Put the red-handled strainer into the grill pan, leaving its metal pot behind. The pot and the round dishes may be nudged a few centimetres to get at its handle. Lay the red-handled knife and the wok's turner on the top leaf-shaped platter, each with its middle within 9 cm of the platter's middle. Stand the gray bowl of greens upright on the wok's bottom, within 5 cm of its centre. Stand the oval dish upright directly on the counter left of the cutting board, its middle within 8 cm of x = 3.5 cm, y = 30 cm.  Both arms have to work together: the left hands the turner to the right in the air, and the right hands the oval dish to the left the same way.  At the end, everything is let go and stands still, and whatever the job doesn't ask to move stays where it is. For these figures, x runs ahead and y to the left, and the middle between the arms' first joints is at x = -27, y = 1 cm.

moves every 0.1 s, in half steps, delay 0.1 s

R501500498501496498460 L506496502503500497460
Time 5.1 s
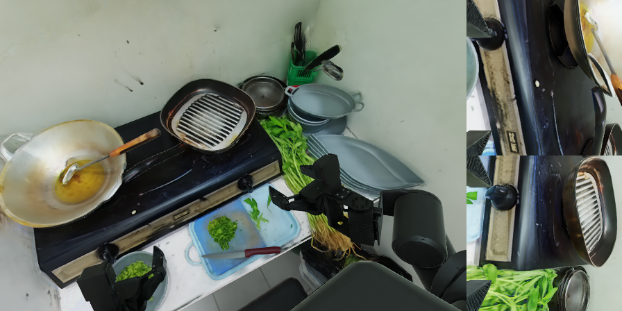C559 R533661330451557566582503558108e617645236 L439662280478559578596500528109e467649161

R499500496499494497460 L510492501508502494460
R503502492497486495460 L522482503518504485460e495464439
R501500490496480492460e554466548 L529478501523506480460e500452424
R506502487496472486462e571450566 L538474500530508472460
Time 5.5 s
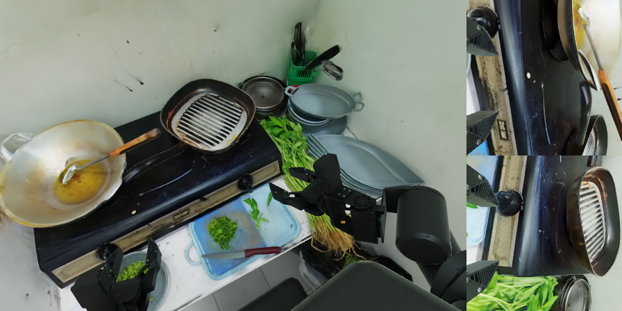C559 R532661328447559561577503564066e621643239 L442657282484551584596490525067e468645154

R508504488497466484473 L549468499537510466470
R507502485497464484486 L551464500540508463483
R507502485497464484495 L552464501541508461494e539458454
R507502485497464484500e557414574 L556462504541510461500e523468468
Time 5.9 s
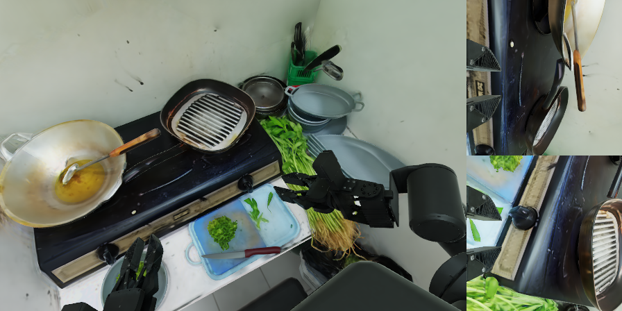C559 R533662323440567544558499581035e633632253 L452647283500526597592462510033e477637142

R507502485495464484500e551406574 L560464503541512461500
R509508480494462481500 L551462511537508458500
R506504483495462484500 L541464516533504458500e509510511
R505502485497464484500 L522464529521500456500e482518515
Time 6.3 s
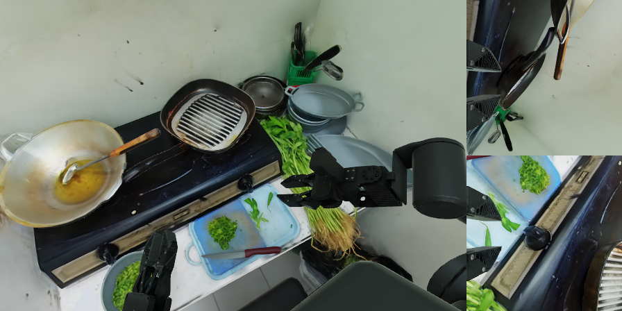C559 R533662319438574526537498593035e641618265 L462640284510499600579440492032e484634140

R506502483497464484500 L513472536509500454500
R504504480495462484500 L492472548495496452500
R506504483495462484500 L476476558484492448500e467542548
R503506480497466484500 L467470561480492451500e449546559
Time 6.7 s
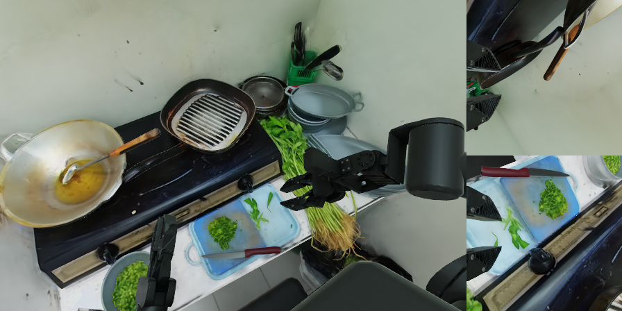C559 R534663314443582504506500600035e642600278 L462634293503492600550414492032e481640147

R501506473497468484500 L469472561478494453500
R493510451498476482500 L468470563479492451500
R486512441501484479500 L466466564479490451500
R482520420504492476500 L463468566479490449500e450542616
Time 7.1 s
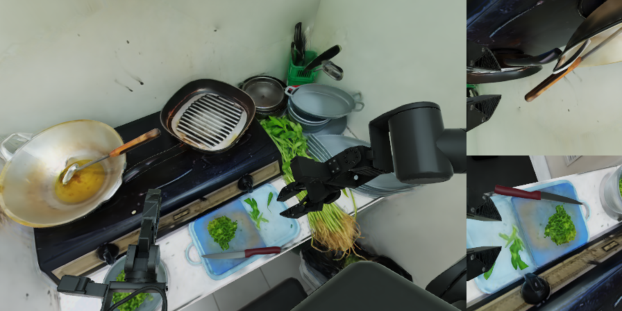C559 R531663307452587492487502599035e635576292 L455631305496512599514402512032e475650163

R473524398504498476500 L463466566479490449500e441530626
R471522397503500480500 L472470564478494453500
R472518413503500484500 L472464564480492451500
R483514437502500488500 L473468554484492459500e464496621
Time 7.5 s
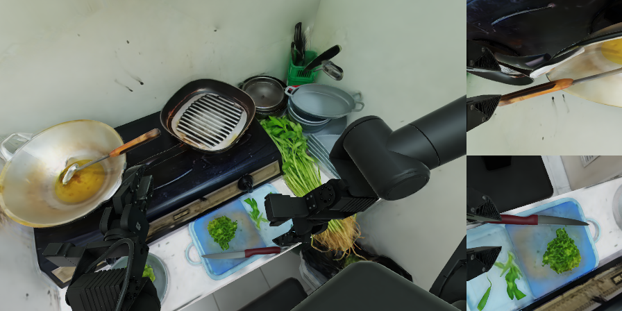C559 R526666292464593496489500599035e614554305 L448629315496530595480406529032e468657185

R489510456501500492500 L480470548488494466500e448486592
R494506479 L485484531490498480500
R499502489 L493486521496500488500
L497494509498500493500e477492511
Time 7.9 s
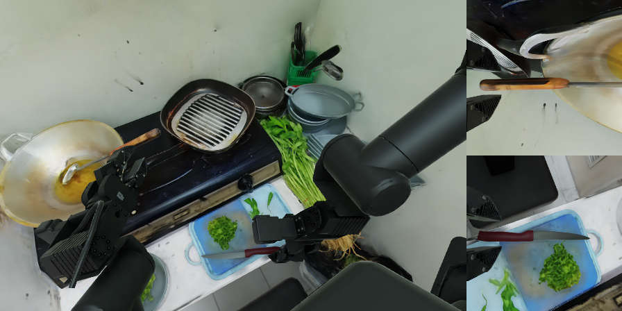C559 R524668283469595497490500599035e600551310 L443624324501541591456418537032e462655206

L499496504e479496499
hold
L504498501
hold
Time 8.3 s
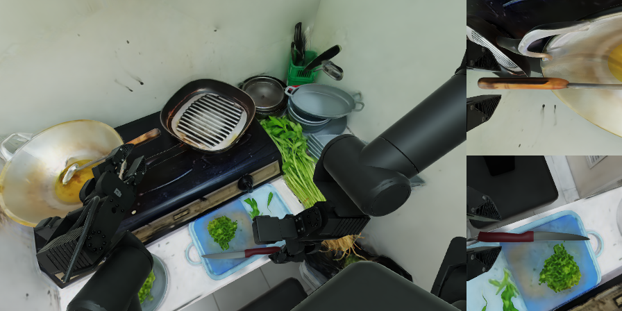C559 R524668283469595497490500599035e599551310 L443624325502542591454420538032e459654207

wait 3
R497508501 L500502506
R496514501500498500500 L499504515
R491526501 L497512527e464490501
R489534503 L499516535e455486502
R487544500498498499500 L497522541499500504500
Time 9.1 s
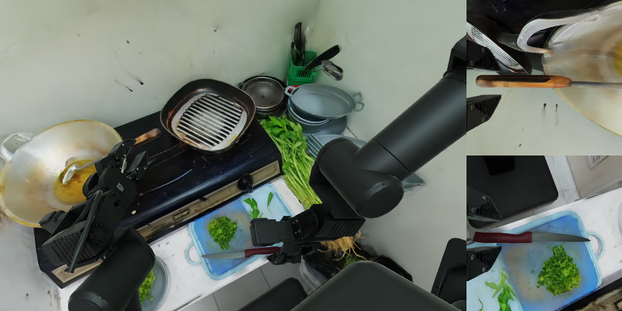C559 R523671282469595497489500599035e597552312 L443625328502540591453420537032e457654208

R485550499 L501522547
R487548500 L501520540e474486514
R488546498500498500500 L502516532e467486510
R490536499 L497512520
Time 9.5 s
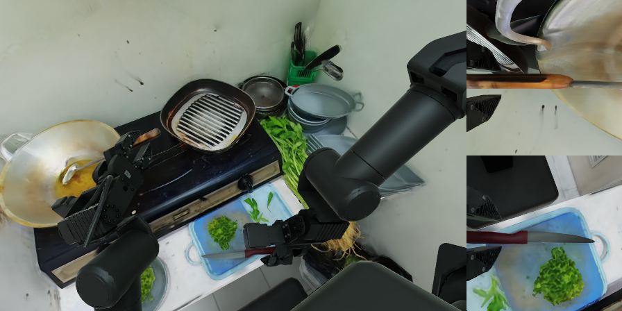C559 R519681282469595496488500599035e590559316 L443629338502541591454419537032e451651211

R494528498 L502508513
R496516501 L500504506
R496510501 Le476490496
R497506503 Le477490494
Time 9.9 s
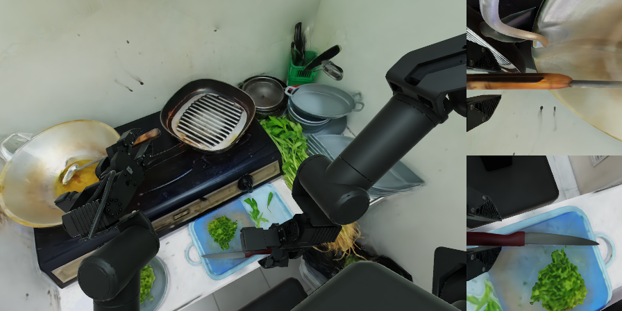C559 R518685282469595496487500599035e587563317 L442630340502541591454419537032e449650212

R499504504
hold
hold
hold
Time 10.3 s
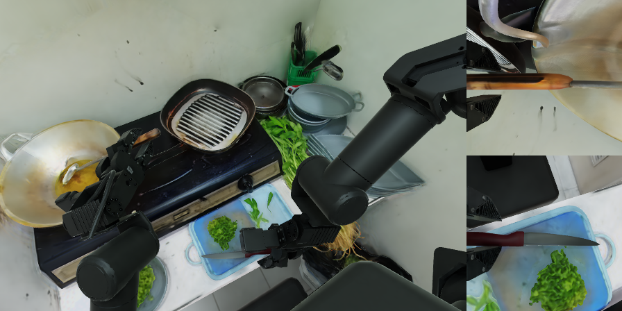C559 R518686282469595496487500599035e586564318 L442630340502541591454419537032e446649211

hold
hold
hold
R500500500500500500465 L500500500500500500468
R500500500500500500465 L500500500500500500468
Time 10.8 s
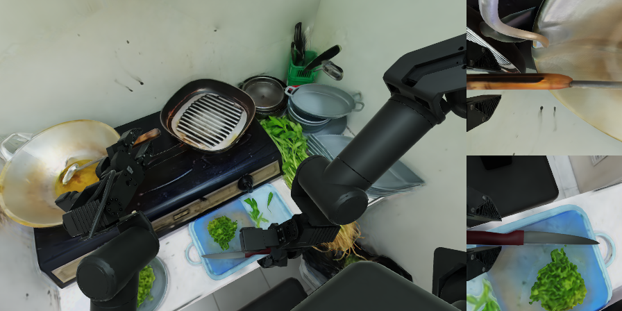C559 R518686282469595496487500599035e586564318 L443630340502541591454419537032e446649211

R500500500500500500476 L500500500500500500478
R500500500500500500480 L500500500500500500481
R500500500500500500480 L500500500500500500481
R500500500500500500480 L500500500500500500481
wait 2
R500490500 L503490499
R500480500 L505480497
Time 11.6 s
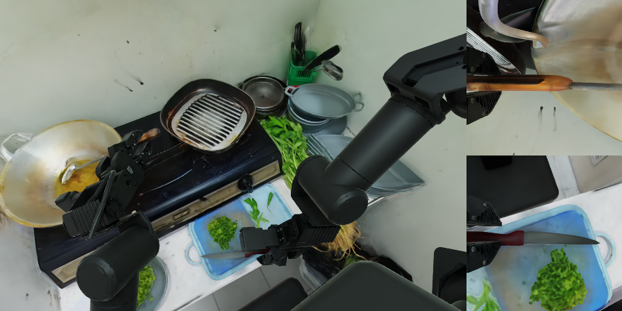C559 R518686282469595496487500599021e587563317 L443630340502541591454419537021e446649212

R511462506501496496490 L518462498501502504490
R519448513502494494490 L529452495500506506490
R533434526504488493490 L558450492499516510490e474480521
R549426536508484490490 L576454488499522515490e468476519
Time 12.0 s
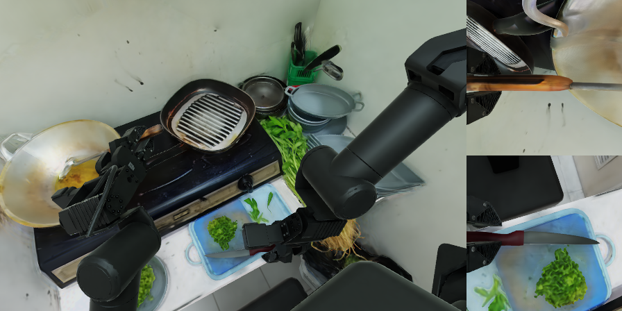C559 R521680283472596495485501599021e589558316 L446625339503542591457419539021e445648214

R568426550511480485490 L601478483497532522490
R580428558510476482490 L616498480495540528490
R587432561511476480490 L625514479494544532490
R589432562513476481490 L628516478494544532490
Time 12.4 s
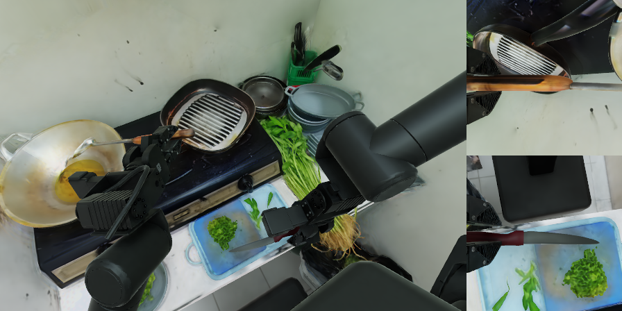C559 R536667290485599495470501595021e602546307 L465620336516546587478415548021e440644217

R590436560512478483490 L632520477494546532490
R588440557511480485490 L632518479494546532490
R588454557510494491490 L627518479494544532490
R588466557509506497490 L630516478494546532490
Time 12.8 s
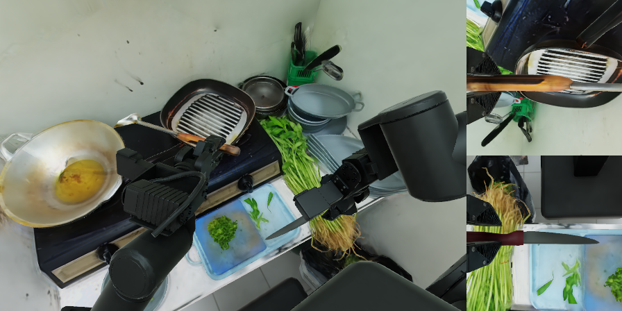C559 R558653304501600501453499588021e624546292 L495625330532557576519418554021e438639224

R588486557508522507490 L627518479494544532490e500448576
R595500562508536513490e553460372 L625516481496542530490e504440582
R610510575509552522490e537454371 L602512484497536527490
R615516579511562525490e529472389 L587510487497532522490
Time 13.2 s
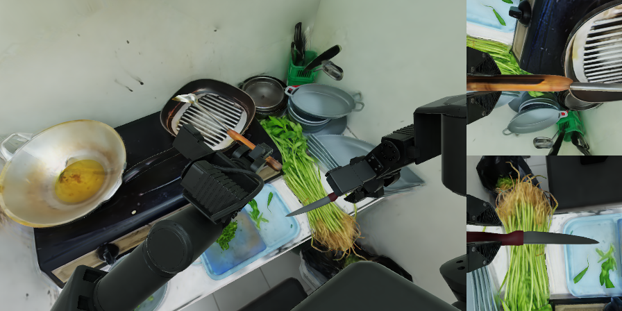C559 R574652315496600506466493594021e638547274 L520629326540568561552428546021e439630238

R612522569506562525490 L557508494497520516490e506454546
R601522563506558525490 L535504495499512510490e492452535
R599522565507558523490 L513500500500506506490
R593522561507554523490
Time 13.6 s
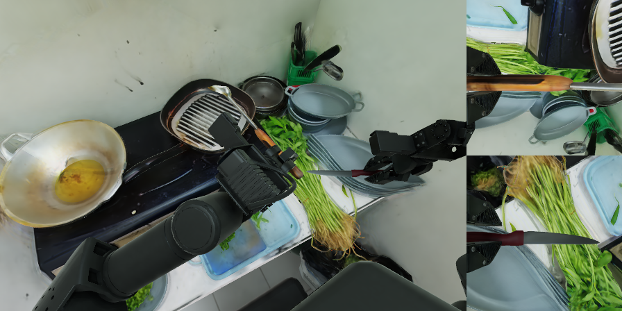C559 R595656330483597517510485598021e643545259 L531631324542573554564434539021e441622247

R580520552506544519490
R566516543506536515490 Le476460509
R540510530504524512490 Le469452511
R525504519502516507490 L495498503
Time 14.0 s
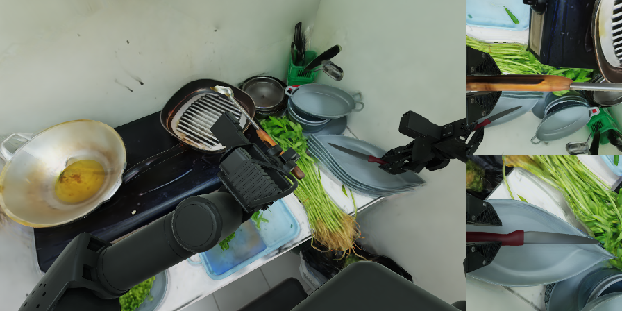C559 R610660340477594526540484590021e645549256 L532631324542573554565435539021e439619248

R509500510501508503490
R503500505 Le489482503
Le486480504
hold
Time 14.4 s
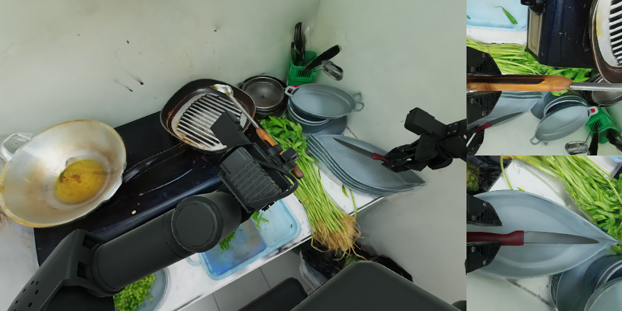C559 R612661341477593528545485588021e646550255 L532631324541573554565435539021e437616249

hold
hold
hold
hold
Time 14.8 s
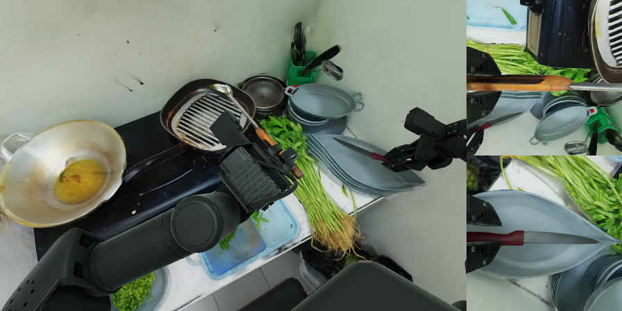C559 R612661342477593528545485588021e646550255 L531631324541573554565435539021e436614249

hold
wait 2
R500506500
R498512499
R499524497
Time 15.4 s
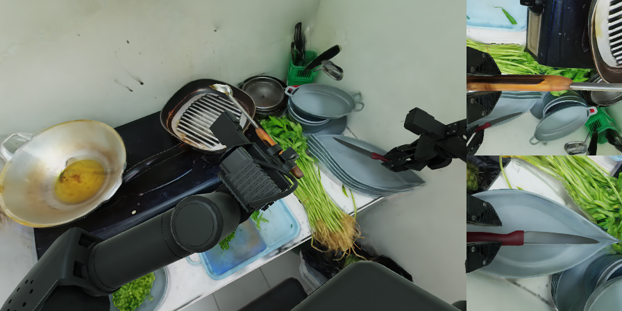C559 R612661342477593528545484588021e646551256 L531631324541573554565435539021e436614249

R499534496499502502490
R500542494
R500546494
R499540496
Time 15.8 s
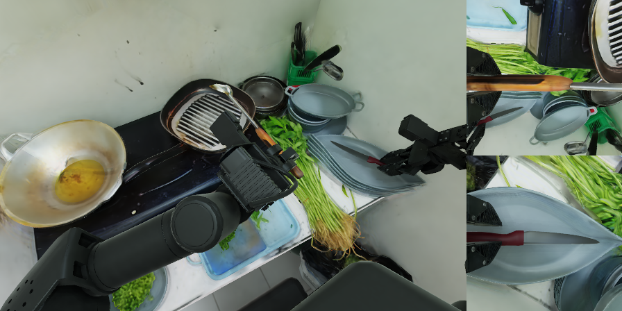C559 R612668342476593529546485587021e647554258 L531631324541573554565435539021e436614249

R499534496
R501522496
R501514496
R503506499
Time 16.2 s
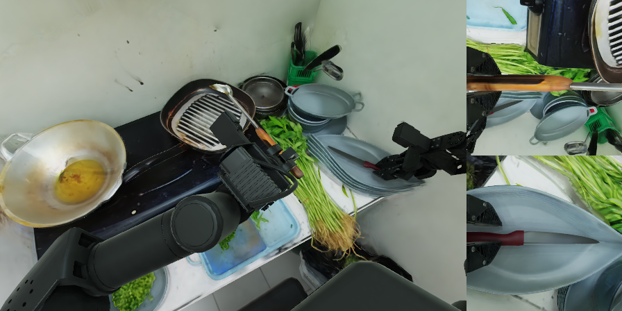C559 R612673341476593529546485587021e647556261 L531631324541573554565435539021e436614249

hold
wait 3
R499502497502500501514
R498500499502500501514
R501500498500500500512
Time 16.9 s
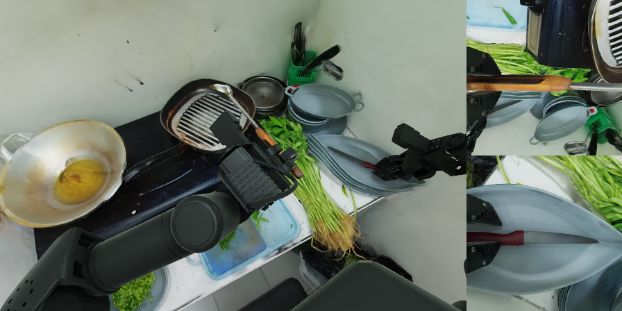C559 R612674341476593529547484587025e647556261 L531631324541573554565435539021e436614249

R500500500500500500505
hold
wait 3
R501488496
R504478495
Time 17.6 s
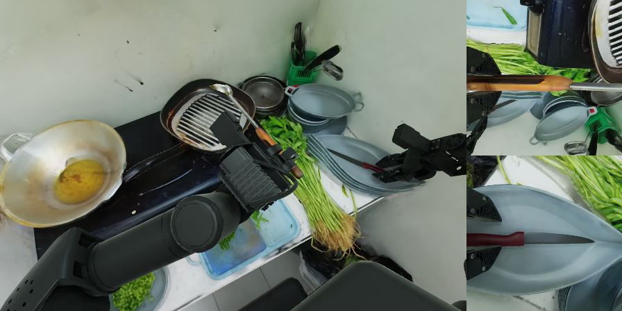C559 R612674341476593529547485587033e647556261 L531631324541573554565435539021e436614249

R496456492
R489440490497502501500
R465422492497504503500
R447412495495504503500
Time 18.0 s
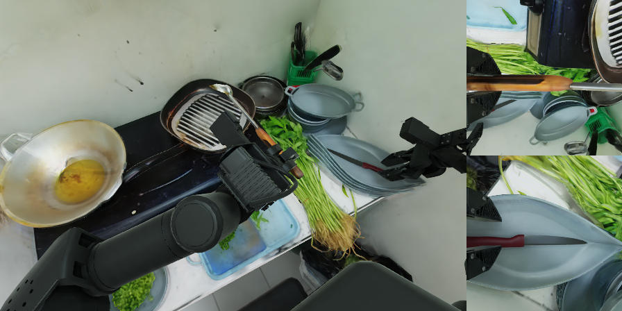C559 R611665339476593528548486587033e646552256 L531631324541573554565435539021e436614249

R418412498494504504500
R400416502494506504500
R387420502492506506500
R383422503492504506500
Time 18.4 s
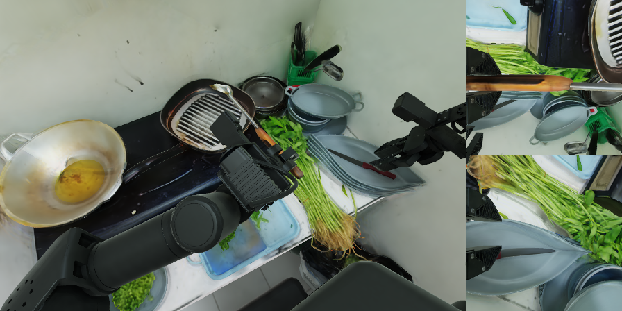C559 R595648337475594523554494584033e645549258 L531631324541573554565435539021e436614249

R384424505492504506500
R382426507489506507500e468502590
R378434505485506508500e450480593
R381444502482506509500
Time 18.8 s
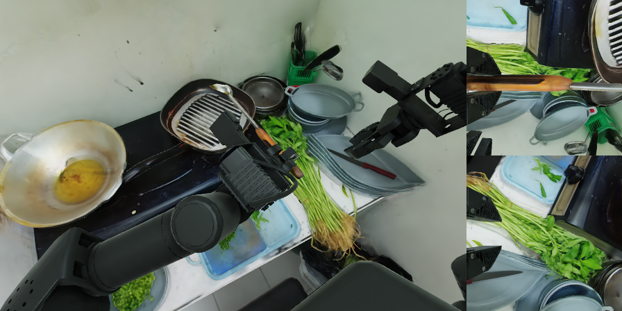C559 R571633337472595517559503581033e639548272 L531631324541573554565435539021e436614249

R380452500478508509500
R382458500475508506500
R384462501475508506500
R386464500475508506500
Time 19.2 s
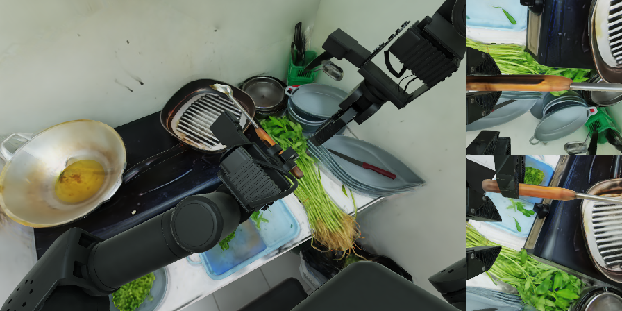C559 R549623336466594504562519576033e624536284 L531631324541573554565435539021e436614249

R404468502479508506500
R421474503484506505500
R447484501489504503500e450496523
R466492501493502502500
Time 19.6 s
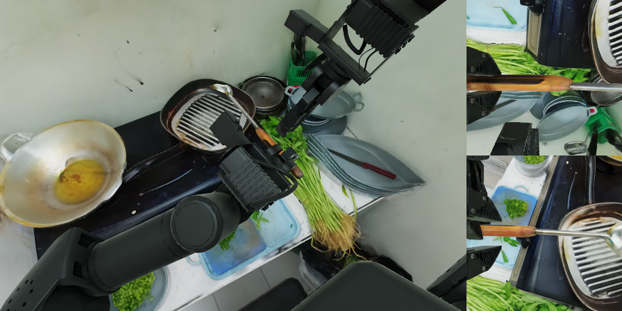C559 R528615335461592491565534568033e603527291 L531631324541573554565435539021e436614249

R483496501
R494498500
hold
hold
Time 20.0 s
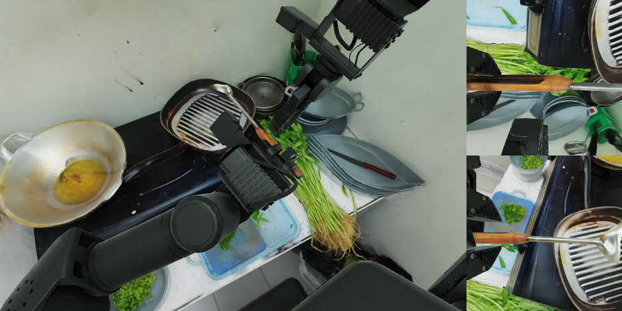C559 R525614336460591490565536567033e600527293 L531631324541573554565435539021e436614249

R496508499
R494514498
R491528495
R489536494497500501500
R488546492
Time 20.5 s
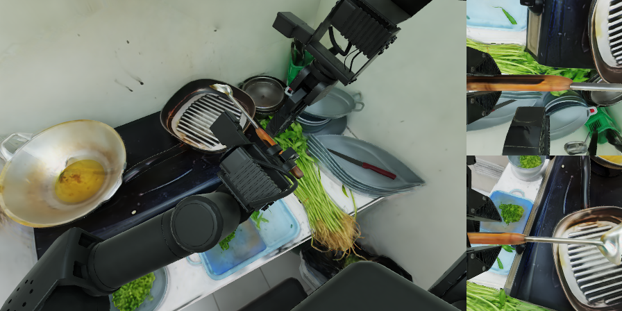C559 R523618335460591490565536567033e599528294 L531631324541573554565435539021e436614249

R485550493
R488544492
R490534492
R491522495
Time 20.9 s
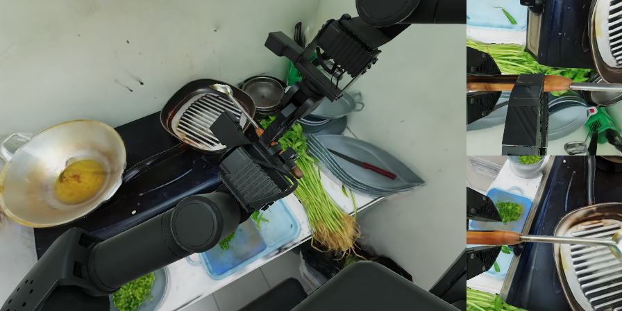C559 R521625334460591489564537567033e598530296 L531631324541573554565435539021e436614249

R496514494
R497508497
R498504499
hold
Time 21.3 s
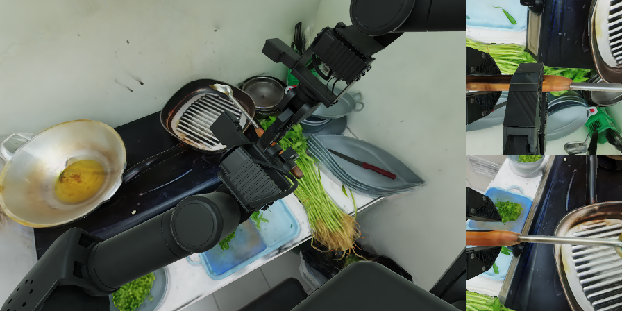C559 R520628334460591489564537567033e598531297 L531631324541573554565435539021e436614249

hold
hold
R500500500498500499467
R500500500498500499467
R500500500500500500476
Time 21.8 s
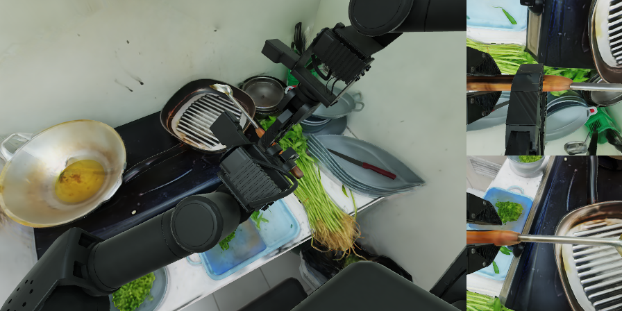C559 R520629334460591488565537567024e598531298 L531631324541573554565435539021e436614249

R500500500500500500482
R500500500500500500482
R500500500500500500482
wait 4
L500500500500500500515
L500500500500500500515
L500500500500500500512
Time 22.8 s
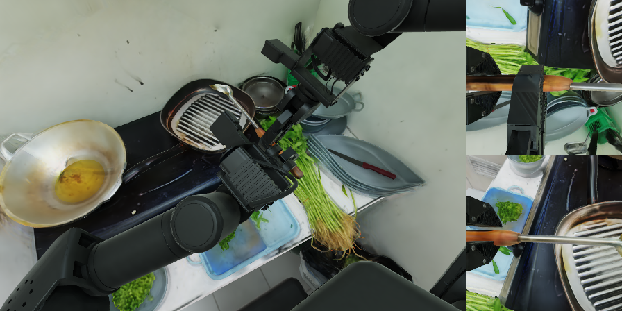C559 R520629334460591488565537567019e597531298 L531631324541573554565435539022e436614249

L500500500500500500505
hold
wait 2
L496492494
L491484489
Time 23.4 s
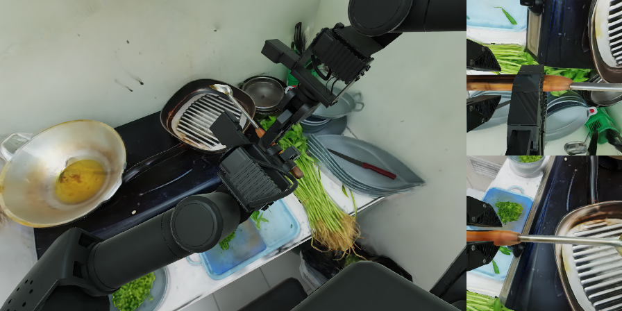C559 R520629334460591488565537567019e597531298 L531631324541573554565435539034e436614249

L477484475498500506500
L466488463496500513500e466450499
R511502499501502498490 L455504451489500526500e465430505
R522506499 L445518444487502538500
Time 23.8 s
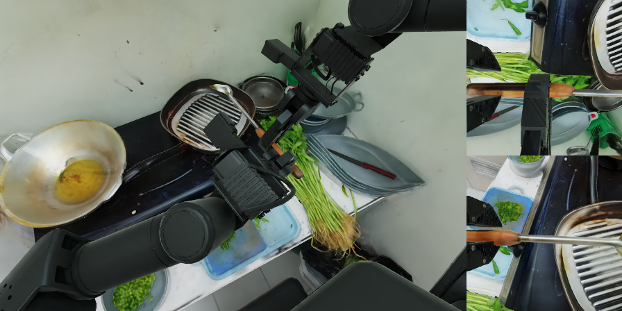C559 R520629334460591488565537567019e598531297 L526628318537578551569440541034e432609249

R546512496502504494490 L443548437484504547500
R567518495504506489490 L439570435480506554500
R594524491507510485490 L440580433476506559500e509366535
R611528491508510484490 L435578436478506564500e535348541
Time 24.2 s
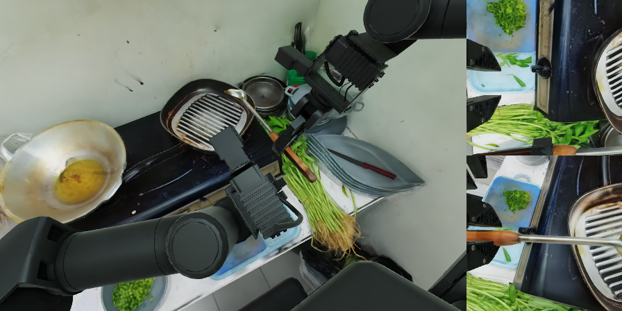C559 R531632333466594491569531565019e604532295 L515640304509592538585473545034e431595252

R620530488506510483490 L427572440482506559500
R624532489506510483490 L422570438480506552500
R624532489505508485490e579532465 L410562436482504540500e518442504
R624532489503506486490e577540467 L402552440485504531500e491460489
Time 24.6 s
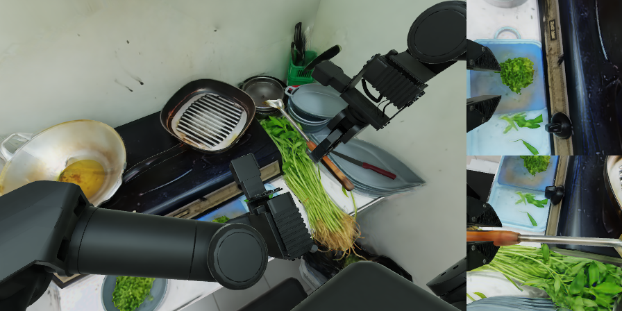C559 R556639331478598498577518561019e617534288 L501655291474593525590514542034e436574257

R619534491498502487490 L391542440488502517500
R620534496498498487490 L385536440489502509500
R621534498495496490490 L381530439488500504500
R621534498495496490490 L383530440489500503500e431464418
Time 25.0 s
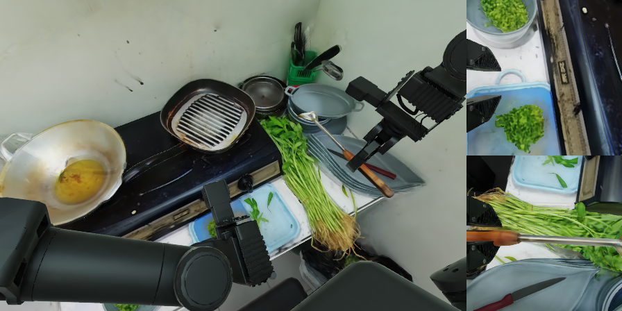C559 R582647329489599497578510562019e630542282 L479663279464592517588528538034e428568249

R618532502495496490490 L401524450493500502500e450458428
R614532498492496491490 L413516458494500504500
R595528500496498492490 L442512472495500503500
R577522498496498492490e505492485 L462510481
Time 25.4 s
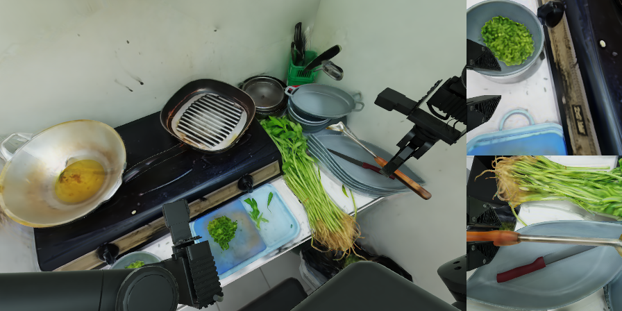C559 R607654329497600492576507564019e637550278 L461668269463592513588530535034e417563236

R553514499e494482492 L484504492e508472496
R539510496 L493502496e516468508
R518506496 L495496503
R506502500
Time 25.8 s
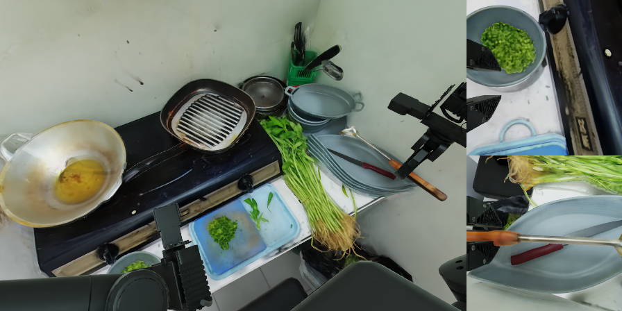C559 R617657329500600491576506565019e638548276 L458668268463592512588531535034e417559234

hold
hold
hold
R499506502501498498490 L501508498
R500514500 L501514498497500501500
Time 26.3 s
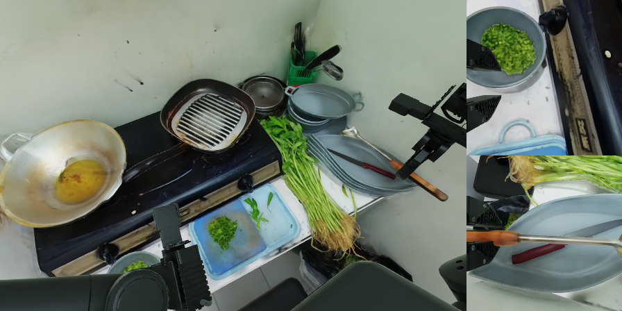C559 R617657329500600491576506565018e638548276 L458668268463592512588531535034e417559234

R499528497 L501526498
R501538498498498499490 L500536500
R501544496 L499546497e516516528
R503546499 L496552499e519518532
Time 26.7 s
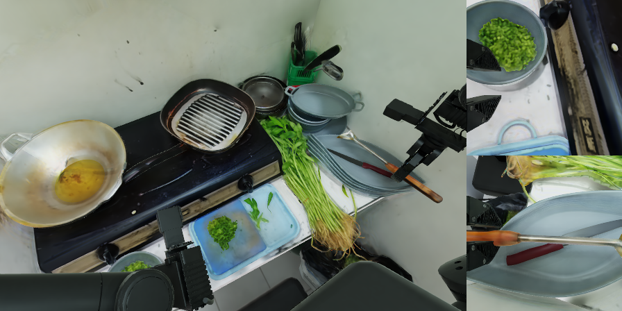C559 R617663329501600491575505566018e639551278 L458674268463592511588531535034e419562237

R501540498 L492548499
R501530498500498500490 L490546499
R503518499 L492538499
R501512496 L492530499
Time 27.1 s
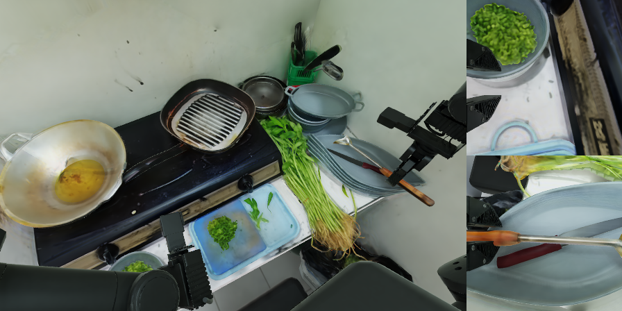C559 R617670330501600491575505566018e639555280 L456683268463592511588532535034e421566242

R501506498 L496520501
R499504497 L496512501
L499506502
hold
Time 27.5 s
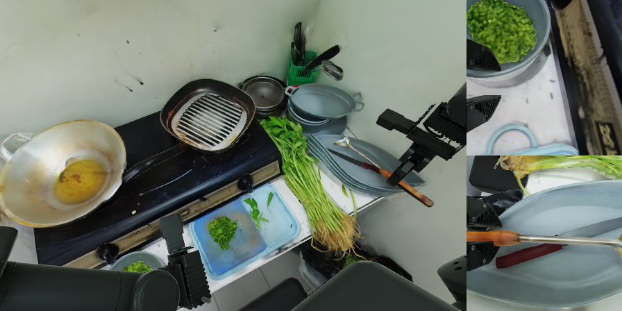C559 R617671329501600491574505567018e639556280 L455687268462592511588532535034e421568243

hold
hold
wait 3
R500500500500500500516 L500500500500502500467
R500500500500500500516 L500500500498502499467
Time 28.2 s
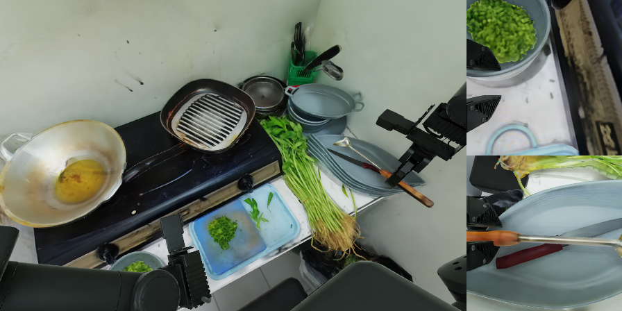C559 R617671329501600491574505567018e639556280 L455687268462592511588532535034e421568243

R500500500500500500514 L498500499497500501476
R500500500500500500506 L497500501500500500495
hold
hold
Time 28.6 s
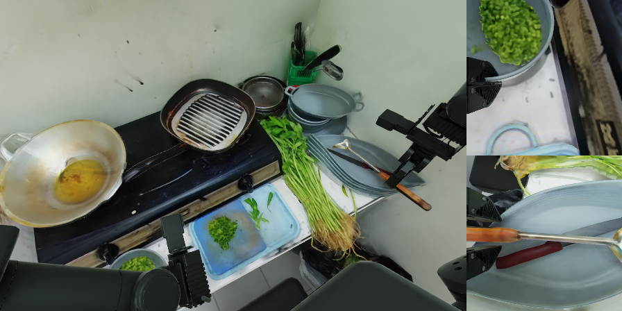C559 R617671329501600491574505567033e639556280 L456687268463592511588532534003e422568243

hold
hold
R500488500
R499478502
R497458509504498499500
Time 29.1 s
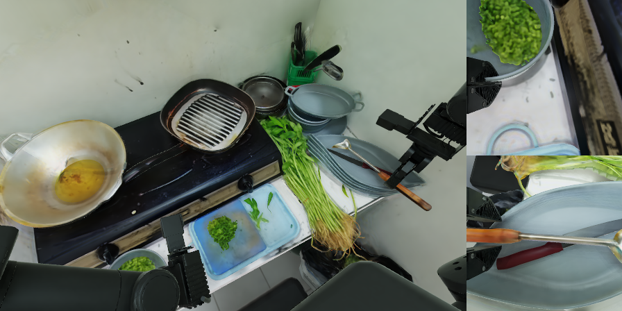C559 R617670329501600491574505567033e639555280 L456687268463592511589532534003e421568243

R490446516509494499500
R478438528517484499500 L503490499
R469438536523478499500 L506480496
R456450549534470499500 L515456501499506502499
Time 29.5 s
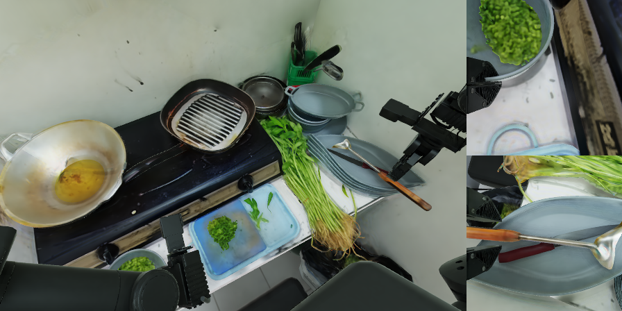C559 R615661332502600497571501571033e639550277 L455687268463592511589532534003e421568243

R447464556541462497500 L524438504500512500499
R439474557537460496500 L540416520503524499499
R434478564535460495500 L548402527502534501499
R428482577527460494500 L556392546502544501499
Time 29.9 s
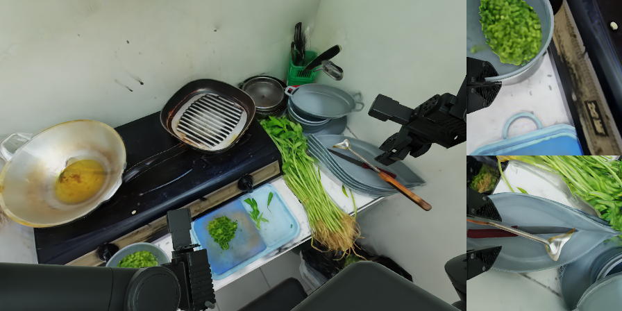C559 R604653345502596527547476585033e639548272 L461673269464592514592532523003e423557240

R426484581518462491500 L560388554502550501499
R428488588511464487500 L556388565504548499499
R429490592506466483500 L550390565504544499499e512458477
R440494579503474486500 L531392570504534499499e505472479
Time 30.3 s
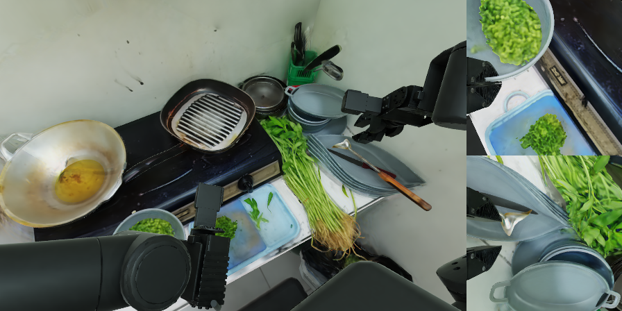C559 R589649363500592539520461590033e637553282 L472651278471592525594532490003e428543235

R449500563502478488500 L516394573504524499499
R471502543501484490500 L492394580504512499499
R482502528500490494500 L474396584
R495500515 L459406583
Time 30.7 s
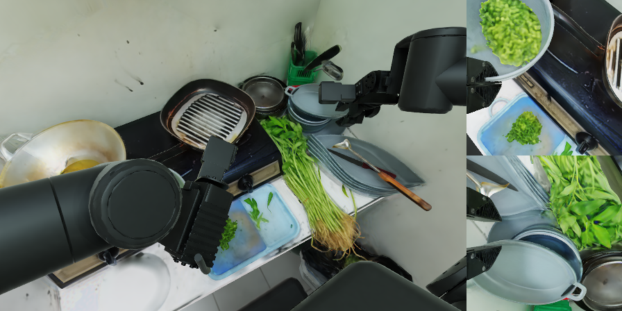C559 R580648375501591541504459591033e628552293 L473630293475592530592532477003e430537232

R499498508 L454416580502494501499
R501498503 L439444570500490500499
L427466562501490498499
R501498503 L406502548501488498499
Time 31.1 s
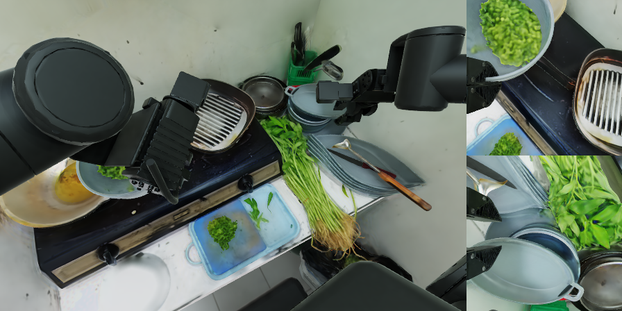C559 R579648376501591540502460591033e627552294 L462615308474592530592533480003e432535232

R503498503 L396524539500484500499
R501498503 L389544530498484499499
L387550529499484497499
L387552528499484497499
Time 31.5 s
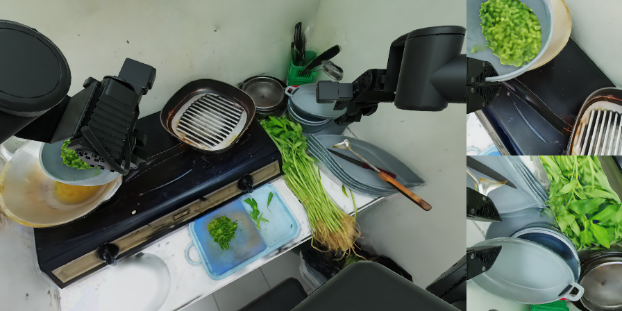C559 R579648376501591541502459591033e627552294 L440620316471592527594533490003e427543235

L392550527499484497499
L413542521499486497499
L427536518499488497499
L453524514499494497499
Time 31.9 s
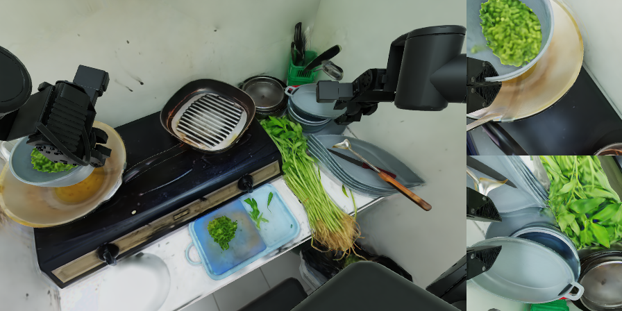C559 R579648376501591541502459591033e627552294 L420627321469592524595533499003e423551237

L472516509500496500499
L494508506
L501506503
L503502503
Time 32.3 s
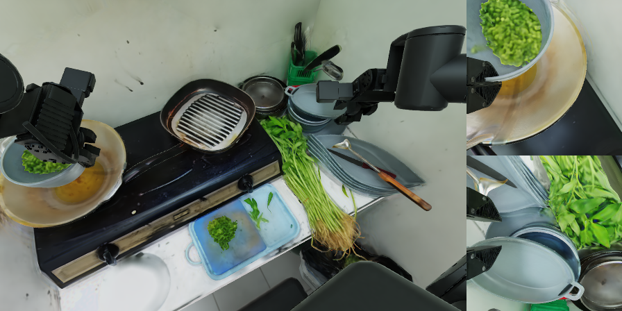C559 R579648376501591541502459591033e627552294 L412631322468592523595532502003e423555239

L503502503
L504502501
L504502501
L504502501
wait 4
R503506505 L500506500
R503514509 L498512499
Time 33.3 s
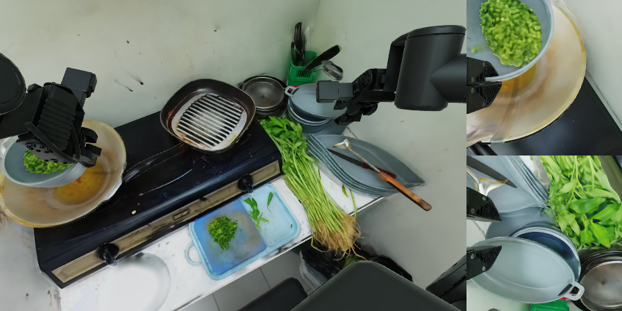C559 R579648376501591541502459591033e627552294 L413631322468592523595532502003e423555239

R503528516501498503500 L492526499501500498499
R504538520 L490538499
R506552521499498502500 L491550497501500496499
R504556525 L492556497
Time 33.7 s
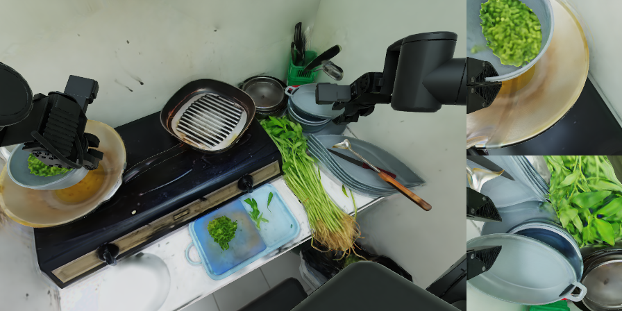C559 R580653380500591542502458591033e626554296 L412637323469592524595531502003e421558239

R504552518 L491554495
R502542513 L495550496501500498499
R497528508 L497538497
R499518504 L497530495
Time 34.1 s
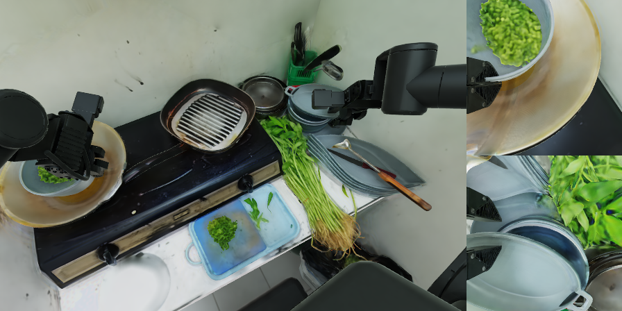C559 R580662384499591542502458591033e623558300 L410647323470592525595530502003e419563238

R497508501 L499518497
L497512497
L496506499
L496502499
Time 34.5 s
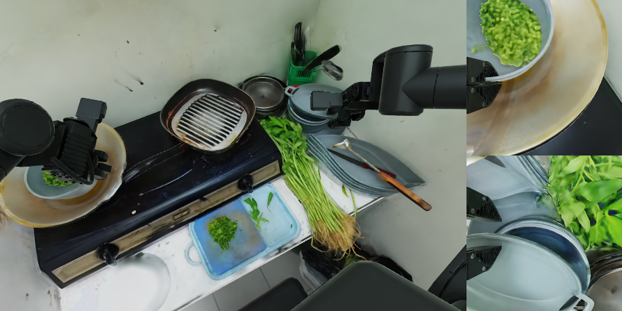C559 R580664385499591542501458591033e622558301 L411650323470592525595530502003e418565238

hold
hold
L497502497
hold
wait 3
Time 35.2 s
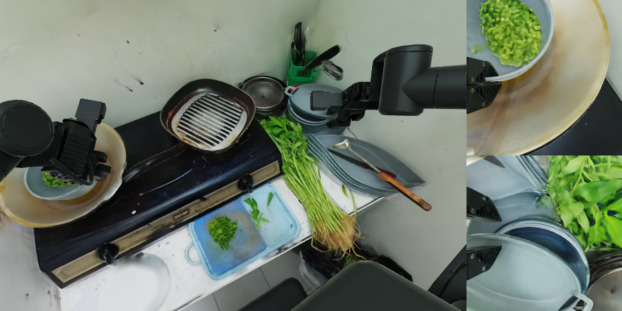C559 R580664384499591541501459591033e622558301 L410650322471592525595530502003e418565238

R500500500499500502467 L500500500500500500514
R500500500499500502467 L500500500500500500513
R503500499500500500477 L500500500500500500510
R503504497498500499492
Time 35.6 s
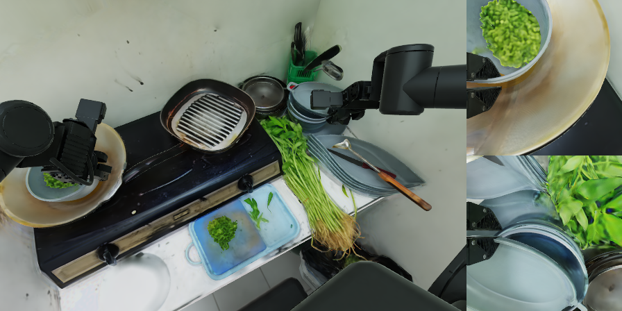C559 R580663385498591542502458591008e622558301 L410650322471592525595530502012e418565238

R502506494498500499493
R502504494498500499493
R501504496498500499494
R501504496 L503488499
R501504496 L503478497
R503504499 L508456496501502503500
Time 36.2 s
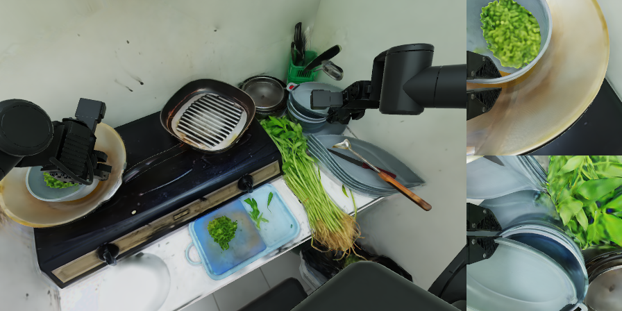C559 R580663385499591542501458591007e622558301 L411649322471592525595530502014e418564237

L514442496501506504500
R499494491500498500494 L525432500503516511500
R498486482 L534430505505524516500
R489466469499488502494 L547446511506536525500
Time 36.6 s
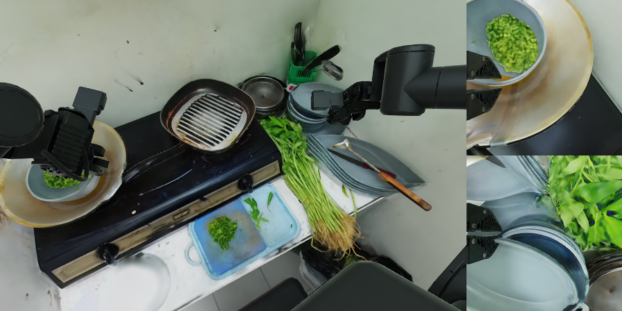C559 R580663384499591541501459591006e624558300 L414638322467590528593535496014e419559236

R481448462501476503495 L551460517508544532500
R467430459506462502496 L562474517506550534500
R458420454508454503496 L562476517507552536500
R453422452508446503496 L566480518507554536500
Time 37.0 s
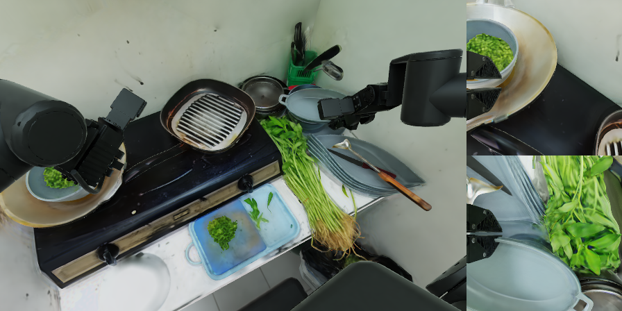C559 R577657374492592538486461591005e629555293 L422631325459581542580554474014e420555234

R449428456509440503496 L568482517505554535500
R447436457510438501496 L566482516505552535500
R446442454508440501496 L564480515505552535500
R441444455508440501496 L563482515505552535500
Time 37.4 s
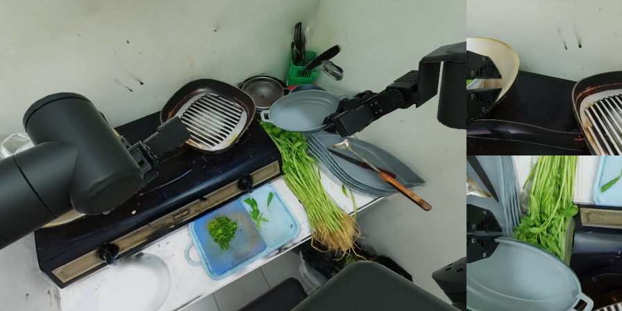C559 R564644360472591532446458573005e633545282 L435626330460565565544576451014e421553235

R443444458508438503496 L563484515507552536500
R443446458508438503496e510516501 L561486512506552538500
R439448461509438503496 L559486512504550537500e522454491
R438458458509438503496 L558486511504550537500
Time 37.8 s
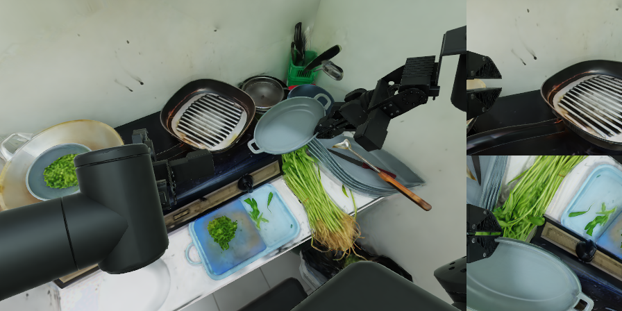C559 R553636348460590518419456540005e634546281 L448621334472551581502585447014e423548234

R443474458508440501496 L555484512506550538500
R446494454505438497496 L554494495500548532500
R448508453506438496496 L556500483495546528500
R453524452504440495496 L561506462487544519500
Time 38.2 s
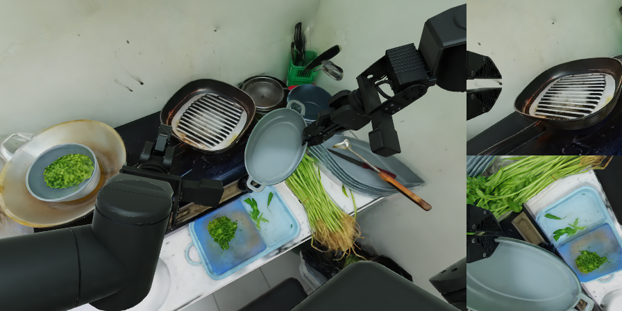C559 R542633338456590502410456498005e631552289 L462618336494544589464582457014e428538230

R456532449504440493496 L566514442479542512500
R463532458504448493496 L570518422473540506500
R468526464502456494496 L572522410466536501500
R477514480501472496496 L578524406465536499500e485490451
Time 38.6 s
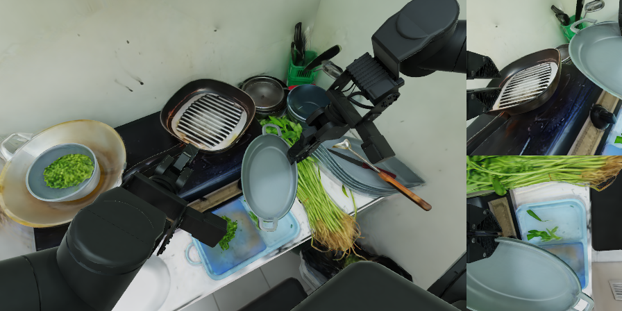C559 R535639328461592489415460465005e620550298 L476622325515557581446573459014e432529221

R483506488503482499496 L579522408465538499500e480504466
R491500497502492501496 L581524409463536496500
R493496502 L580520413465536497500
R494494504 L567518426471530499500
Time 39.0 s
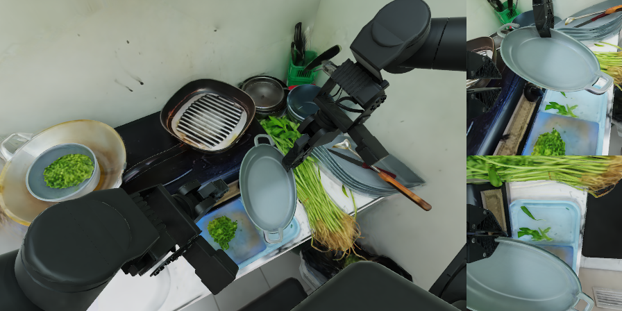C559 R532642325465592484420462454005e614549302 L495629302537577551434561456014e429528215

R494494504 L556518439475524498500e496514524
R495492503 L539512460484516499500e493516521
R495492503 L527508475491510497500
R497494503 L512502489496506499500
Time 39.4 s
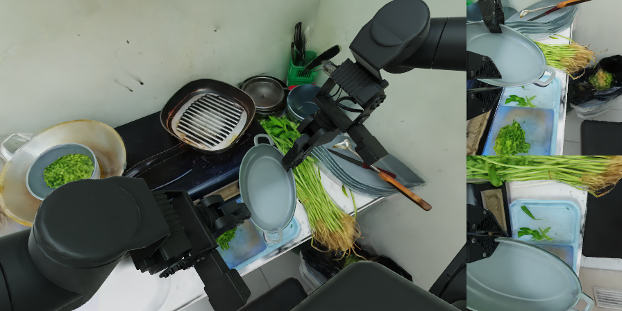C559 R532642325465592484420462454005e614549302 L505632291544583533428555458014e429529218

R497496503 L503502497
hold
hold
hold
L502506501499500502519
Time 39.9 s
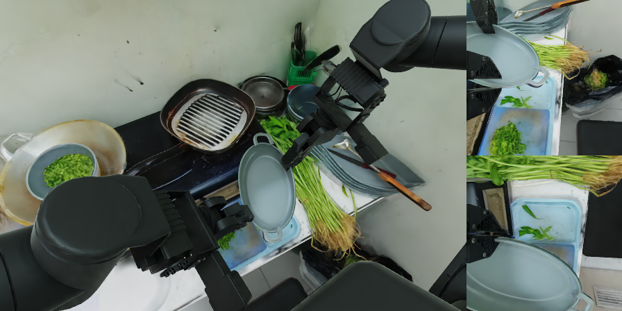C559 R532641325465592484420462453005e614549302 L506632289546584531427555459014e429530219

L504514501499502502519
L509524503501502503514
L513530506501502503505
L518538504
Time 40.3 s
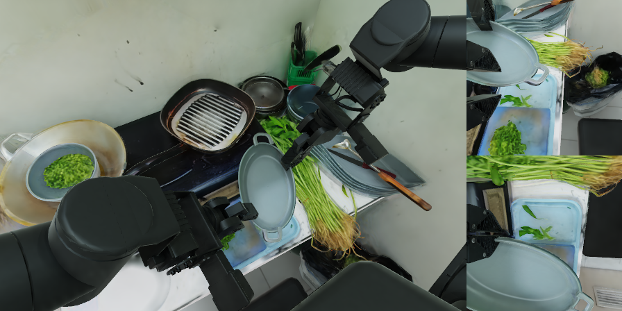C559 R532641325465592484420462453005e614549302 L507635290544584531426554460032e430530222

L521542507499502502500
L518538508
L516530508
L511518506
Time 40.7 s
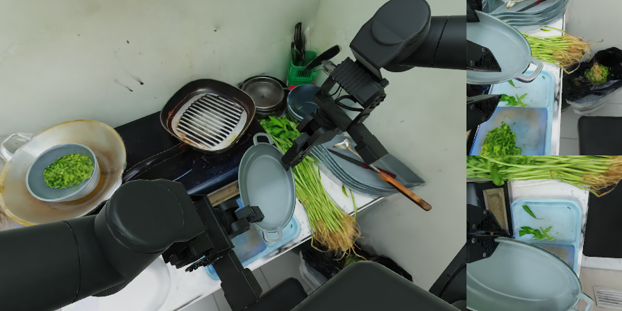C559 R532641325465592484420462453005e614549302 L511643291544585530425553461032e433532230

L507510504e492516512
L503504505e490514505
hold
hold
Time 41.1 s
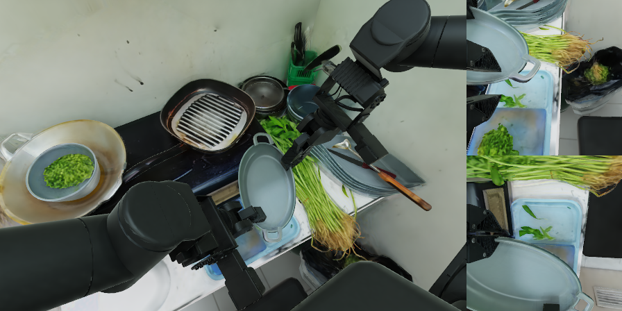C559 R532641325465592484420462453005e614549302 L512645292544585529425553461032e433534233

hold
L499500502502500501469
L499500502502500501469
L501500498500500500478
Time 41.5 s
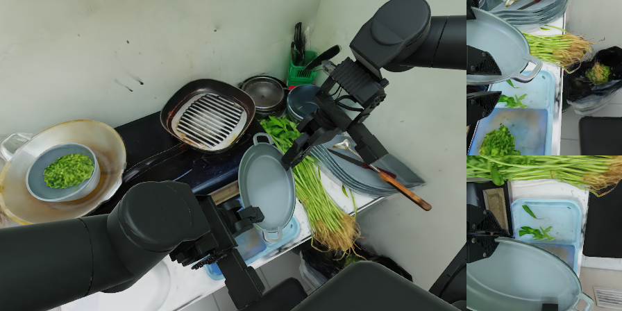C559 R532641325465592484420462453005e614549302 L512645292544585530425553461014e433534233

hold
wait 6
R500500500500500500524
R500500500500500500524
R502500501500500500519
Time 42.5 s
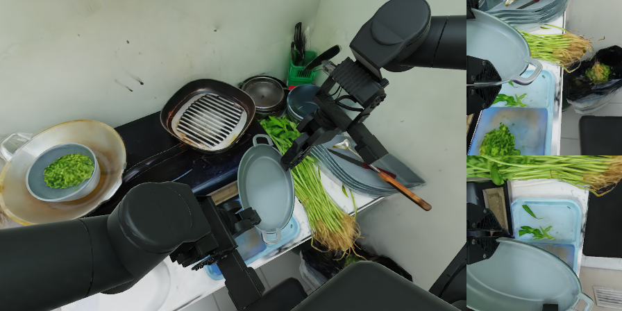C559 R532641325465592484420462453014e614549302 L511646292543585530424552461005e433534233

R500500500500500500508 L504494506
L504494506
L503496505
L501498503
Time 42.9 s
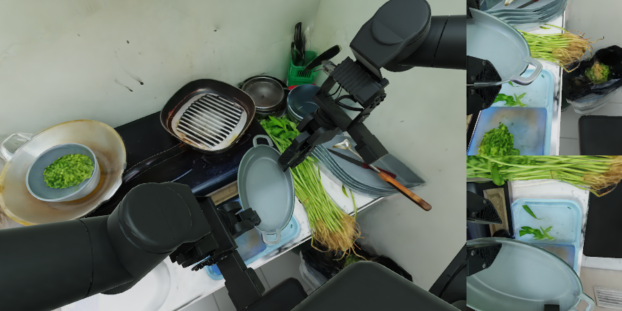C559 R532641325465592484420462453027e614549302 L512645292543585530424552461005e433534233

hold
R504490501
R509480503
R516470516500506500500
R523466527501514498500
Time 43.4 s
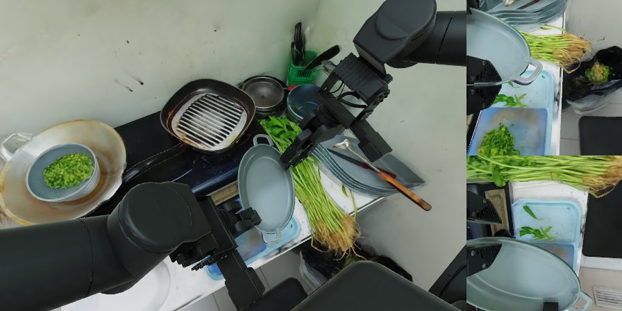C559 R533638326465592484420462454027e615548301 L512645292543585530424552461005e433534233

R530468548501528498500 L496500499500494500496
R536472563499538497500 L491502497498488499496
R541490579499552497500 L479504489496478499496
R542504588497560497500 L467506485496468499496
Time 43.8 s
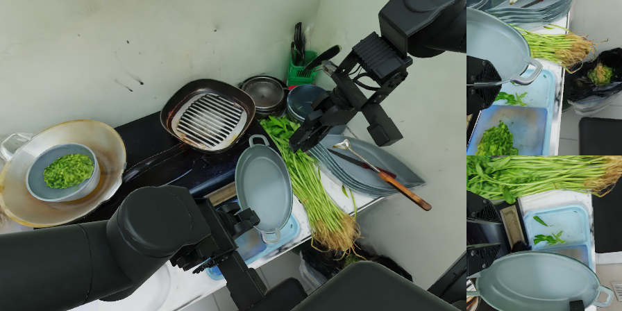C559 R538633334464593490413463468027e617546298 L511645292542585531426552457005e433534232

R544514589495564496500 L455510477494456498496e475508475
R543516592497564495500 L448512472492446497496e472512478
R544516589498562493500 L449512468492444497496
R545516587496562494500 L449514468492444497496
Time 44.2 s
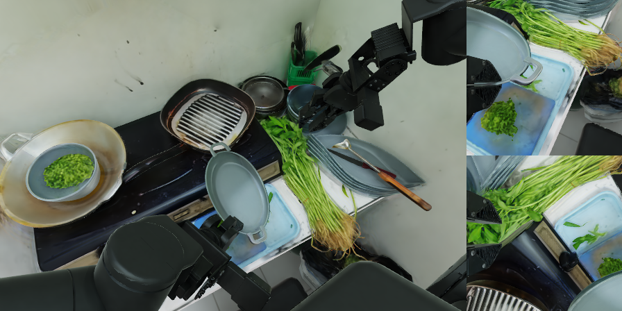C559 R547635355466594506408465517027e619545296 L500647288530586541449551431005e428535227

R547522587496562494500 L449514468492442497496
R552530591496562494500 L449512468492442497496
R557538589496562494500e484516522 L451510471492444497496
R561544590496562494500e480522529 L448512472494444498496e491526520
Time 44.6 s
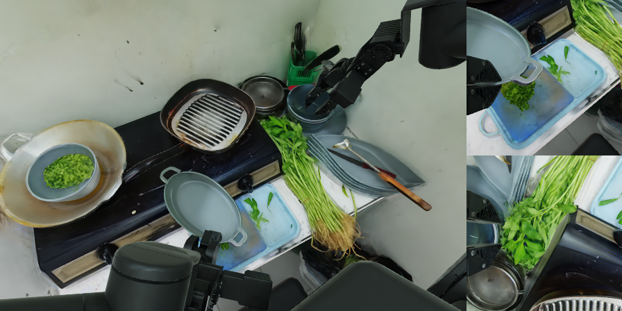C559 R555638372473595517421468553027e617543297 L490650282514588546481548414005e427538228

R559546587496560494500 L447512476494442498496e492526518
R561548588496560494500 L450514473491442495496
R551542574496550494500 L446518473494442498496
R543538561496540494500 L441524470494440498496
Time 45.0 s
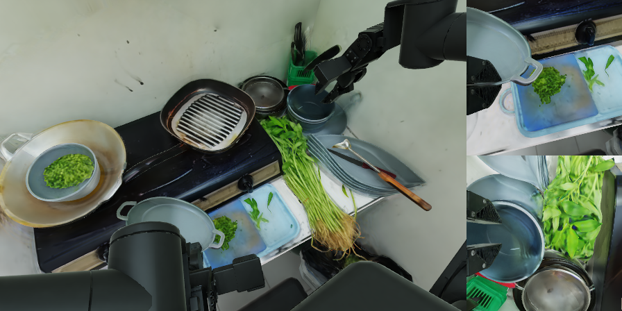C559 R567645391485596524452472583027e611548304 L479652276496590544521544412005e426541231

R528528543497528497500 L441540463497440501496e483530507
R518520527499518497500 L440550459501440503496e475550513
R509510511501508498500 L446570442499442502497
R501504503 L447578438503444503497
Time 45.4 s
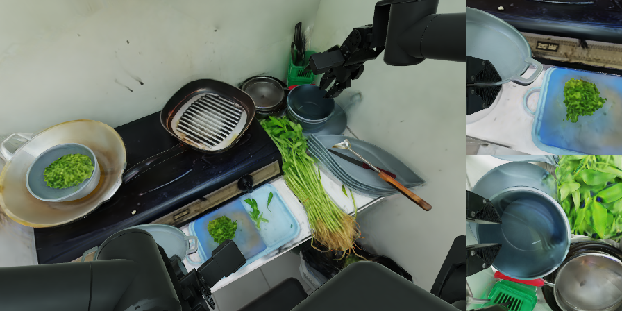C559 R574651401493597525472474592027e604552309 L465660270476589539560545434005e423548234

L457576439503454503497
L466568444501462503497
L479546461499474502497
L487530470497484501497
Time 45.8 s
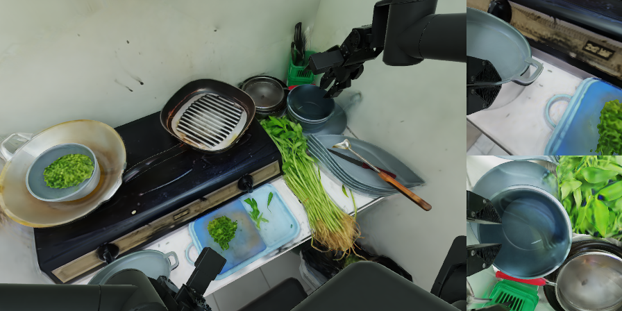C559 R574651402493597525472474592027e604552309 L457673260462587532576549457005e418562236

L493514489500492500497e508500509
L498508493e509490510
hold
hold
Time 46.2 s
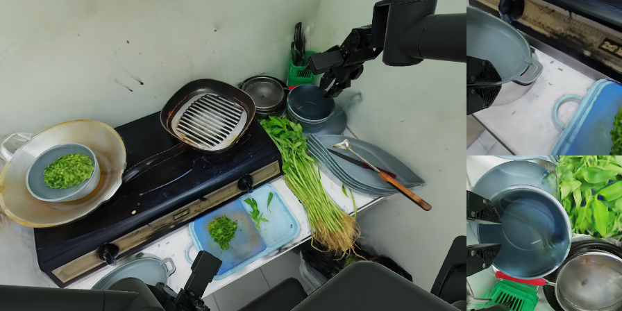C559 R574651401493597525472474592027e604552309 L455676258460587530578549462005e418564237

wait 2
R501508498 L499506497
R501514496 L495514496
R500528494 L490528492497498501497
R502538494 L489538490e512510521
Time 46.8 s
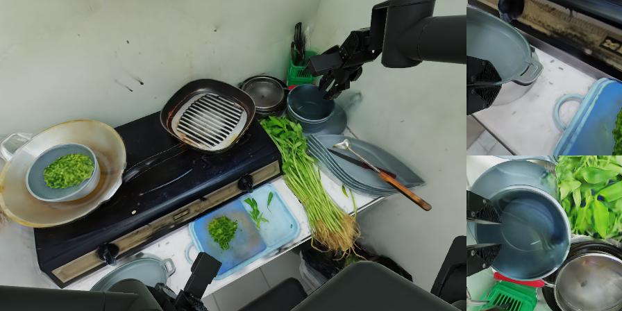C559 R574653401493596526472474592027e604553310 L455678258460587530578549461005e418565237

R503552492497500501500 L489546490e513516523
R503558492 L485548489497498501497
R504552495 L489542488
R501542496 L496534492
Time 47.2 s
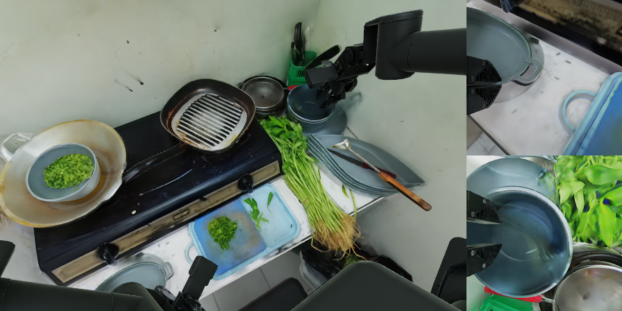C559 R574663400493597525472474592027e603557311 L452686257459587529578550462005e420569241

R500526500 L499522496e515508520
R500516500 L499516496e516498520
R499506502 L498506499
hold
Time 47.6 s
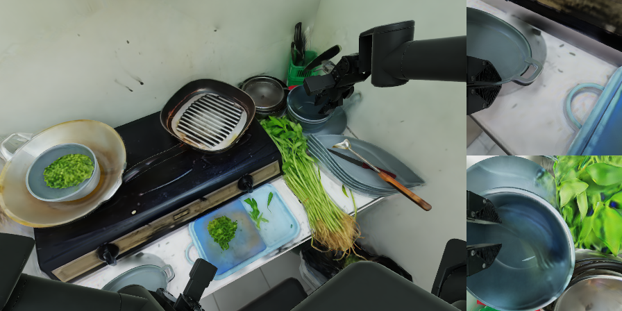C559 R575668400493597524472475593027e603560313 L452690256459587528578549462005e421571244

hold
R499498504
hold
hold
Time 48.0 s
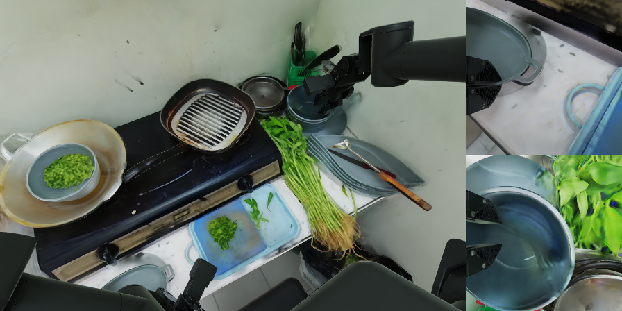C559 R574668400493597525472474593027e603560313 L452690256459587529578549462005e422571244

hold
hold
R501500496 L500500500498500499519
R504500495 L500500500498500499519
R513498487 L503492499500500500515
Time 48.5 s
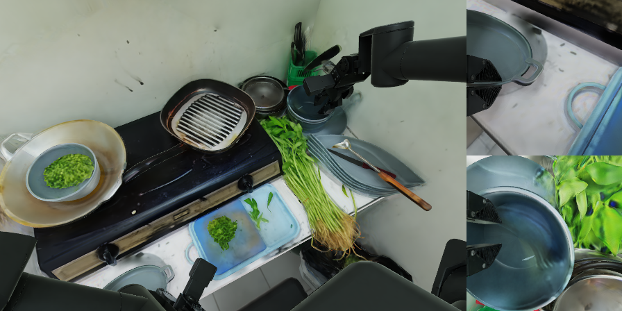C559 R574668400493597524472475592027e603560313 L452690256459587528579549462012e422570244

R518498483 L508484494500500500506e512482508
R525498477 L515464492e516464508
R526498473 L517448493
R529498472 L522430499
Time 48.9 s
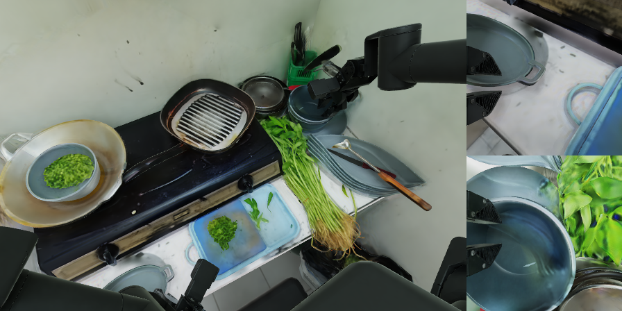C559 R577668396493597525472474592027e607558310 L454686254459587527579549462022e424566244

R526498473 L527418503
R522496480 L523420508
R516496484 L519430513
R506480496 L513452511
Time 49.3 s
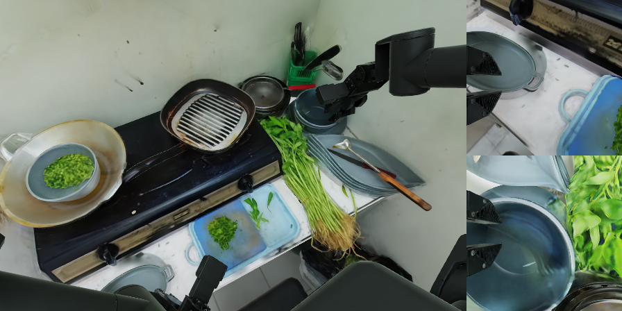C559 R582668391493597524472475593027e611556307 L458671254459587527578549462022e426554241

R497468503 L509468510e518458489
R475458523505504497500 L504486501e518470498
R459454535509508497500 L499492504
R432460551515510494500 L501500498
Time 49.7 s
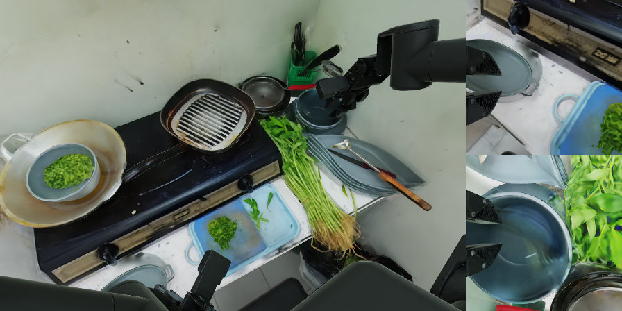C559 R581663392494597525473474593027e611553306 L460665256459587528578549462022e428547239

R421472560516512491500
R413490570518512489500
R416504580521514488500
R434514571516512489500
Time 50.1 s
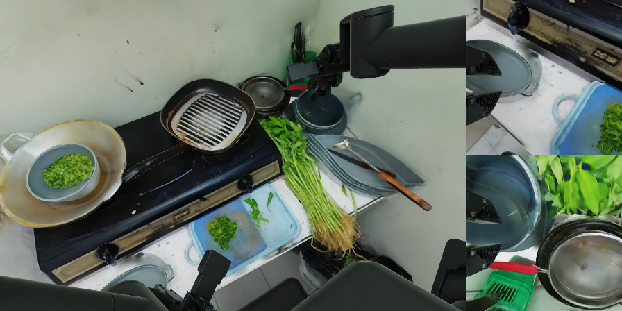C559 R564655407503592539482462591027e593553313 L460665256459587528578549462022e428547239

R448514561511510491500
R475512544508508494500
R484510528506504496500 Le508492503
R496506513 Le508492503
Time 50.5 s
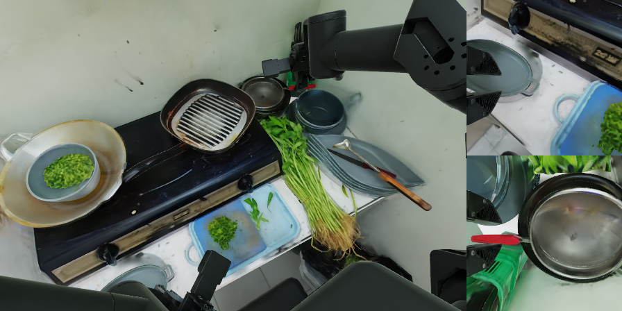C559 R555657418510588546485455588027e578561317 L460665255459587528578549462022e428546239

R499502504 L497498501
hold
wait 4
R503506503
R504512508
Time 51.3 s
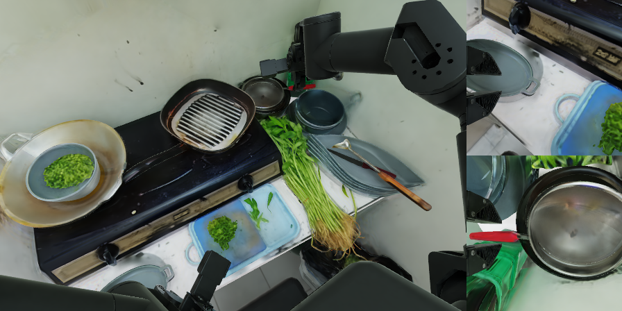C559 R554658420511588547485455588027e576562318 L460665255459587528578549462022e429546240

R504526512
R503534516
R507542517498502499500
R506546521
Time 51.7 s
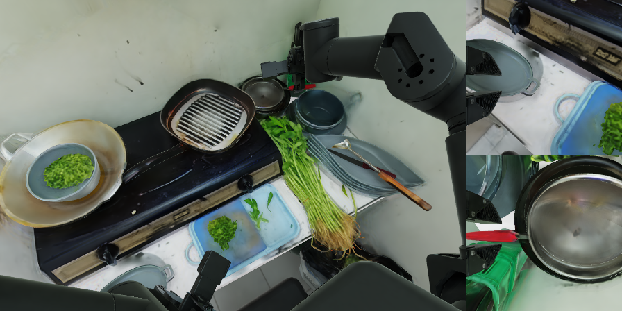C559 R556662423512588547486455588027e574568319 L460665255459587528578549462022e429546240

R504546518
R506542515
R505530510
R502522507
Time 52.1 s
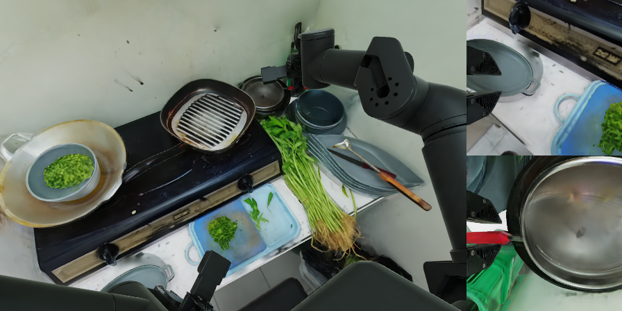C559 R557670426512588546487455589027e571578320 L460665255459587528578549462022e429546240

R499514504
R497510503
R497504501
hold
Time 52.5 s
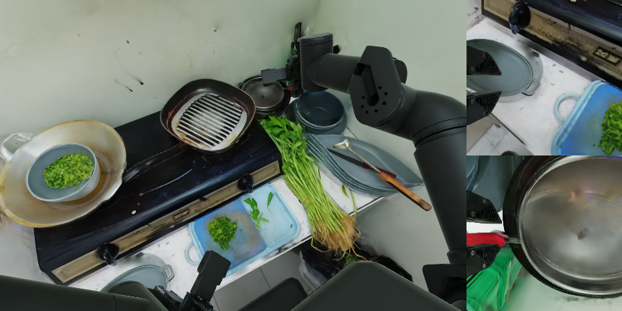C559 R558673427512588546487456589027e570582320 L460665255459587528578549462022e429546240

hold
hold
R497500501500498500472
R497500501500498500472
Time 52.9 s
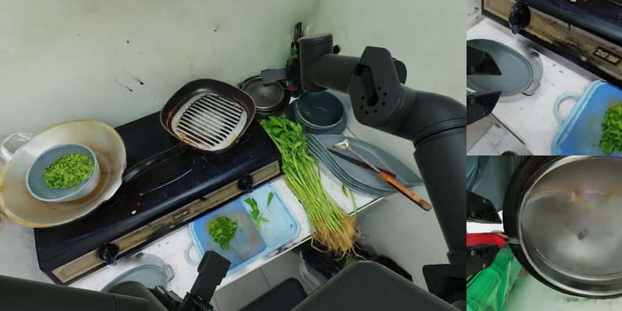C559 R558673427512588546487456589027e570582320 L460665255459587528578549462022e429546240

R500500500500500500481
R500500500500500500482
R500500500500500500482
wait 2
R500492500
R500484500
R501462492500508500490
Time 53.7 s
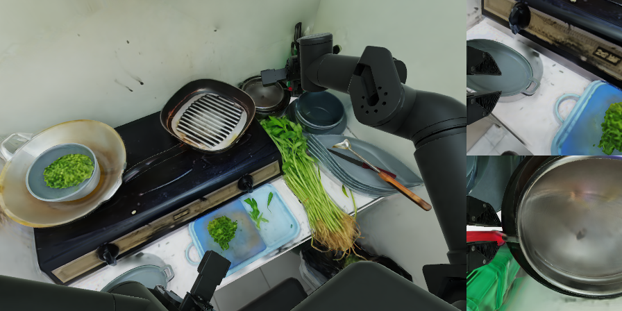C559 R557673427512588546486456589019e570581320 L460665255459587528578549462022e429546240

R503444486501516498490
R494420473502526501490
R491408463502534501490
R480392459502530501490
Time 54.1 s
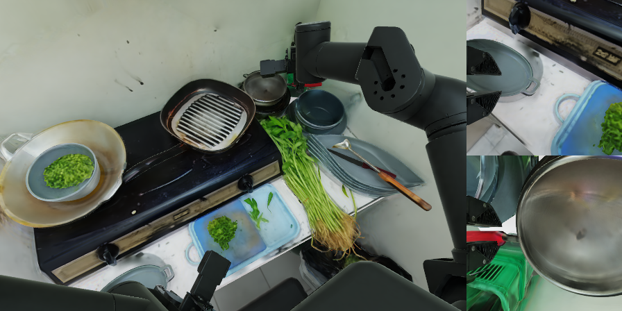C559 R559662422520588543500456590019e569571319 L460665255459587528578549462022e429546240

R472386457502524501490
R467378461501512503490
R462374468
R455378472502494501490
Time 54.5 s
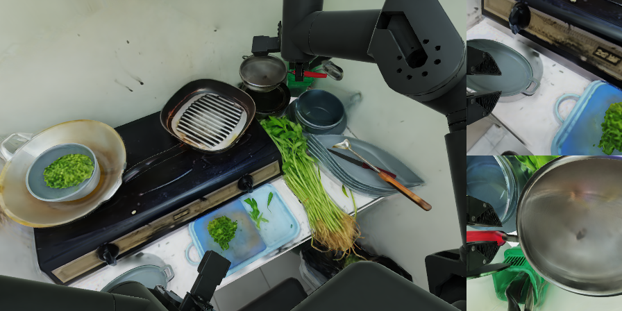C559 R554640413526588539513457589019e566556315 L460665255459587528578549462022e429546240

R448388472502488501490
R432416469503480499490
R419438464504476499490
R394472456502466501490e506470483
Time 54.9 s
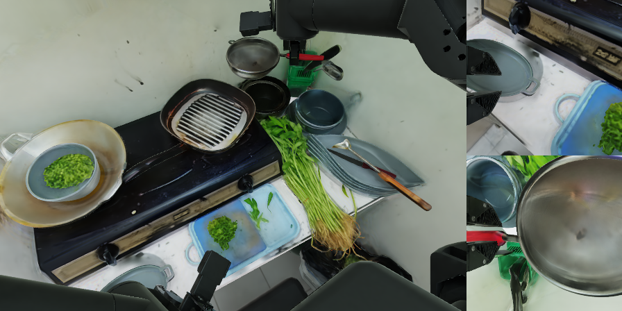C559 R545623407523588541506456590019e566544309 L460665255459587528578549462022e429546240

R382490454499458502490e508482490
R378508449497456501490
R379508451500456500490
R396508457502462501490
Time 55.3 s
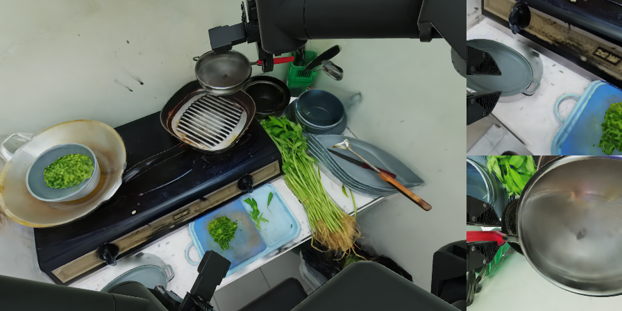C559 R519621397509588546478456587019e565539306 L460665255459587528578549462022e429546240

R415506465502470501490
R444504477500480500490
R461502485500486500490e504510508
R484502492500494500490e508512509
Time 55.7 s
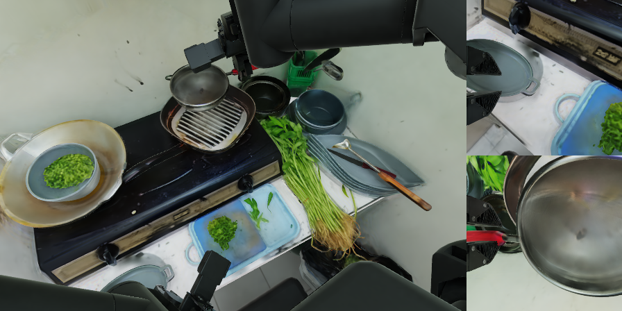C559 R504622391500588548463456582019e563538305 L460665255459587528578549462022e429546240

R494506494
hold
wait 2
R502508501
R502516501
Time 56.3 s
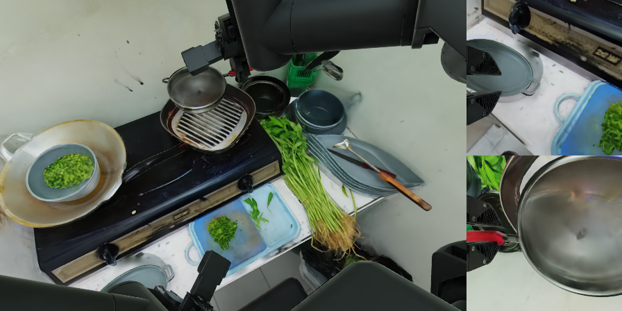C559 R502622390498588548461456580019e564540306 L460665255459587528578549462022e429546240

R502532501500498500490
R502544501
R503552499
R503556497498498499490
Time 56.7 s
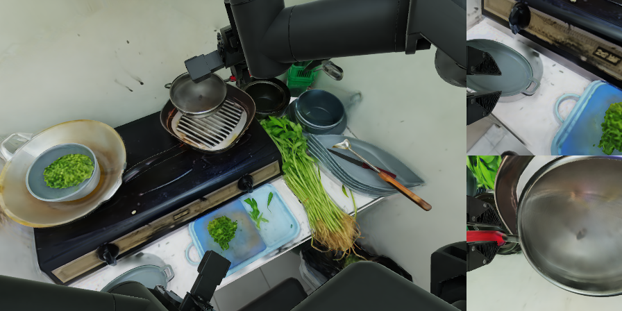C559 R502628391498588548460455580019e564543308 L460665255459587528578549462022e429546240

R501546496e509528518
R501534498e508526515
R499522497
R498514499
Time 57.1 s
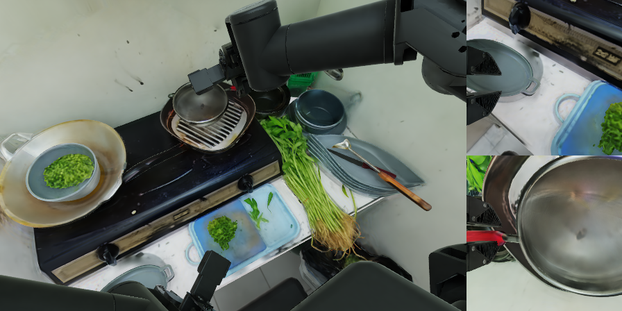C559 R503636390498588548459456580019e565547311 L460665255459587528578549462022e429546240

R499504502
hold
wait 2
R500502500500500500517
R500502500500500500518
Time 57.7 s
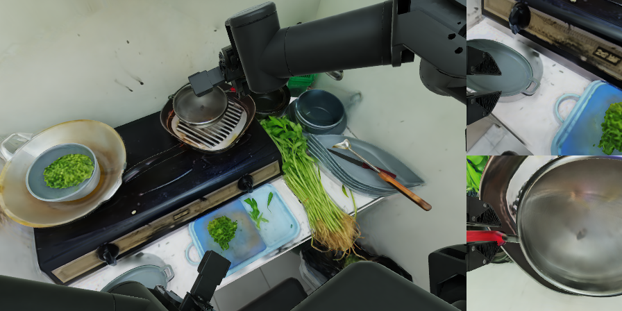C559 R503638390498588547459456580020e565548311 L460665255459587528578549462022e429546240

R500500500500500500515
R500498500500500500506
hold
hold
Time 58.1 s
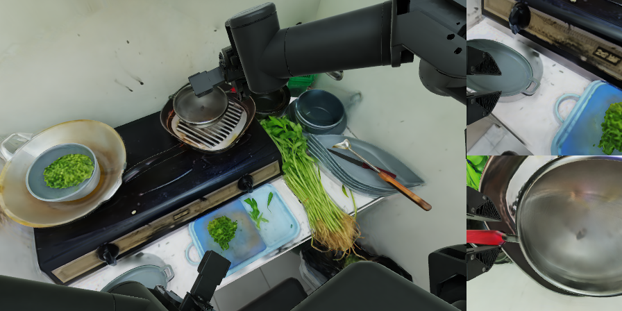C559 R503638390498588547459456580035e565548311 L460665255459587528578549462022e429546240

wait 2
R501492496
R501484492
R502464482
R501448473
R498438468
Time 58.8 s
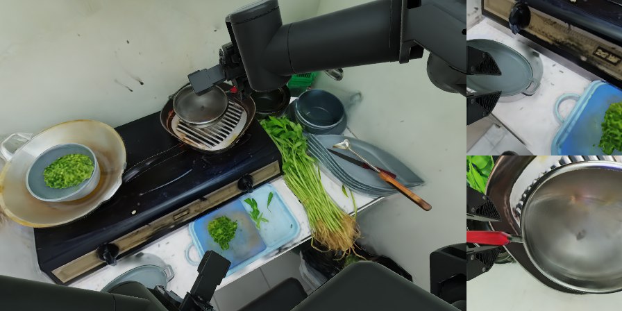C559 R503633388498588547459456580035e566545310 L460665255459587528578549462022e429546240

R498436468
R500450475
R499464483
R501484490
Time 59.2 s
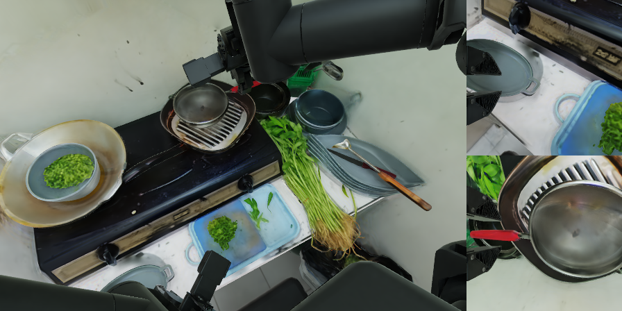C559 R503623383498588547459456580035e568539306 L460665255459587528578549462022e429546240

R501494496
hold
hold
hold
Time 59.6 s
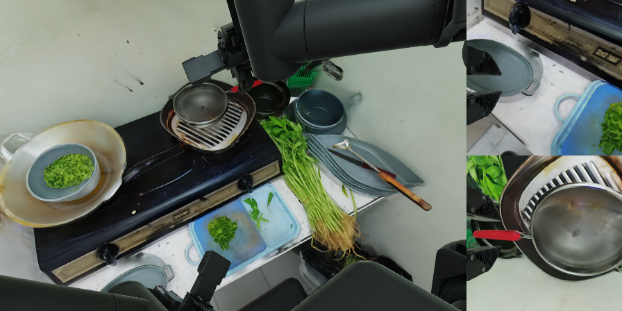C559 R503621382498588548459456580035e569537305 L460665255459587528578549462022e429546240

hold
hold
hold
hold
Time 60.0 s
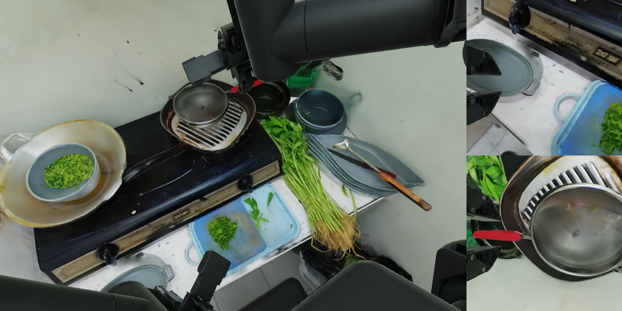C559 R503621382498588547459456580035e569537305 L460665255459587528578549462022e429546240

hold
hold
hold
hold
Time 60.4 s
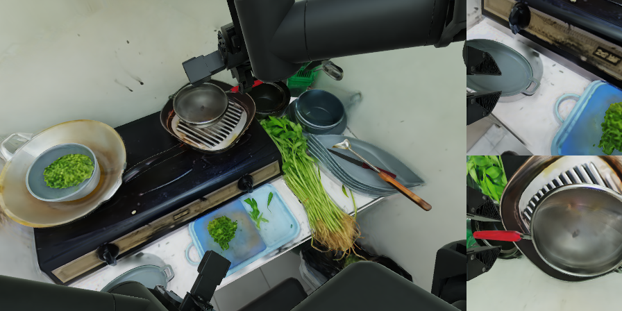C559 R503621382498588547459456580035e569537305 L460665255459587528578549462022e429546240

hold
hold
hold
hold
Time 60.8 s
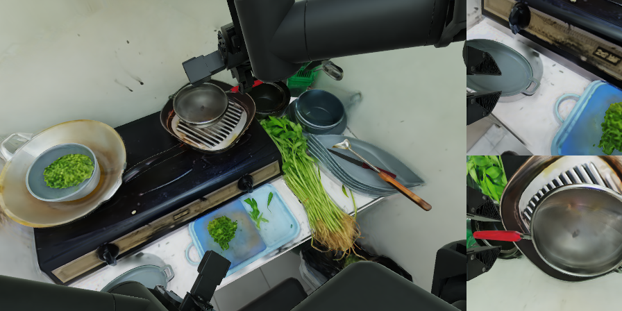C559 R503621382498588547459456580035e569537305 L460665255459587528578549462022e429546240

done
